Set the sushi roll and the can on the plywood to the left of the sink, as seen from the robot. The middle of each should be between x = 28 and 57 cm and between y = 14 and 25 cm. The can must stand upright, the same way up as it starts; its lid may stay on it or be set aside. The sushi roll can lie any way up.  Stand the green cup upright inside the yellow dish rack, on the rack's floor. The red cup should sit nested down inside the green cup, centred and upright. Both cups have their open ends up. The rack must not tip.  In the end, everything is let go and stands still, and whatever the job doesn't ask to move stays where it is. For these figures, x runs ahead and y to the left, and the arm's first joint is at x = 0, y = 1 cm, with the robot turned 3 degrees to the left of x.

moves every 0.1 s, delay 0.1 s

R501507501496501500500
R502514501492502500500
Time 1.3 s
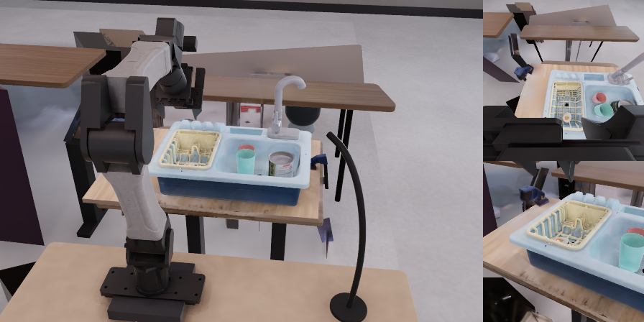C532 R466622498506570571600501491073

R503526499484503501494
R504539494477504501494
R505549486471504502493
R504550479470504502500
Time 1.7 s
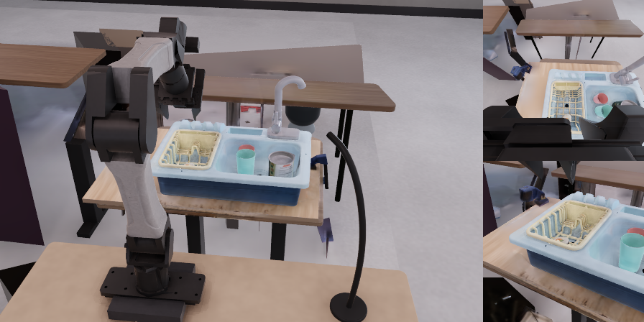C532 R466626501506576565599501490065

R503539478475504502500
R504532478478504501500
R504526480481504501500
R505525482482503501500
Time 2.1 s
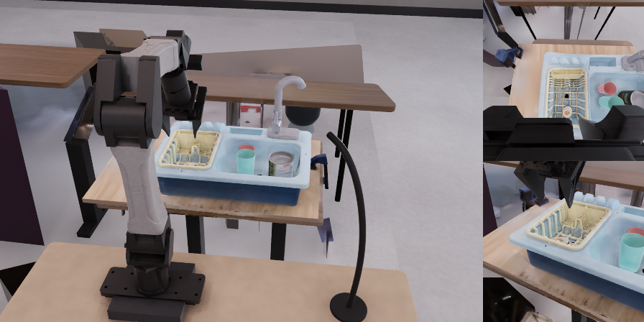C532 R466636499505587550599501488062

R505525482482503501500
R505522482484503501500
R504519482486503501494
R503517482487503501494
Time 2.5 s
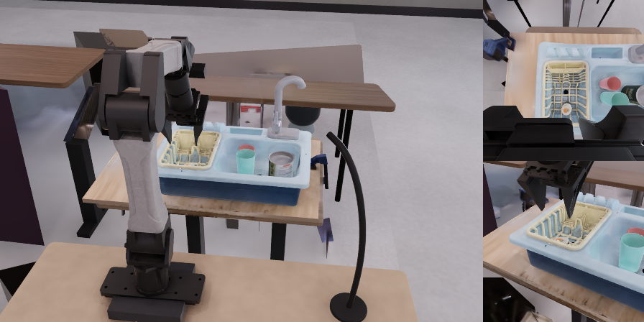C532 R467640497505591541599501487061

R503518483487503501500
R503519483486502501500
R503517484487502500500
R503514485489502500500
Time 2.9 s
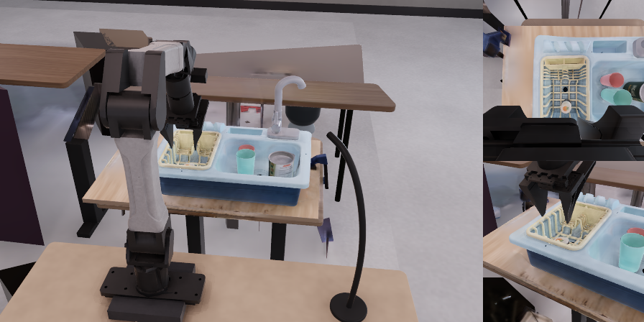C532 R467643495504593536599501486056

R503510487491502500500
R503509488492502500500
R503509488492502500500
R503509488492502500500
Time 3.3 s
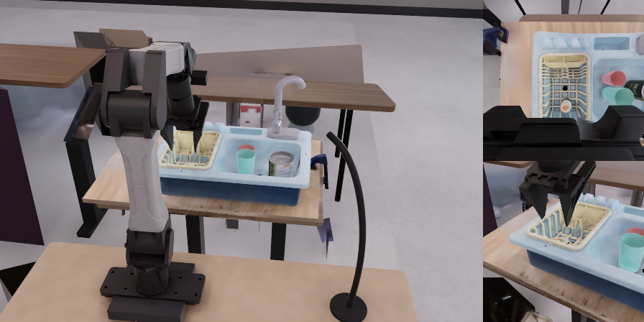C532 R467644495504594534599501486056

R502508489493501500500
R502506492495501500500
R501503496
R500501498
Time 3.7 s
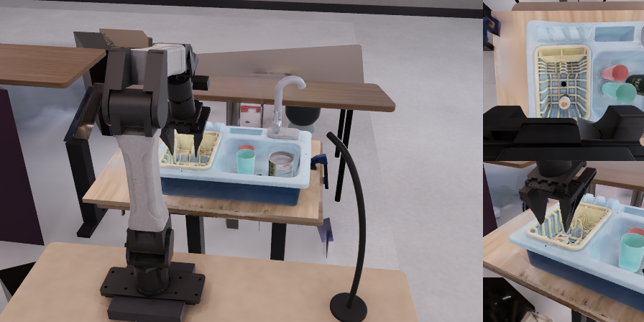C532 R468645492504596529599500485056

hold
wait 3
R501509507
R502518512
R502517512
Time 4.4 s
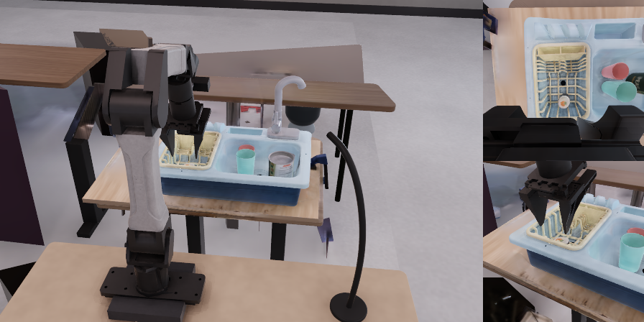C532 R468646492505596527599500484056

R503520514
R503519513504500499500
R502518511503500499500
R502520509
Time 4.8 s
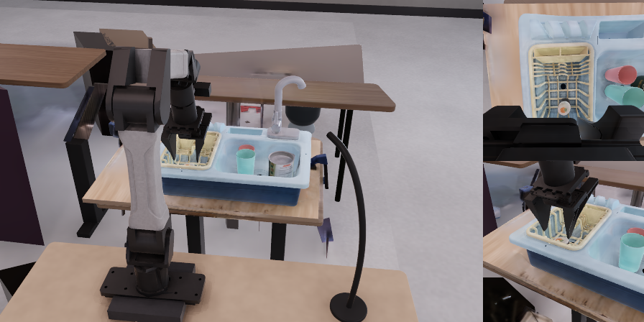C532 R468651494505596526599500484056

R502518509
R501517508
R501516507
R501516506
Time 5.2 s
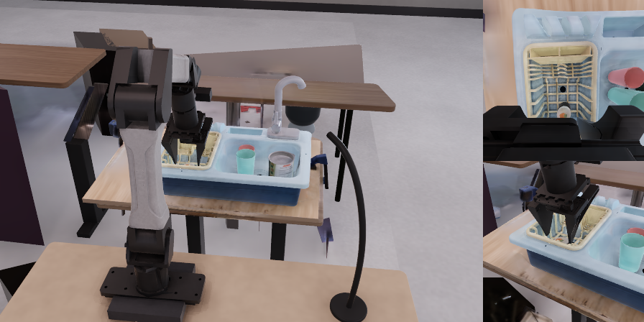C532 R468654495505597526599499484056

R501516505
R501517505
R501514505
R501511504
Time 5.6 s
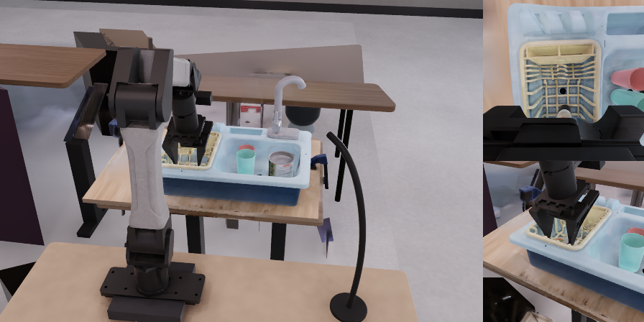C532 R468657496505596526599499484056

R501508504
R501508503
R501507503
R501507502
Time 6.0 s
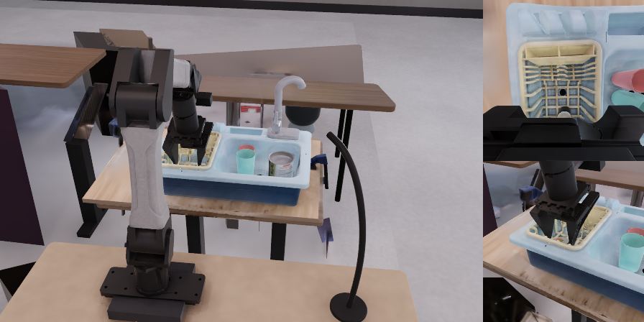C532 R468658496505596526599499484056

R501506502
R501504502
R501501502
hold
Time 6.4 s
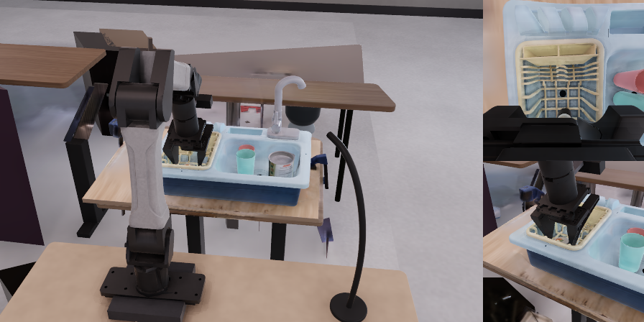C532 R469659497505596528599499484056

hold
hold
hold
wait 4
R499500499500499500460
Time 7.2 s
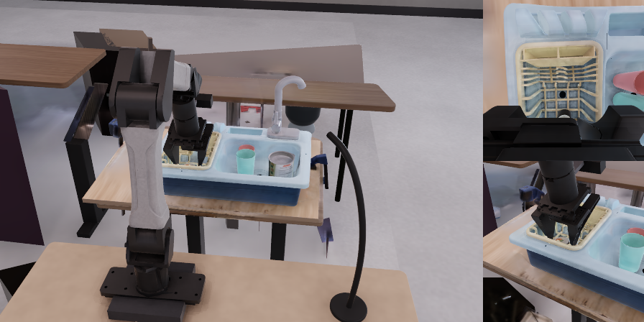C532 R469659497505596528599499484056

R499501499500499500460
R499500499500499500460
R500500500500500500474
R500500500500500500475
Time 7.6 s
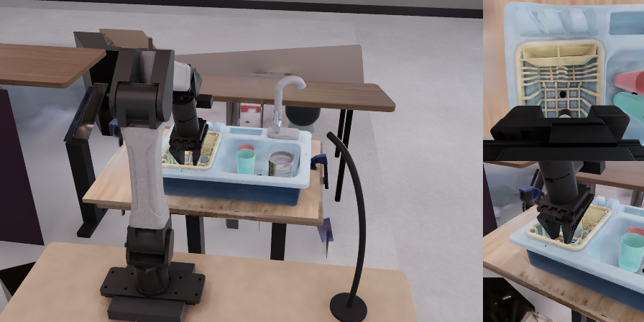C532 R469660497505596528599499484026

R500500500500499500475
R500500499500500500475
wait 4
R500489497
R499479494
R494461501500497500490
R490443509500495500490
R482439522502491500490
R473451526501488500490
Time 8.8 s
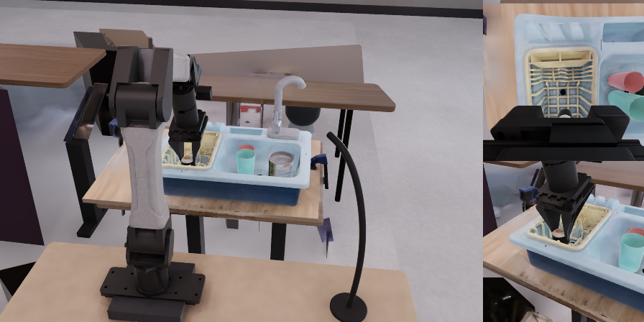C532 R468650499505595529599499486026

R468472518496486501490
R464489513492485501490
R463492514493485501490
R461491519495484501490
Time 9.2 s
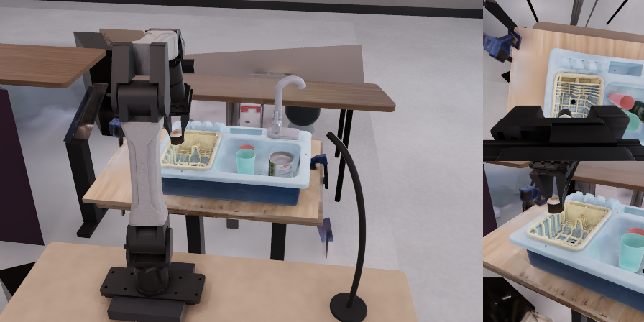C532 R460642509502595531600498499026

R459491521497483501490
R459492521498483501490
R460493519498484501490
R460498519497484502490
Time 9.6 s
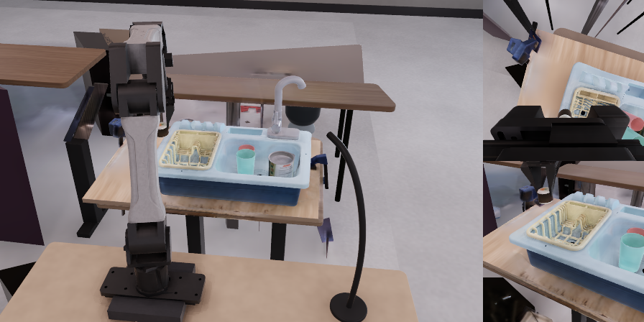C532 R448641518498595530599497515026

R459503519497483502490
R459507518497483502490
R461516514496484503490
R465524511497486503490
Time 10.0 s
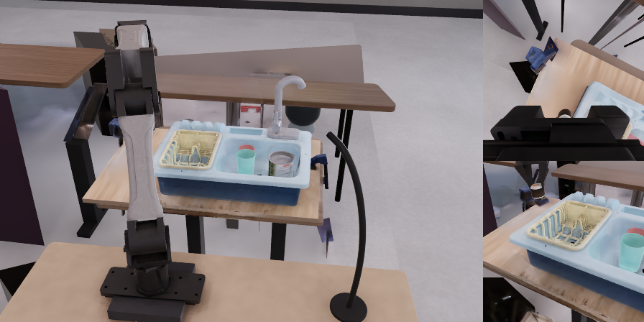C532 R438644527495595530595496530026

R470527508497488503490
R477532507498491503490
R481533508500493504490
R484533506501495504490
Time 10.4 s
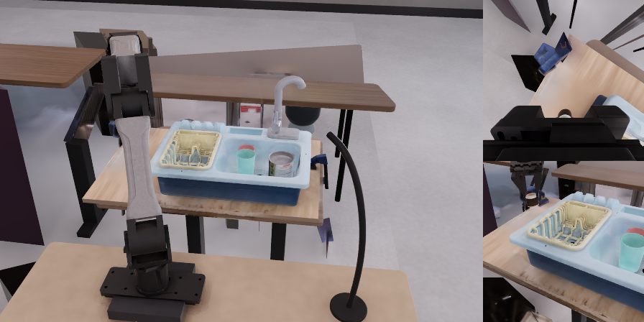C532 R432653528493597525592496539026

R485524507502496505490
R485518508503497505490
R485514509504497505490
R486514506504498505490
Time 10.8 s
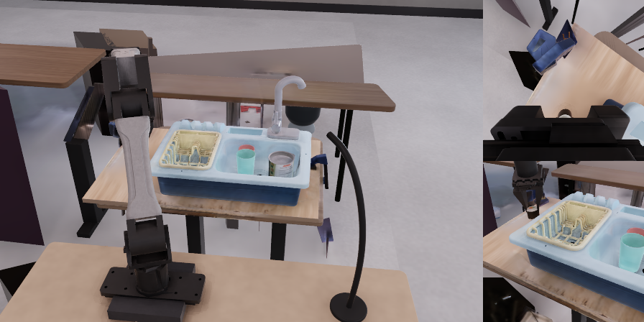C532 R432661528493597523591497540026

R486512504503497505490
R486505505503498505490
R486499507505498505490
R486499506505498505490
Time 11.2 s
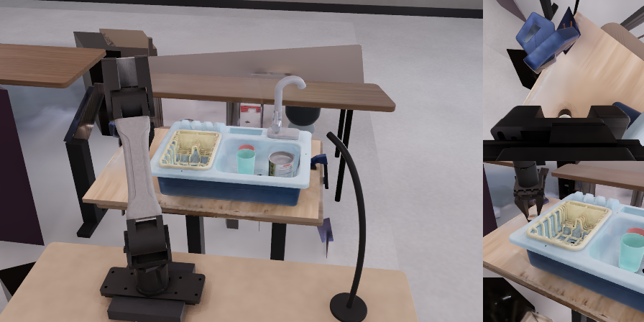C532 R432667527493597522591497540026

R487501503503498505490
R487499502503498505490
R487499502503498505490
R487499502503498505490
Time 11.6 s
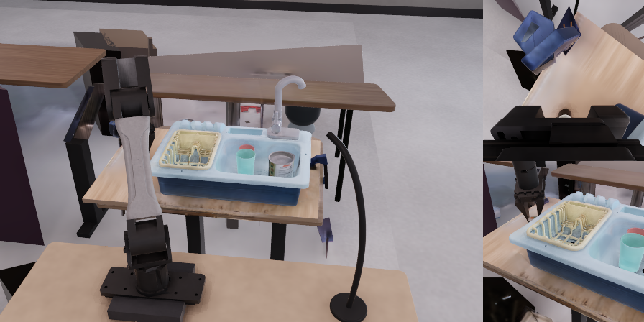C532 R432669527493597524591497540026

R487499503502498505490
R487499502502498504490
R487499502502498504490
R487499503501498504490
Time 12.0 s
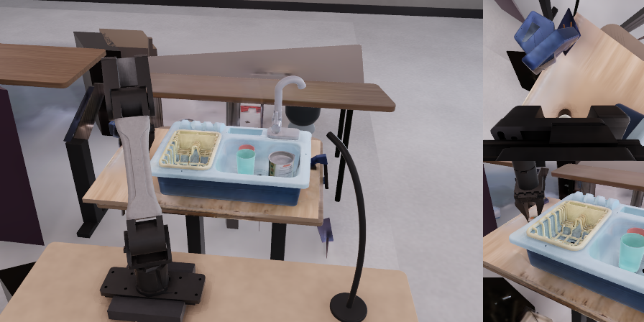C532 R432669527493597525591496540026

R487499503501498504490
R487499503501498504490
R487499503501498504490
R494499501501498504533
R500500500501498504533
R502486492501498504531
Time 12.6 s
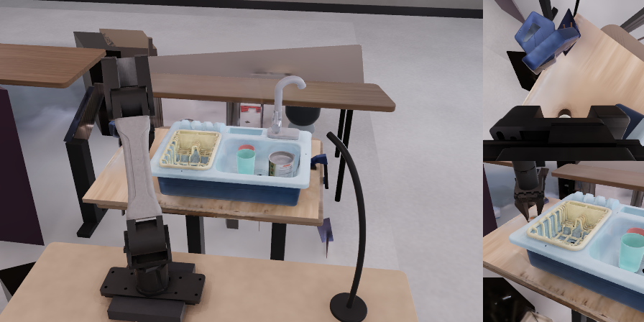C532 R432669527492597525591497541037

R508469484501499502509
R512441484503500502500
R516419484505502502500
R516431487503502501500
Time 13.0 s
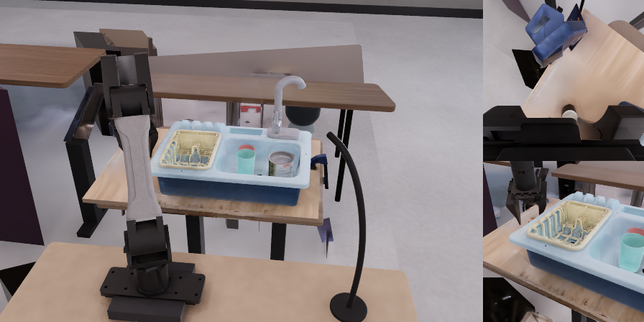C532 R431665523489596524590500543056

R530437486503506501500
R543444481502510501500
R554456477501513501500
R557465478503515501500
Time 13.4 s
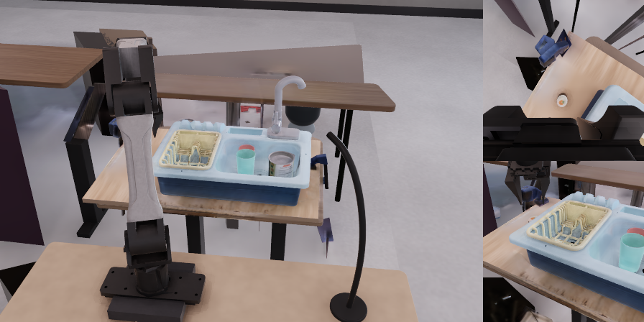C532 R438649523488594531593500538056

R554476477503515501500
R534486483501510500500
R531489489503509501500
R535489492506511501500
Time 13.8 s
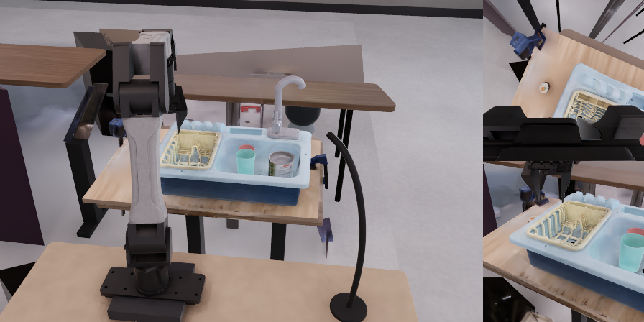C532 R454644517492594533597500524056

R543487489508513501500
R539484493508512500500
R539482496509512500500
R538484496510511500500
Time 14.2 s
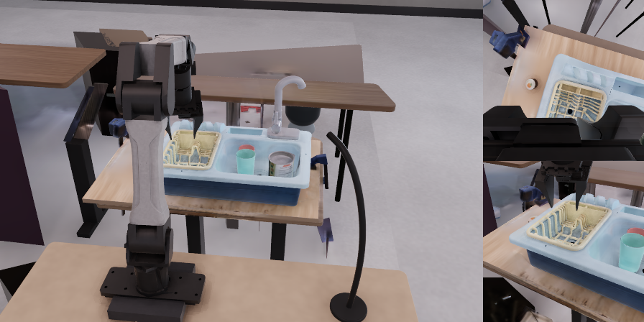C532 R465645513495593536599500513056

R542487491509513500500
R537487492508511500500
R538485493509511499500
R538485494509511499500
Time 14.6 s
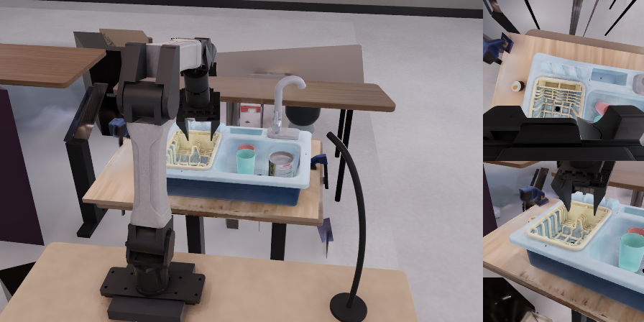C532 R476645511499591541600500502056

R543486491509512499500
R537486493508511498500
R536488493508510498500
R533488494508509498500
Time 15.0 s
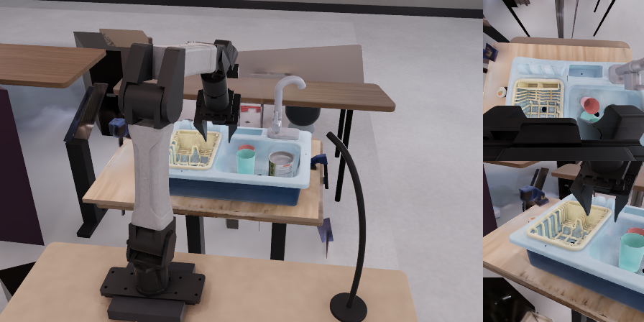C532 R488645508504589546599501490056

R532489495507509498500
R532489495507509498500
R527488496506507497500
R518489496505505498500
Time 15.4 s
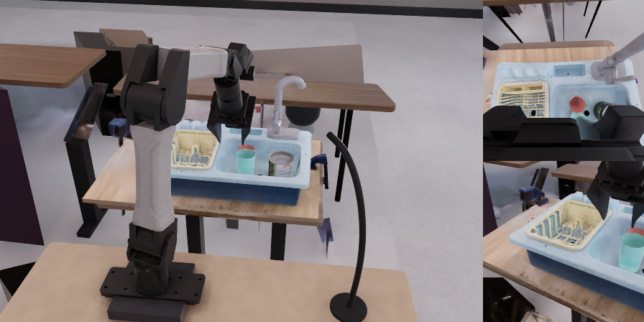C532 R497645507509587549598501481056

R514490497505504498500
R513492497504503498500
R513493497504504498500
R514492497504504498500
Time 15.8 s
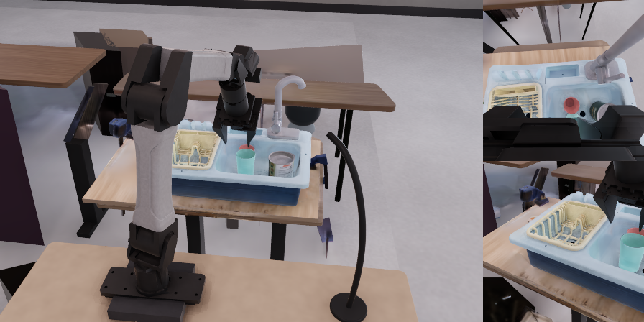C532 R500646507511586550598501478056

R514493497504504498500
R514494497503504498500
R512494497503503499500
R509493497503503499500
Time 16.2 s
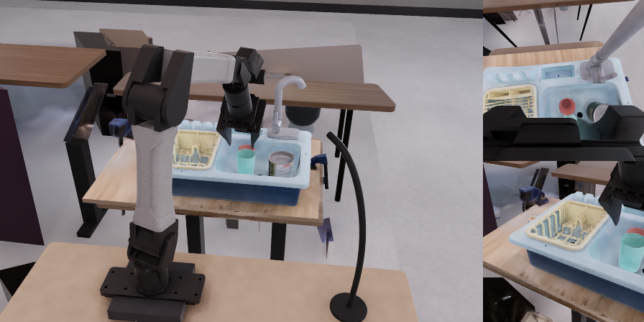C532 R502647507512585552597500476056

R507493497502502499500
R505493496
R505492496
R505492496
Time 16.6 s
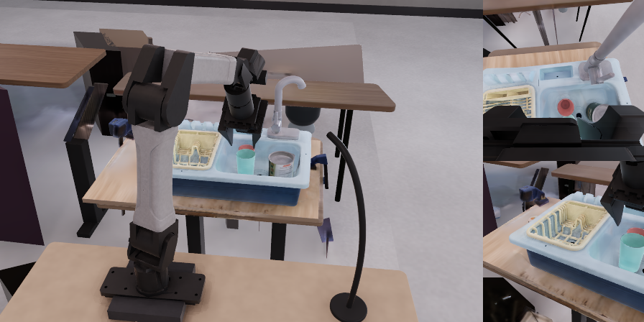C532 R503647507513584552597500476056

R505492496
R503492497
R501494499
R500496499
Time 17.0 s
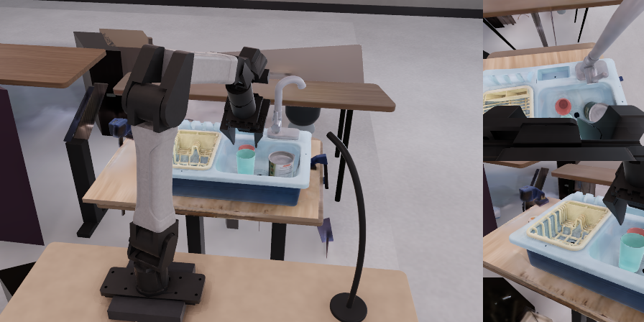C532 R505646506514583553597500474056

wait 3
R501506505
R502511510
R502513512
R503517514
R504519515
R504519515
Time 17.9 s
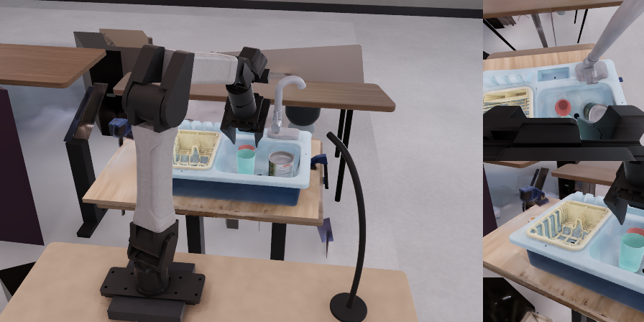C532 R505647507514583553597500474056

R503518515
R503517514
R502518513
R501519512
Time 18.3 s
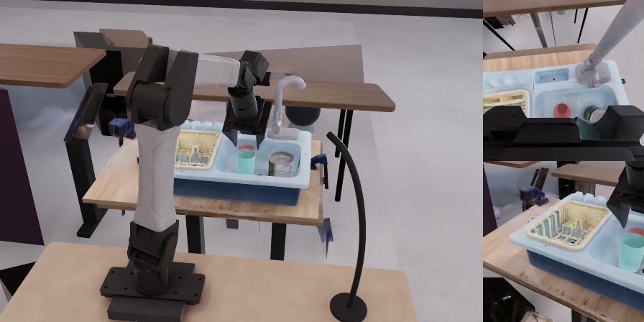C532 R506649509514583554597500474056

R500518511
R499517509
R498517507
R498516505
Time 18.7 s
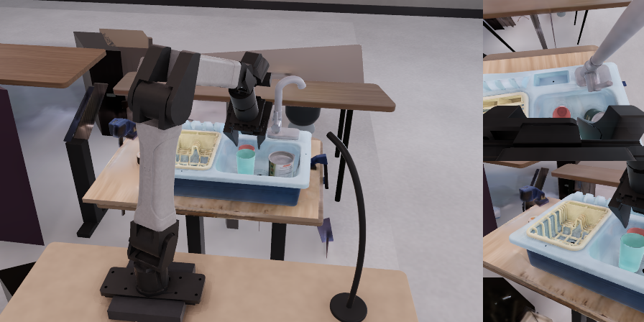C532 R507650511515582555597500475056

R498516505
R498515503
R499510501
R501504499
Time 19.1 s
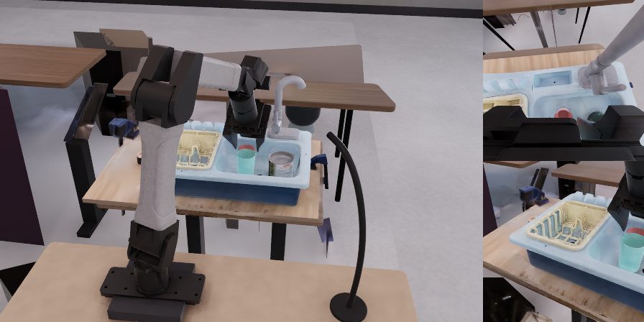C532 R506653512513583554597500475056

hold
hold
hold
hold
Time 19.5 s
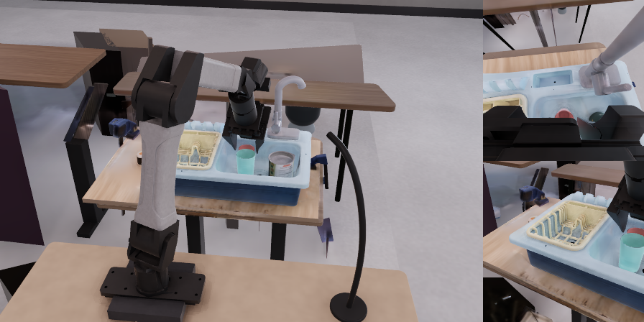C532 R506654512513583554597501475056

hold
R501500499500501500460
R501500499500500500460
R500500499500500500460
R500500499500500500463
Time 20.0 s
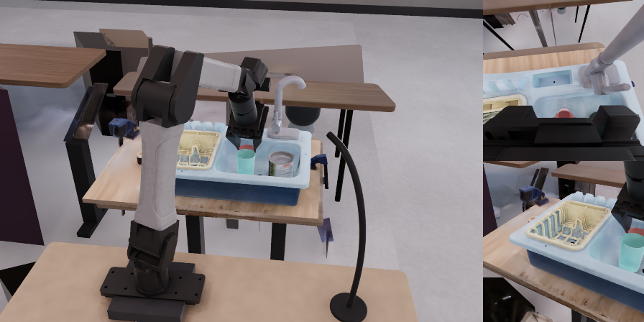C532 R506654512514583554597500474039

R500500499500500500463
R500500499500500500463
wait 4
R497491497
R495483495
R494466497
R494449499
R495429498500503499490
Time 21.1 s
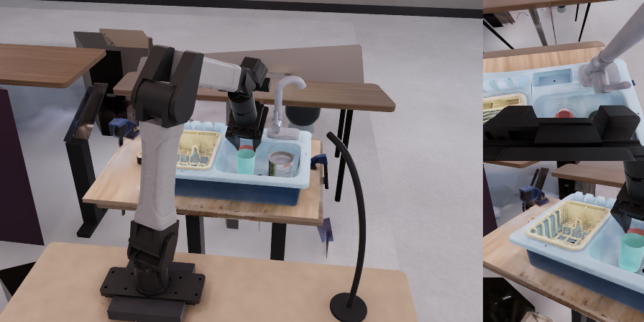C532 R505653511513584552597501474039

R496417497502506499490
R496438482500510500490
R495463468498512501490
R495483462496512502490
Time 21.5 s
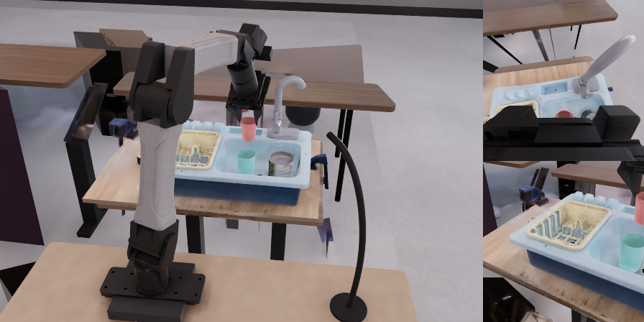C532 R506633514518581556595499469039

R497492466496510502490
R499495474496508502490
R500497479498507502490
R499497482499505501490
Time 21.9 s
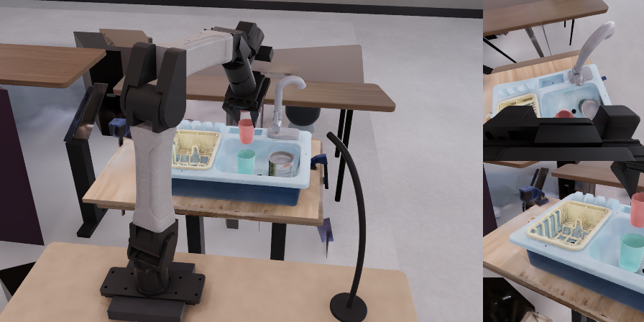C532 R505632507522583552592500462039

R498497483499504501490
R500495486501504500490
R501493489502504499490
R502493489502504499490
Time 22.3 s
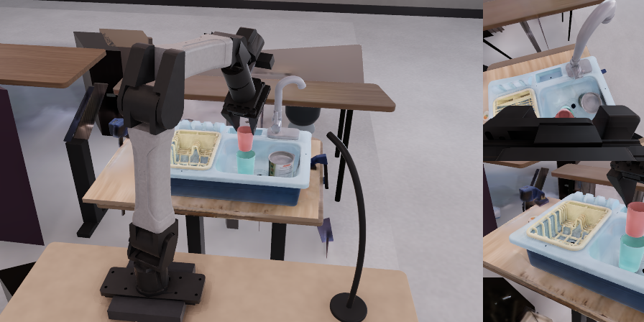C532 R504635502522585548591500459039

R503490495503503498490
R504488498504502498490
R504486500505502497490
R504486501505502497490
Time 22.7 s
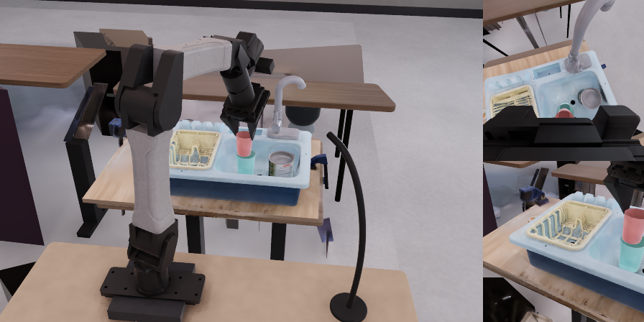C532 R504637500522586546591500457039

R504485501505502498490
R504485501504502498490
R504487501504501498490
R503489502503501498490
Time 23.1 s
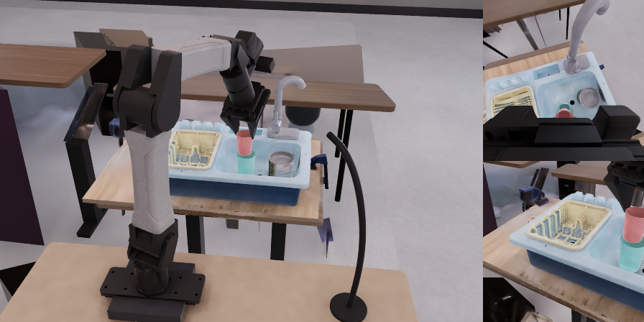C532 R504635500523585548590500456039

R502492502
R502495502
R501496503
R501497503
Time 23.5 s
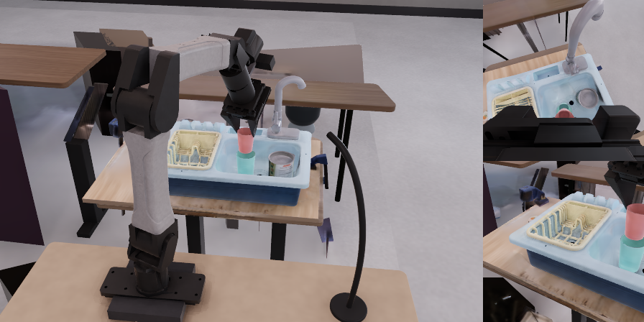C532 R505634500524584549590500456039

R501497502
R500499502
R500500501
hold
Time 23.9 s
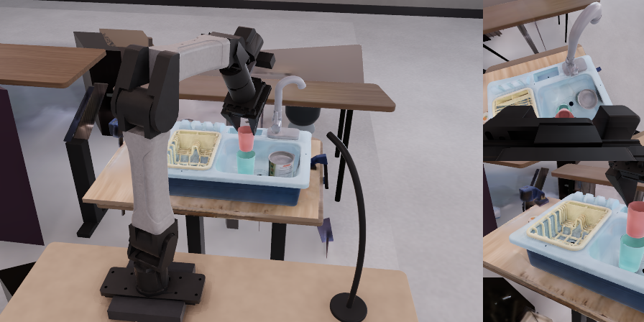C532 R505633500525583549590500456039

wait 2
R500504502
R500508504
R500512503
R500517502
R499522499
R497528497497499502490
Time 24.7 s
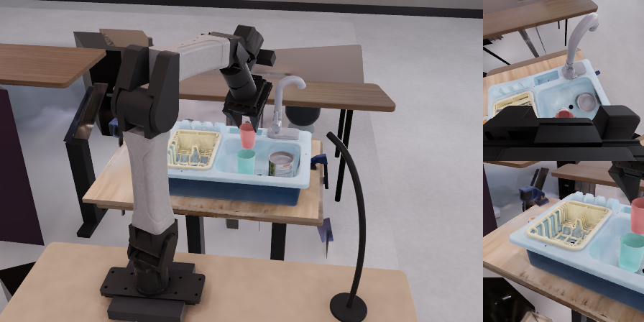C532 R506633502527581552589499455039

R496530495496499503490
R496529495496499502490
R496528496497499502490
R496528496497499502490
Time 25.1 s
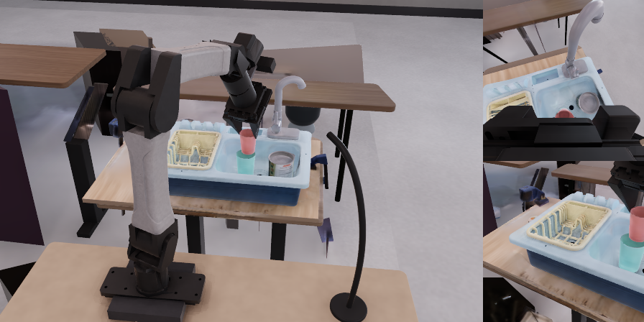C532 R506637502527581552589499455039

R495528495496499503490
R492530490494499504490
R491530488493499504490
R493528491495499504490
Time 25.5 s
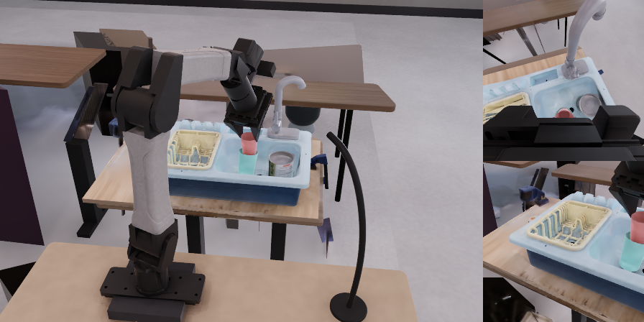C532 R507640503527581553589499455039

R494525493496499503490
R494521494496499503490
R494518494496499503490
R495517494497499503490
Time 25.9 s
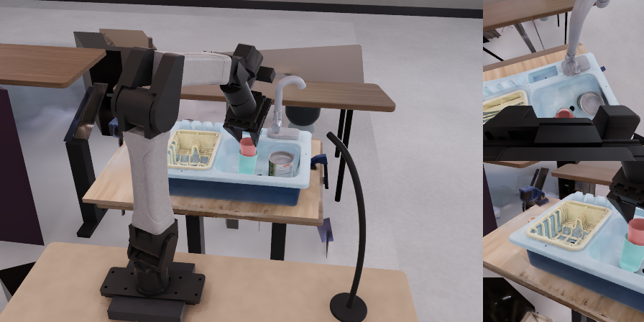C532 R506643502527581552589499455039

R495517494497499503490
R494517494496499503490
R494517493496499503490
R494515494496499503490
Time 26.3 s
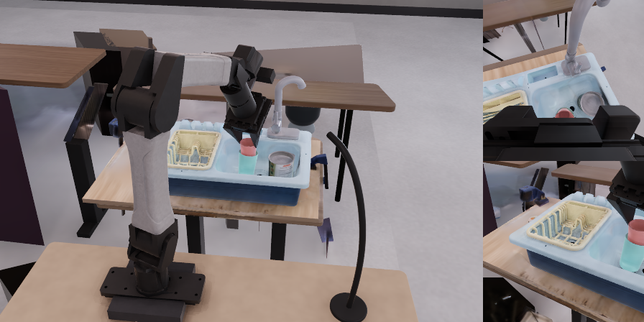C532 R506644502527581552589499455039

R496511496497499502490
R498506498
R499504499
R499504499
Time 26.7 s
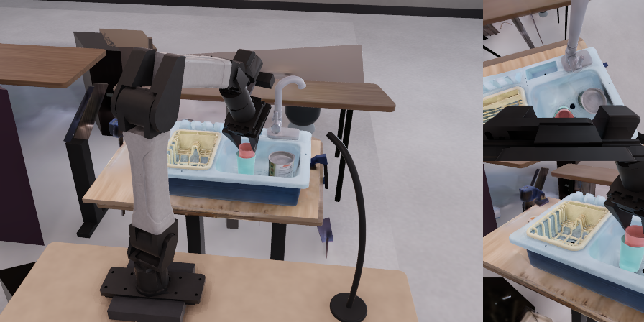C532 R506646500526583550589499455039

R499504500
R499503500
R499502499
hold
hold
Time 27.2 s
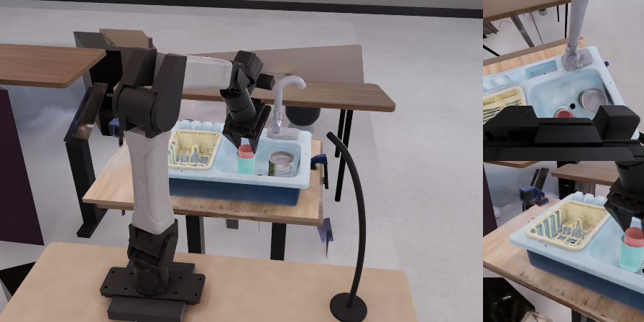C532 R506647500525583549589499455039

hold
R499500499500500500527
R499500499500500500527
R500499500500500500526
R500498500501500500507
R500498500
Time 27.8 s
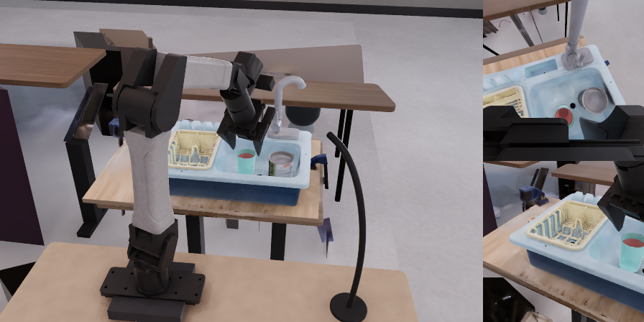C532 R505647500525584549589499455066

R500498501
R500498501
R500498501
R500502502
R501505502
R501507503
R502506504
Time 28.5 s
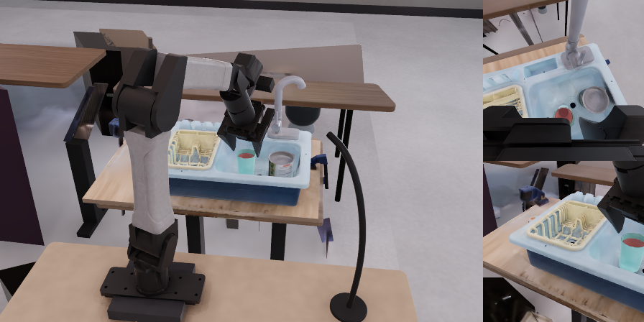C532 R505648500525584548589499455065

R502506504
R502507504
R501510502
R501507503
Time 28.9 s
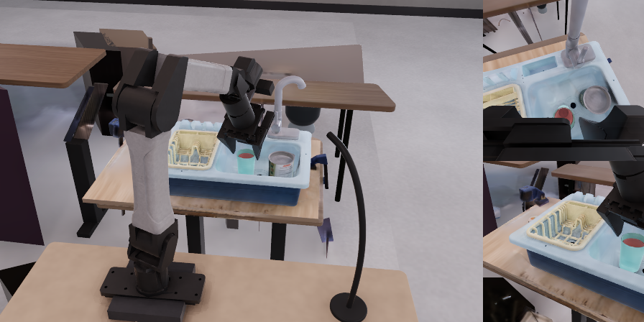C532 R505650500525584548589499455065

R502504503
R502500505
R502499505
R502500504
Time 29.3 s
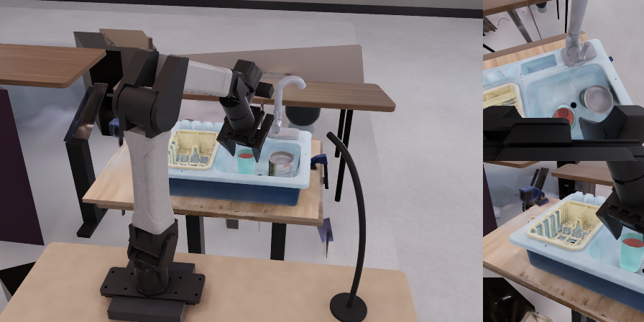C532 R505651499525584548589499455065

R502500504
R501500503
R501501502
hold
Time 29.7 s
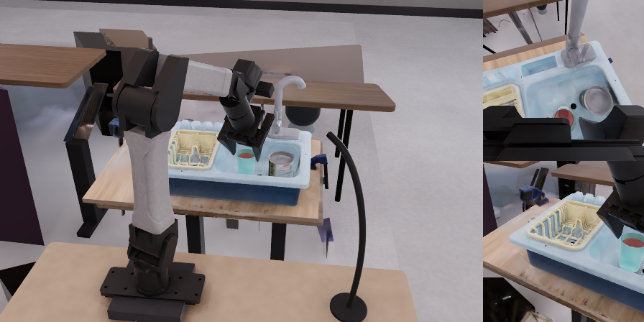C532 R505651500525583549589499455065

hold
hold
hold
hold
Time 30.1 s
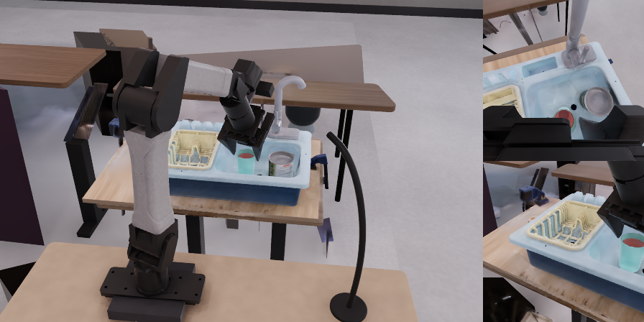C532 R505651500525583550590500455065

R500501499499500500460
R500500499499500500460
R500500499499500500460
R501500499499500500460
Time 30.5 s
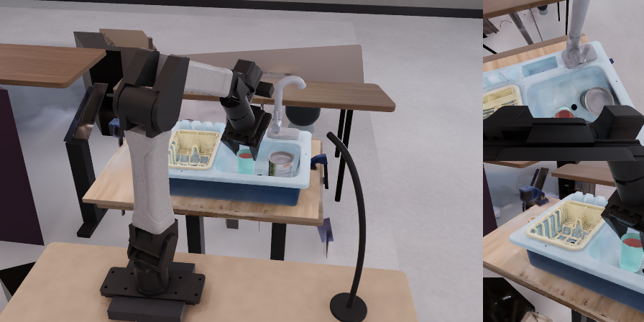C532 R505651500525583550590500456045

R501500499499500500460
R501500499499500500460
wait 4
R498486494
R495471489
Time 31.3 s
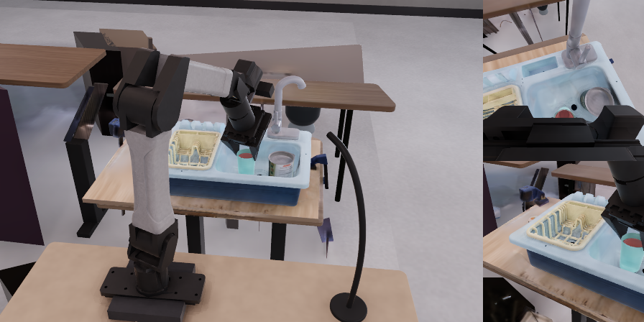C532 R505651500525583550590500456045

R491449490
R489429494
R473423500503502498490
R457428501503504498490
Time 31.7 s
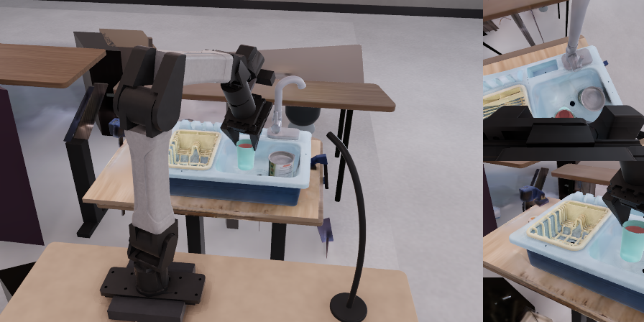C532 R505640500524584548590500456045

R444454499500505500490
R445474497499508501490
R453487496498511500490
R471488494499511499490
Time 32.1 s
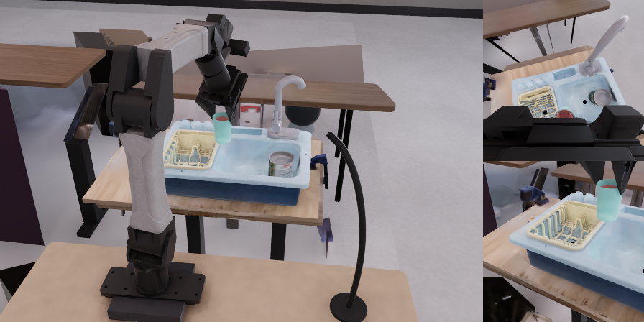C532 R489628505523584549591500458045

R474493498502510498490
R473499501503510498490
R467507503503510498490
R472508502503508499490
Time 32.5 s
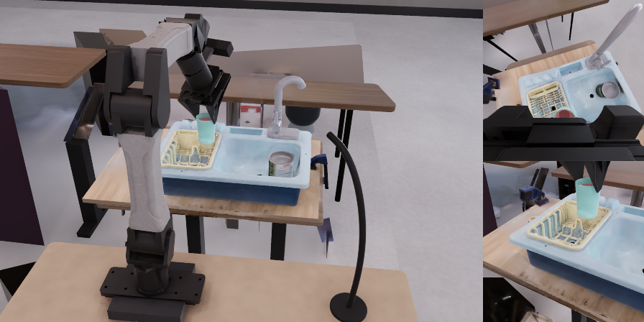C532 R479629505526585546589499454045

R480518501503508499490
R489523503505508498490
R492526504505507498490
R492516507507505498490
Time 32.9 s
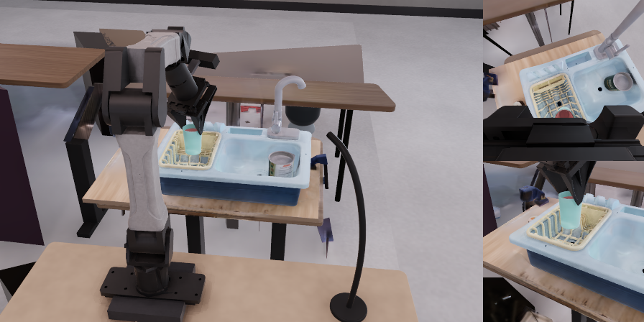C532 R472637504527587542587497451045

R495509510509504498490
R498507510510504498490
R499508507508504498490
R498506505508503498490
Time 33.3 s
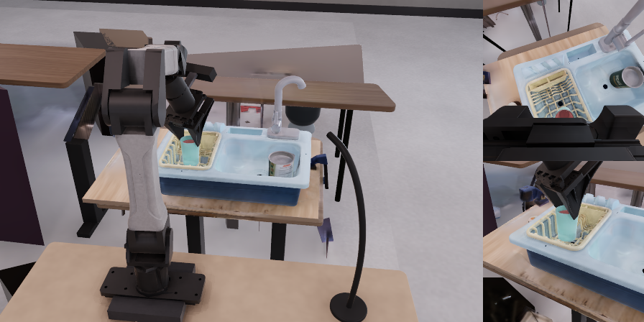C532 R470644504528587541586496449045

R498500507509503498490
R498499506508503498490
R498497505508503499490
R498498504508503499490
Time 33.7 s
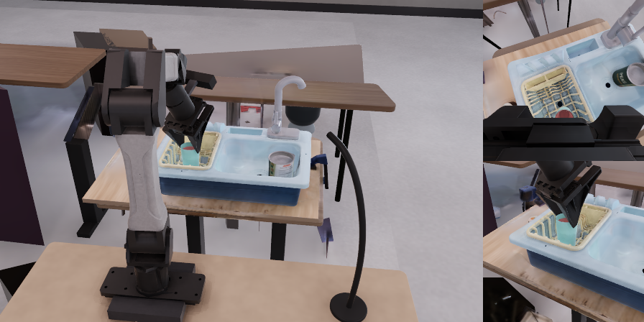C532 R470648503528587541586496449045

R498500502508502499490
R498498502508502498490
R498497502507502498490
R498496503506502499490
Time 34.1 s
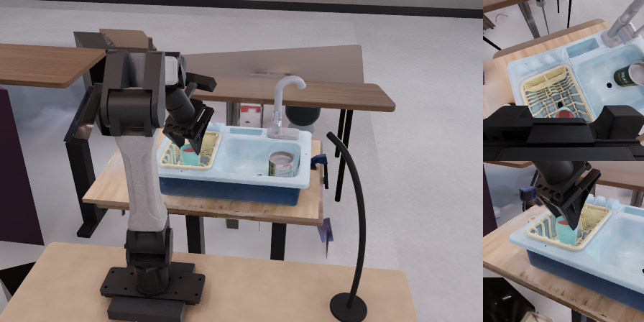C532 R470649503529586543586497448045

R498496502505502499490
R498496502505502499490
R498496502505502499490
R498496502505502499490
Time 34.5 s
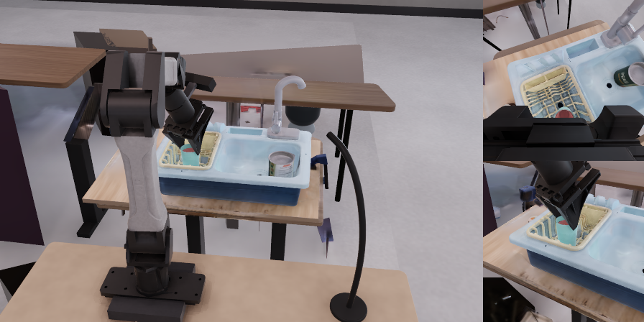C532 R470649503529585544585497448045

R499496502504501500490
R499497502
R500497502
R500497502
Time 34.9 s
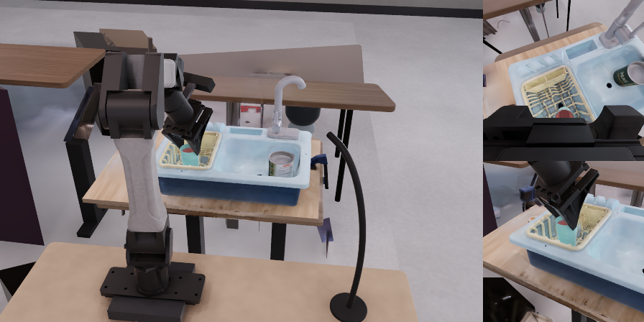C532 R470649504530584546585498447045

R500497501
R500497501
R500498499
hold
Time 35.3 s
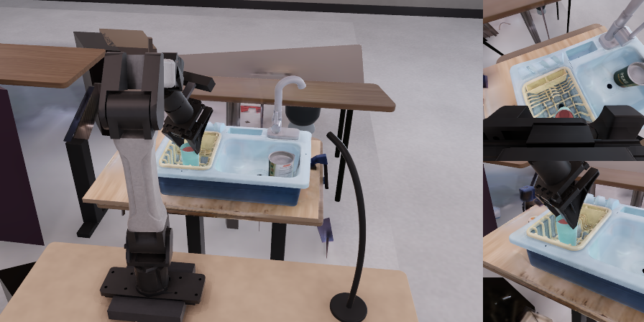C532 R470649504530583547585499447045

hold
R500500499499500500530
R500500499499500500530
R500500499499500500529
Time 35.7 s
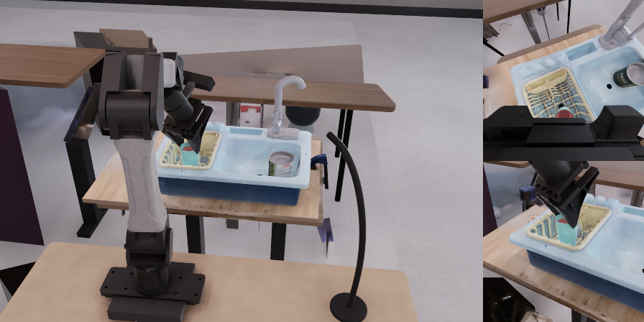C532 R470648504530583547585499447055

R500500499499500500510
hold
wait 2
R503488493499502500500
R506477487500504500500
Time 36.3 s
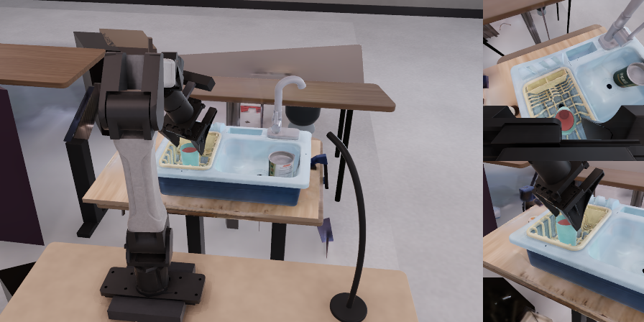C532 R470649504530583547585499447075

R519471486501509499500
R532469489503515498500
R537476492503516497500
R542487492501518496500
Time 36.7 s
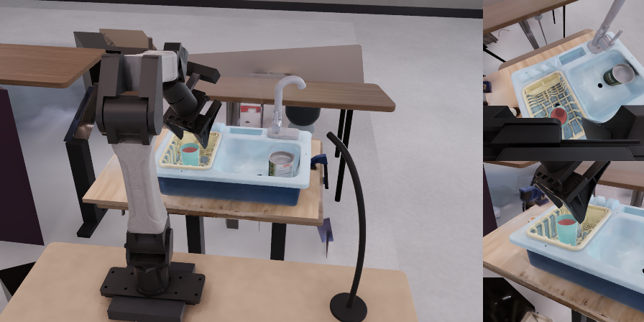C532 R474641502534582547581501441075

R543493492500519496500
R540494494501517496500
R544495496501518496500
R545499496501519496500
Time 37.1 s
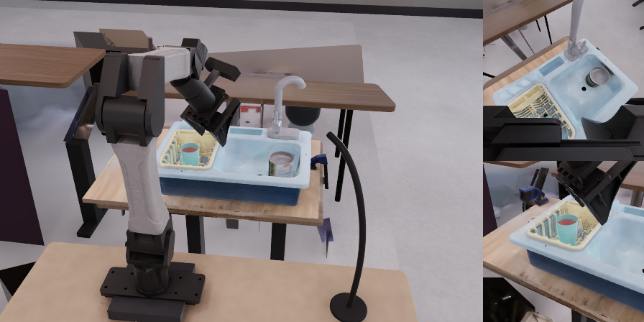C532 R486639500543580542569500428075

R541500498501517496500
R544502499501518495500
R546503500501519495500
R544502503502518495500
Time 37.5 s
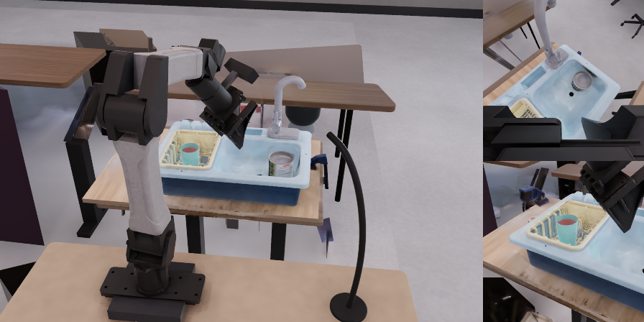C532 R498638497552578534556499417075

R544503504503517495500
R539504506503514495500
R537505507503513495500
R533504508503511495500
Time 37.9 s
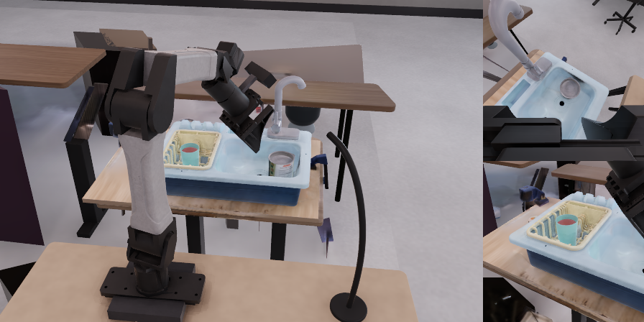C532 R509640495558577526543498410075

R529503508503510495500
R522500508503507495500
R520502508503506496500
R518504508502505496500
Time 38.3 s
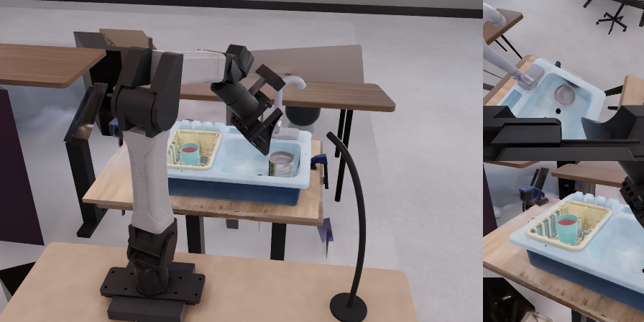C532 R514641495561576522537498407075

R518506507502505497500
R518508506502505497500
R517508505502505497500
R517510505501505497500
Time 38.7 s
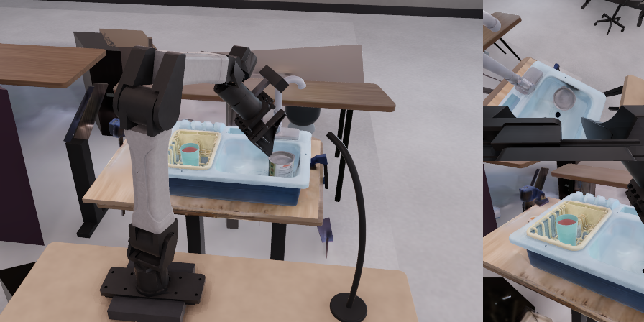C532 R517642496563575522534498406075

R514510504500504498500
R511510503500503498500
R510508503500503498500
R509507503500503498500
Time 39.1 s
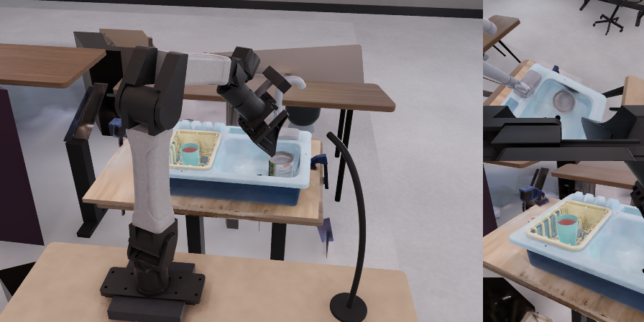C532 R518642496564574522533499406075

R508508501499502498500
R508508501
R507508501
R505506500
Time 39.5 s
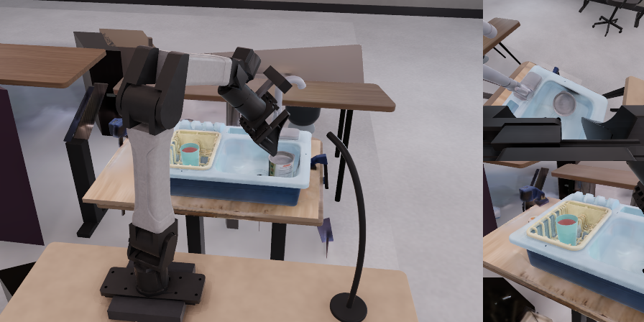C532 R520643497565573521532499405075

R502504499
R500502499
R499502499
R499502498
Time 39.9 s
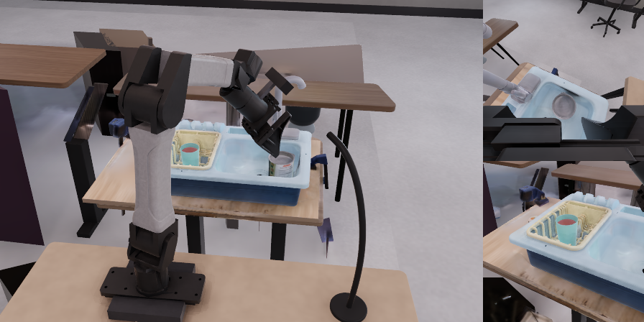C532 R521644497566573520531498405075

R498502498
R499501499
hold
hold
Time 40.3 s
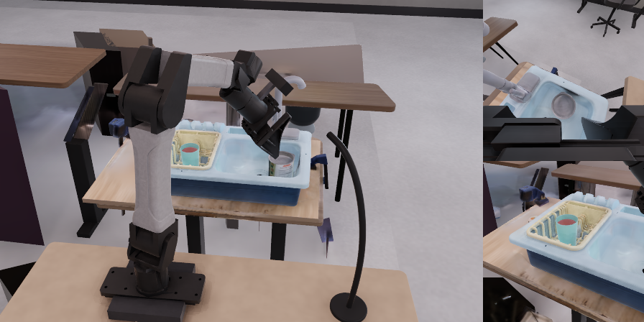C532 R521645497566573520531498405075

hold
R500507501
R501516503
R502521503
R503524503
R505520503
R507517504
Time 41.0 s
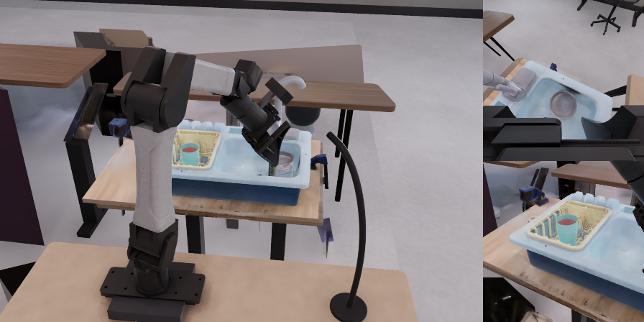C532 R521651496565574519531497405075

R508514506
R508514507
R509513507
R509512506
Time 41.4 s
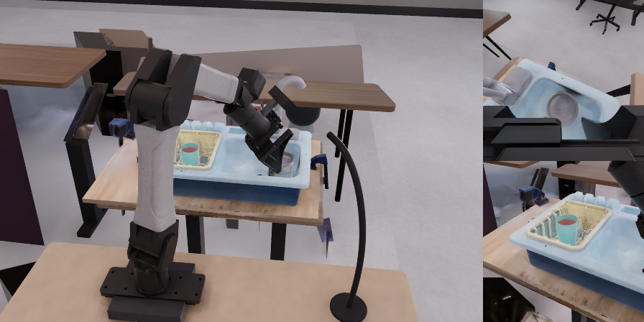C532 R523656497566573518530497405075

R510511506
R508509506
R507508507
R506506507501497501500
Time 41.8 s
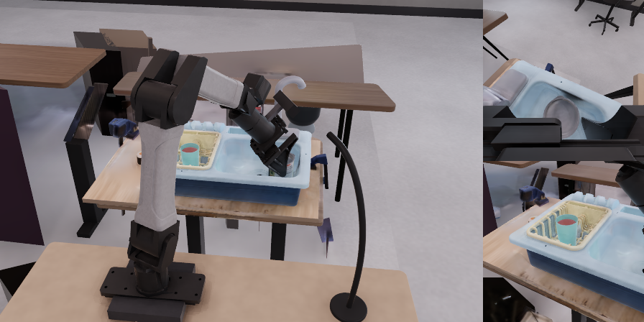C532 R526659497567572518529497404075

R506505507501497502500
R507504508502497502500
R506502508502497502500
R504499509502497501500
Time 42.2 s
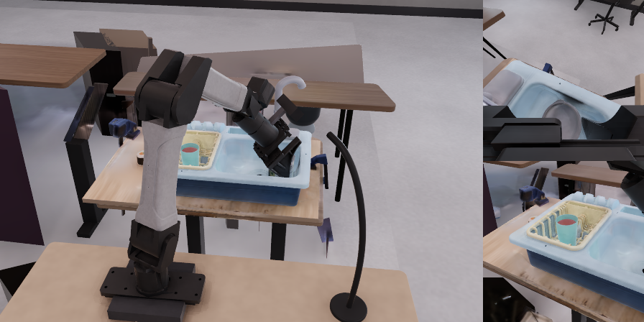C532 R528661497566573517528496404075

R501497510502497501500
R501495510502497501500
R501495510502497501500
R501494510503497500500
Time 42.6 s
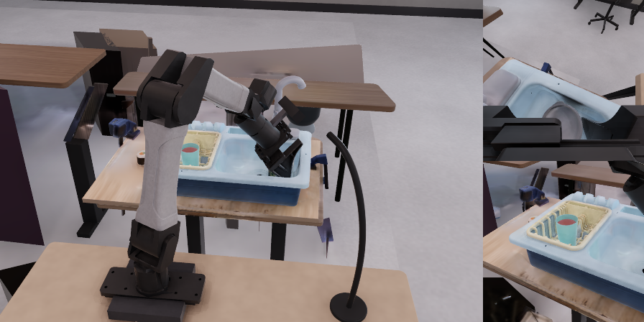C532 R529662497566573516528496404075

R500494509503497500500
R500496507502498500500
R500496505
R500497504
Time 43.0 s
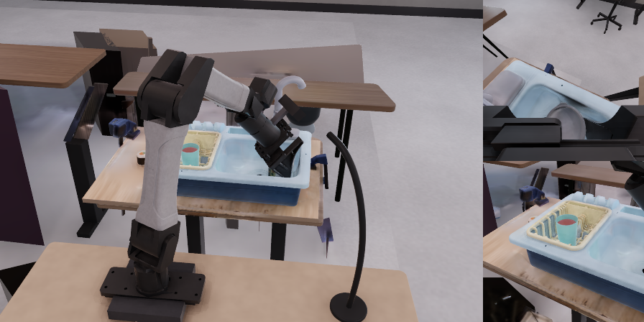C532 R529661499565573519530498405075

hold
hold
hold
R500500500500500500460
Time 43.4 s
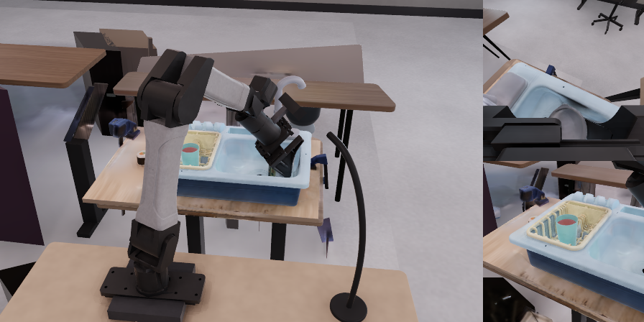C532 R529661499565573520530498405075

R500500500500500500460
R500500499500500500460
R500500500500500500460
R500500500500500500460
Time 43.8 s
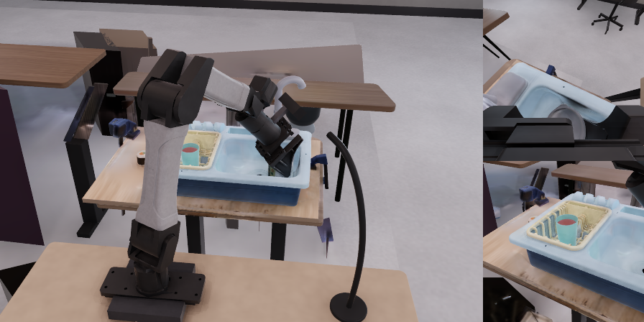C532 R529661499565573520530498405062

R500500500500500500460
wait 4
R496489495
R493478491
R490459491500499500490
R487441491
R476431496501495500490
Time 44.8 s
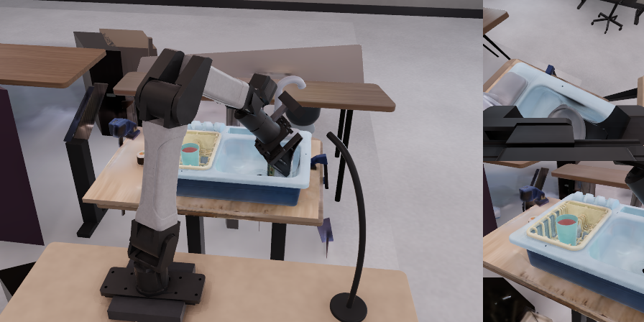C532 R529657499565573519530498405062

R461432498500491500490
R448456495497488502490
R443478492494487503490
R448493490493489503490
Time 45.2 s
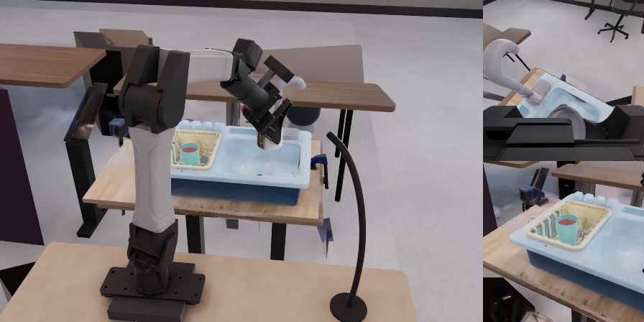C532 R520637503565570530539503408062

R450499488493489503490
R450502487494490502490
R450503485495490502490
R450503485495490501490
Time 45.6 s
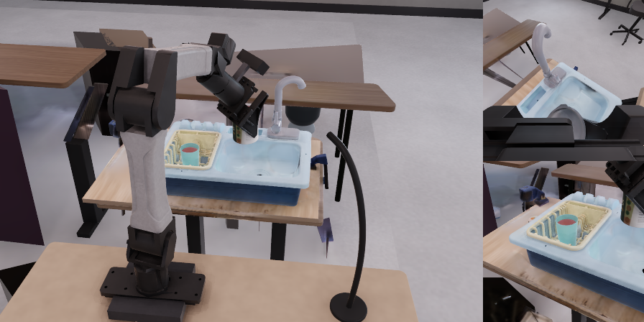C532 R504635506560571537552501415062

R451503485496491501490
R452503484496492501490
R469503483496496500490
R471503482496497500490
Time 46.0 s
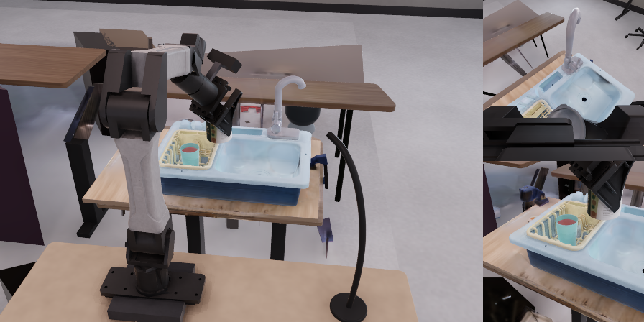C532 R488635507553572545564501423062

R469503482496496499490
R462503482496494499490
R470502482496496499490
R473502482497497498490
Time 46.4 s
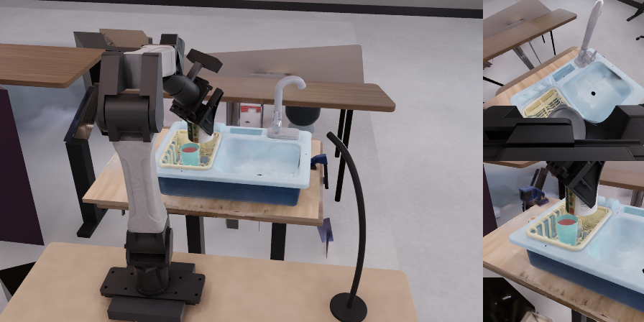C532 R476636508547572550572502430062

R473502482497497498490
R467502482496496497490
R475502483496497498490
R476501484497497497490
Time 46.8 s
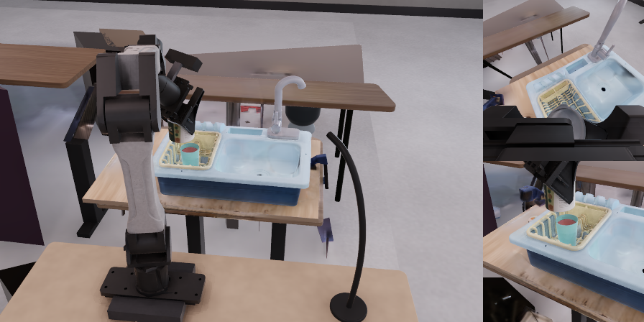C532 R464636508542573554578502438062

R476500486497497497490
R468500487498495497490
R476500488498497497490
R477500490498497497490
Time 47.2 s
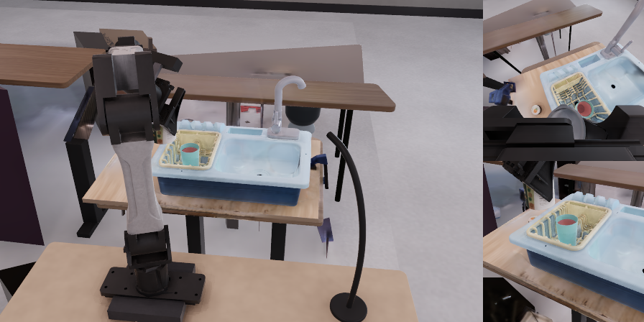C532 R452636507536573558584502445062

R477500493498497497490
R469500495498495496490
R476500495498497497490
R477504496498497497490
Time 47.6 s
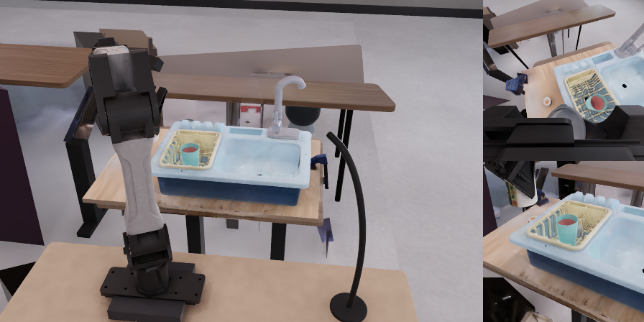C532 R441636507531573561588502453062

R477508498498497496490
R470511500498496496490
R476508499499497497490
R481515500500498498490
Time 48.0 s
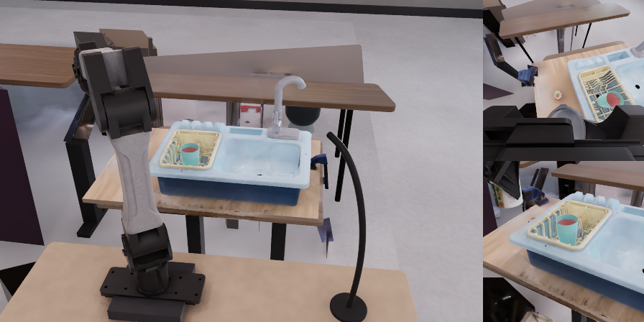C532 R430639508527574562592500461062

R486521503502499498490
R483531506502499498490
R488529503
R495535499
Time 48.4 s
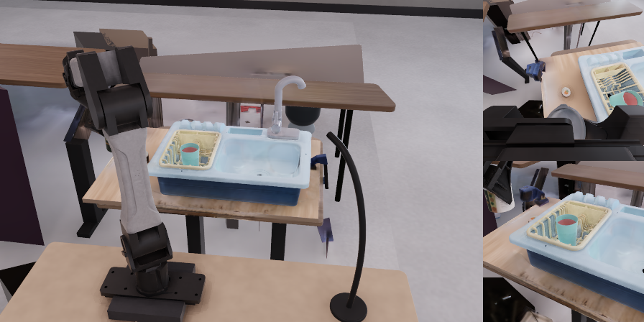C532 R424645509523574563594500466062

R502535498502502498490
R504536498502503499490
R503529498502503498490
R503524500502503499490
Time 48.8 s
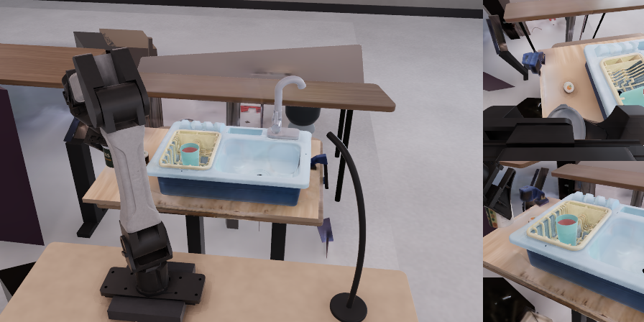C532 R423655508523575562594498467062

R503519500503503499490
R504520498502503499490
R505520496501503498490
R506517495501503498490
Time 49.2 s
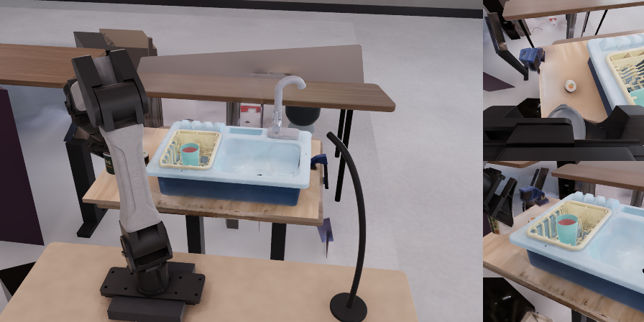C532 R422660509522574563594500467062

R506515495501503498490
R506514494501503498490
R506514494501503498490
R507516493500503497490
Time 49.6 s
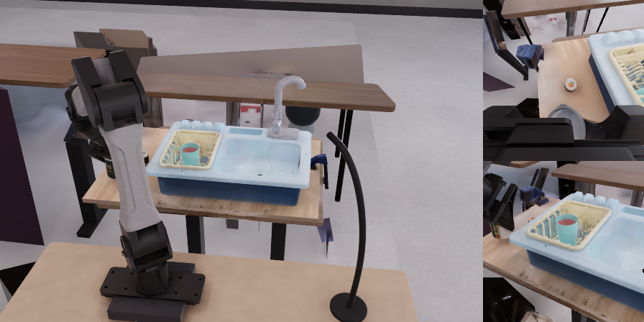C532 R422663508522574564594500467062

R507514493500503497490
R507512493500503497490
R506509494500503497490
R506507494500503497490
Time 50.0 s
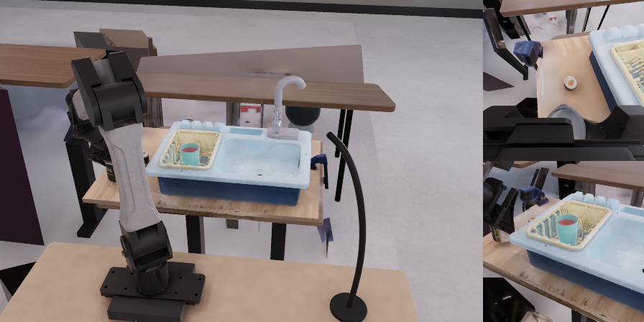C532 R422665508522574564594500467062

R506507494500503497490
R507507494500503497490
R507506495500503498490
R505504497
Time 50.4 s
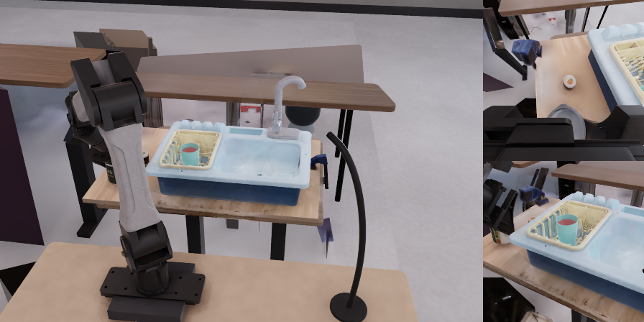C532 R423666507524573564594499466062

R503501499
hold
hold
R500500500500500500514
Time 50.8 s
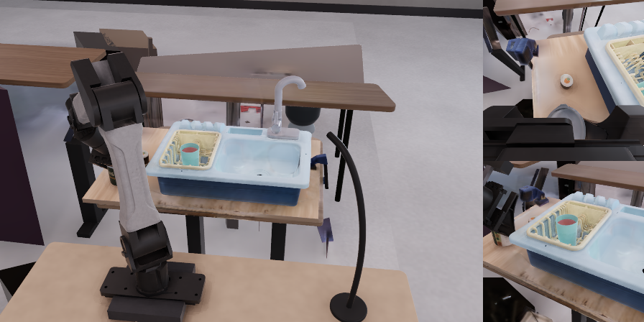C532 R424667506525573564593498464062

R500500500500500500513
R500500500500500500513
hold
hold
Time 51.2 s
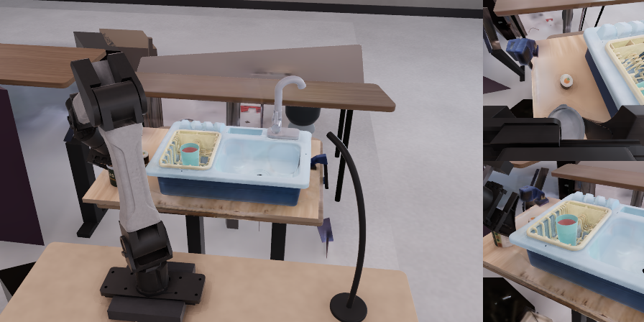C532 R424667506526573564593498464075

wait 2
R500494493
R500487487
R499481484
R499474483
R501469482
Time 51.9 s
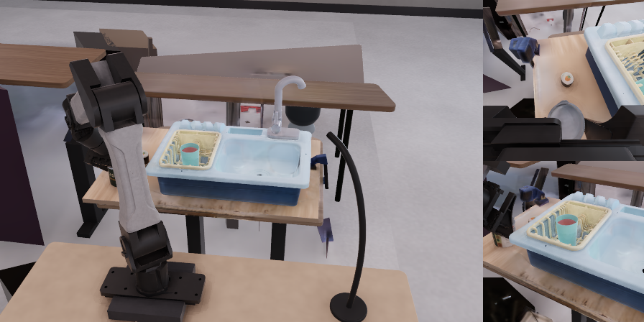C532 R423665504525573564594499465075

R502468480
R500457476
R497446474
R493444481
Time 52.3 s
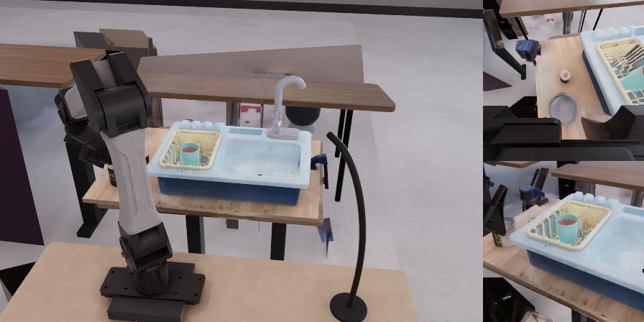C532 R422659499525573564594498465075

R493448487
R500466491
R506481490497501498500
R508489490497501497500
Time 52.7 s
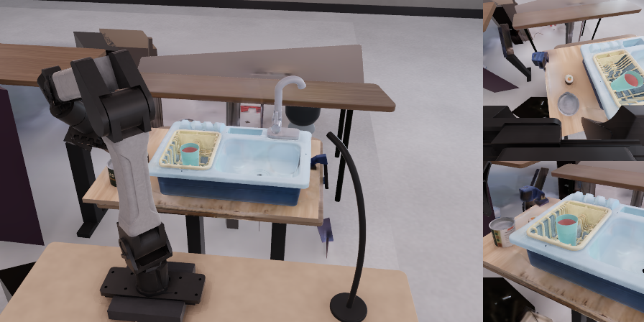C532 R418646497524572565594501465075

R507490493
R505488495
R503488497
R502488498
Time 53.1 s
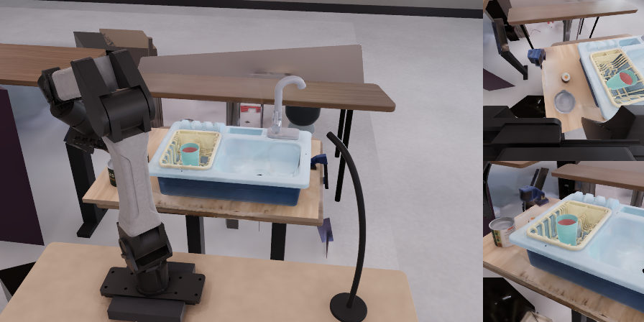C532 R419647495526573563594497465075

R501489499
R500492499
R500496500
hold
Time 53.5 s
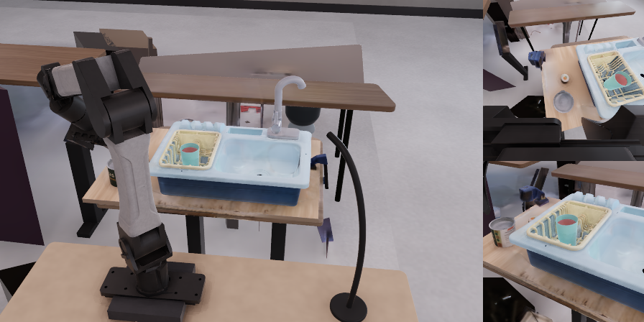C532 R420644495526573564593498465075

hold
hold
hold
hold
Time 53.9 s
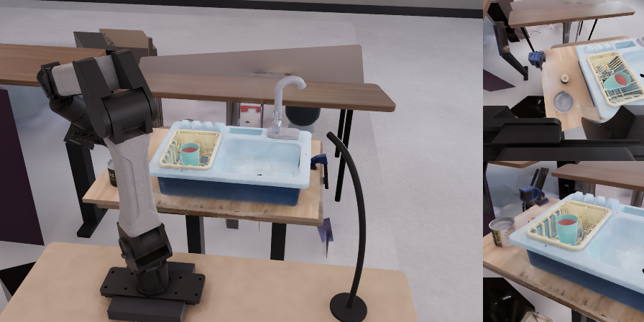C532 R420643495526573564593498465075

hold
hold
hold
hold
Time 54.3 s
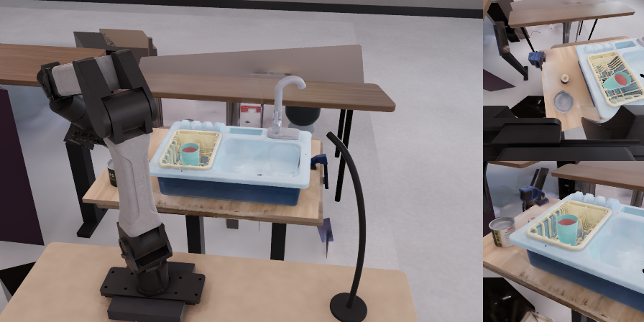C532 R420643495526573564593498465075

hold
hold
hold
hold
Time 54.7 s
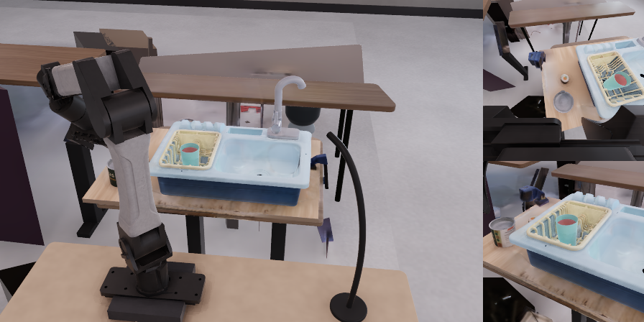C532 R420643495526573564593498465075

done
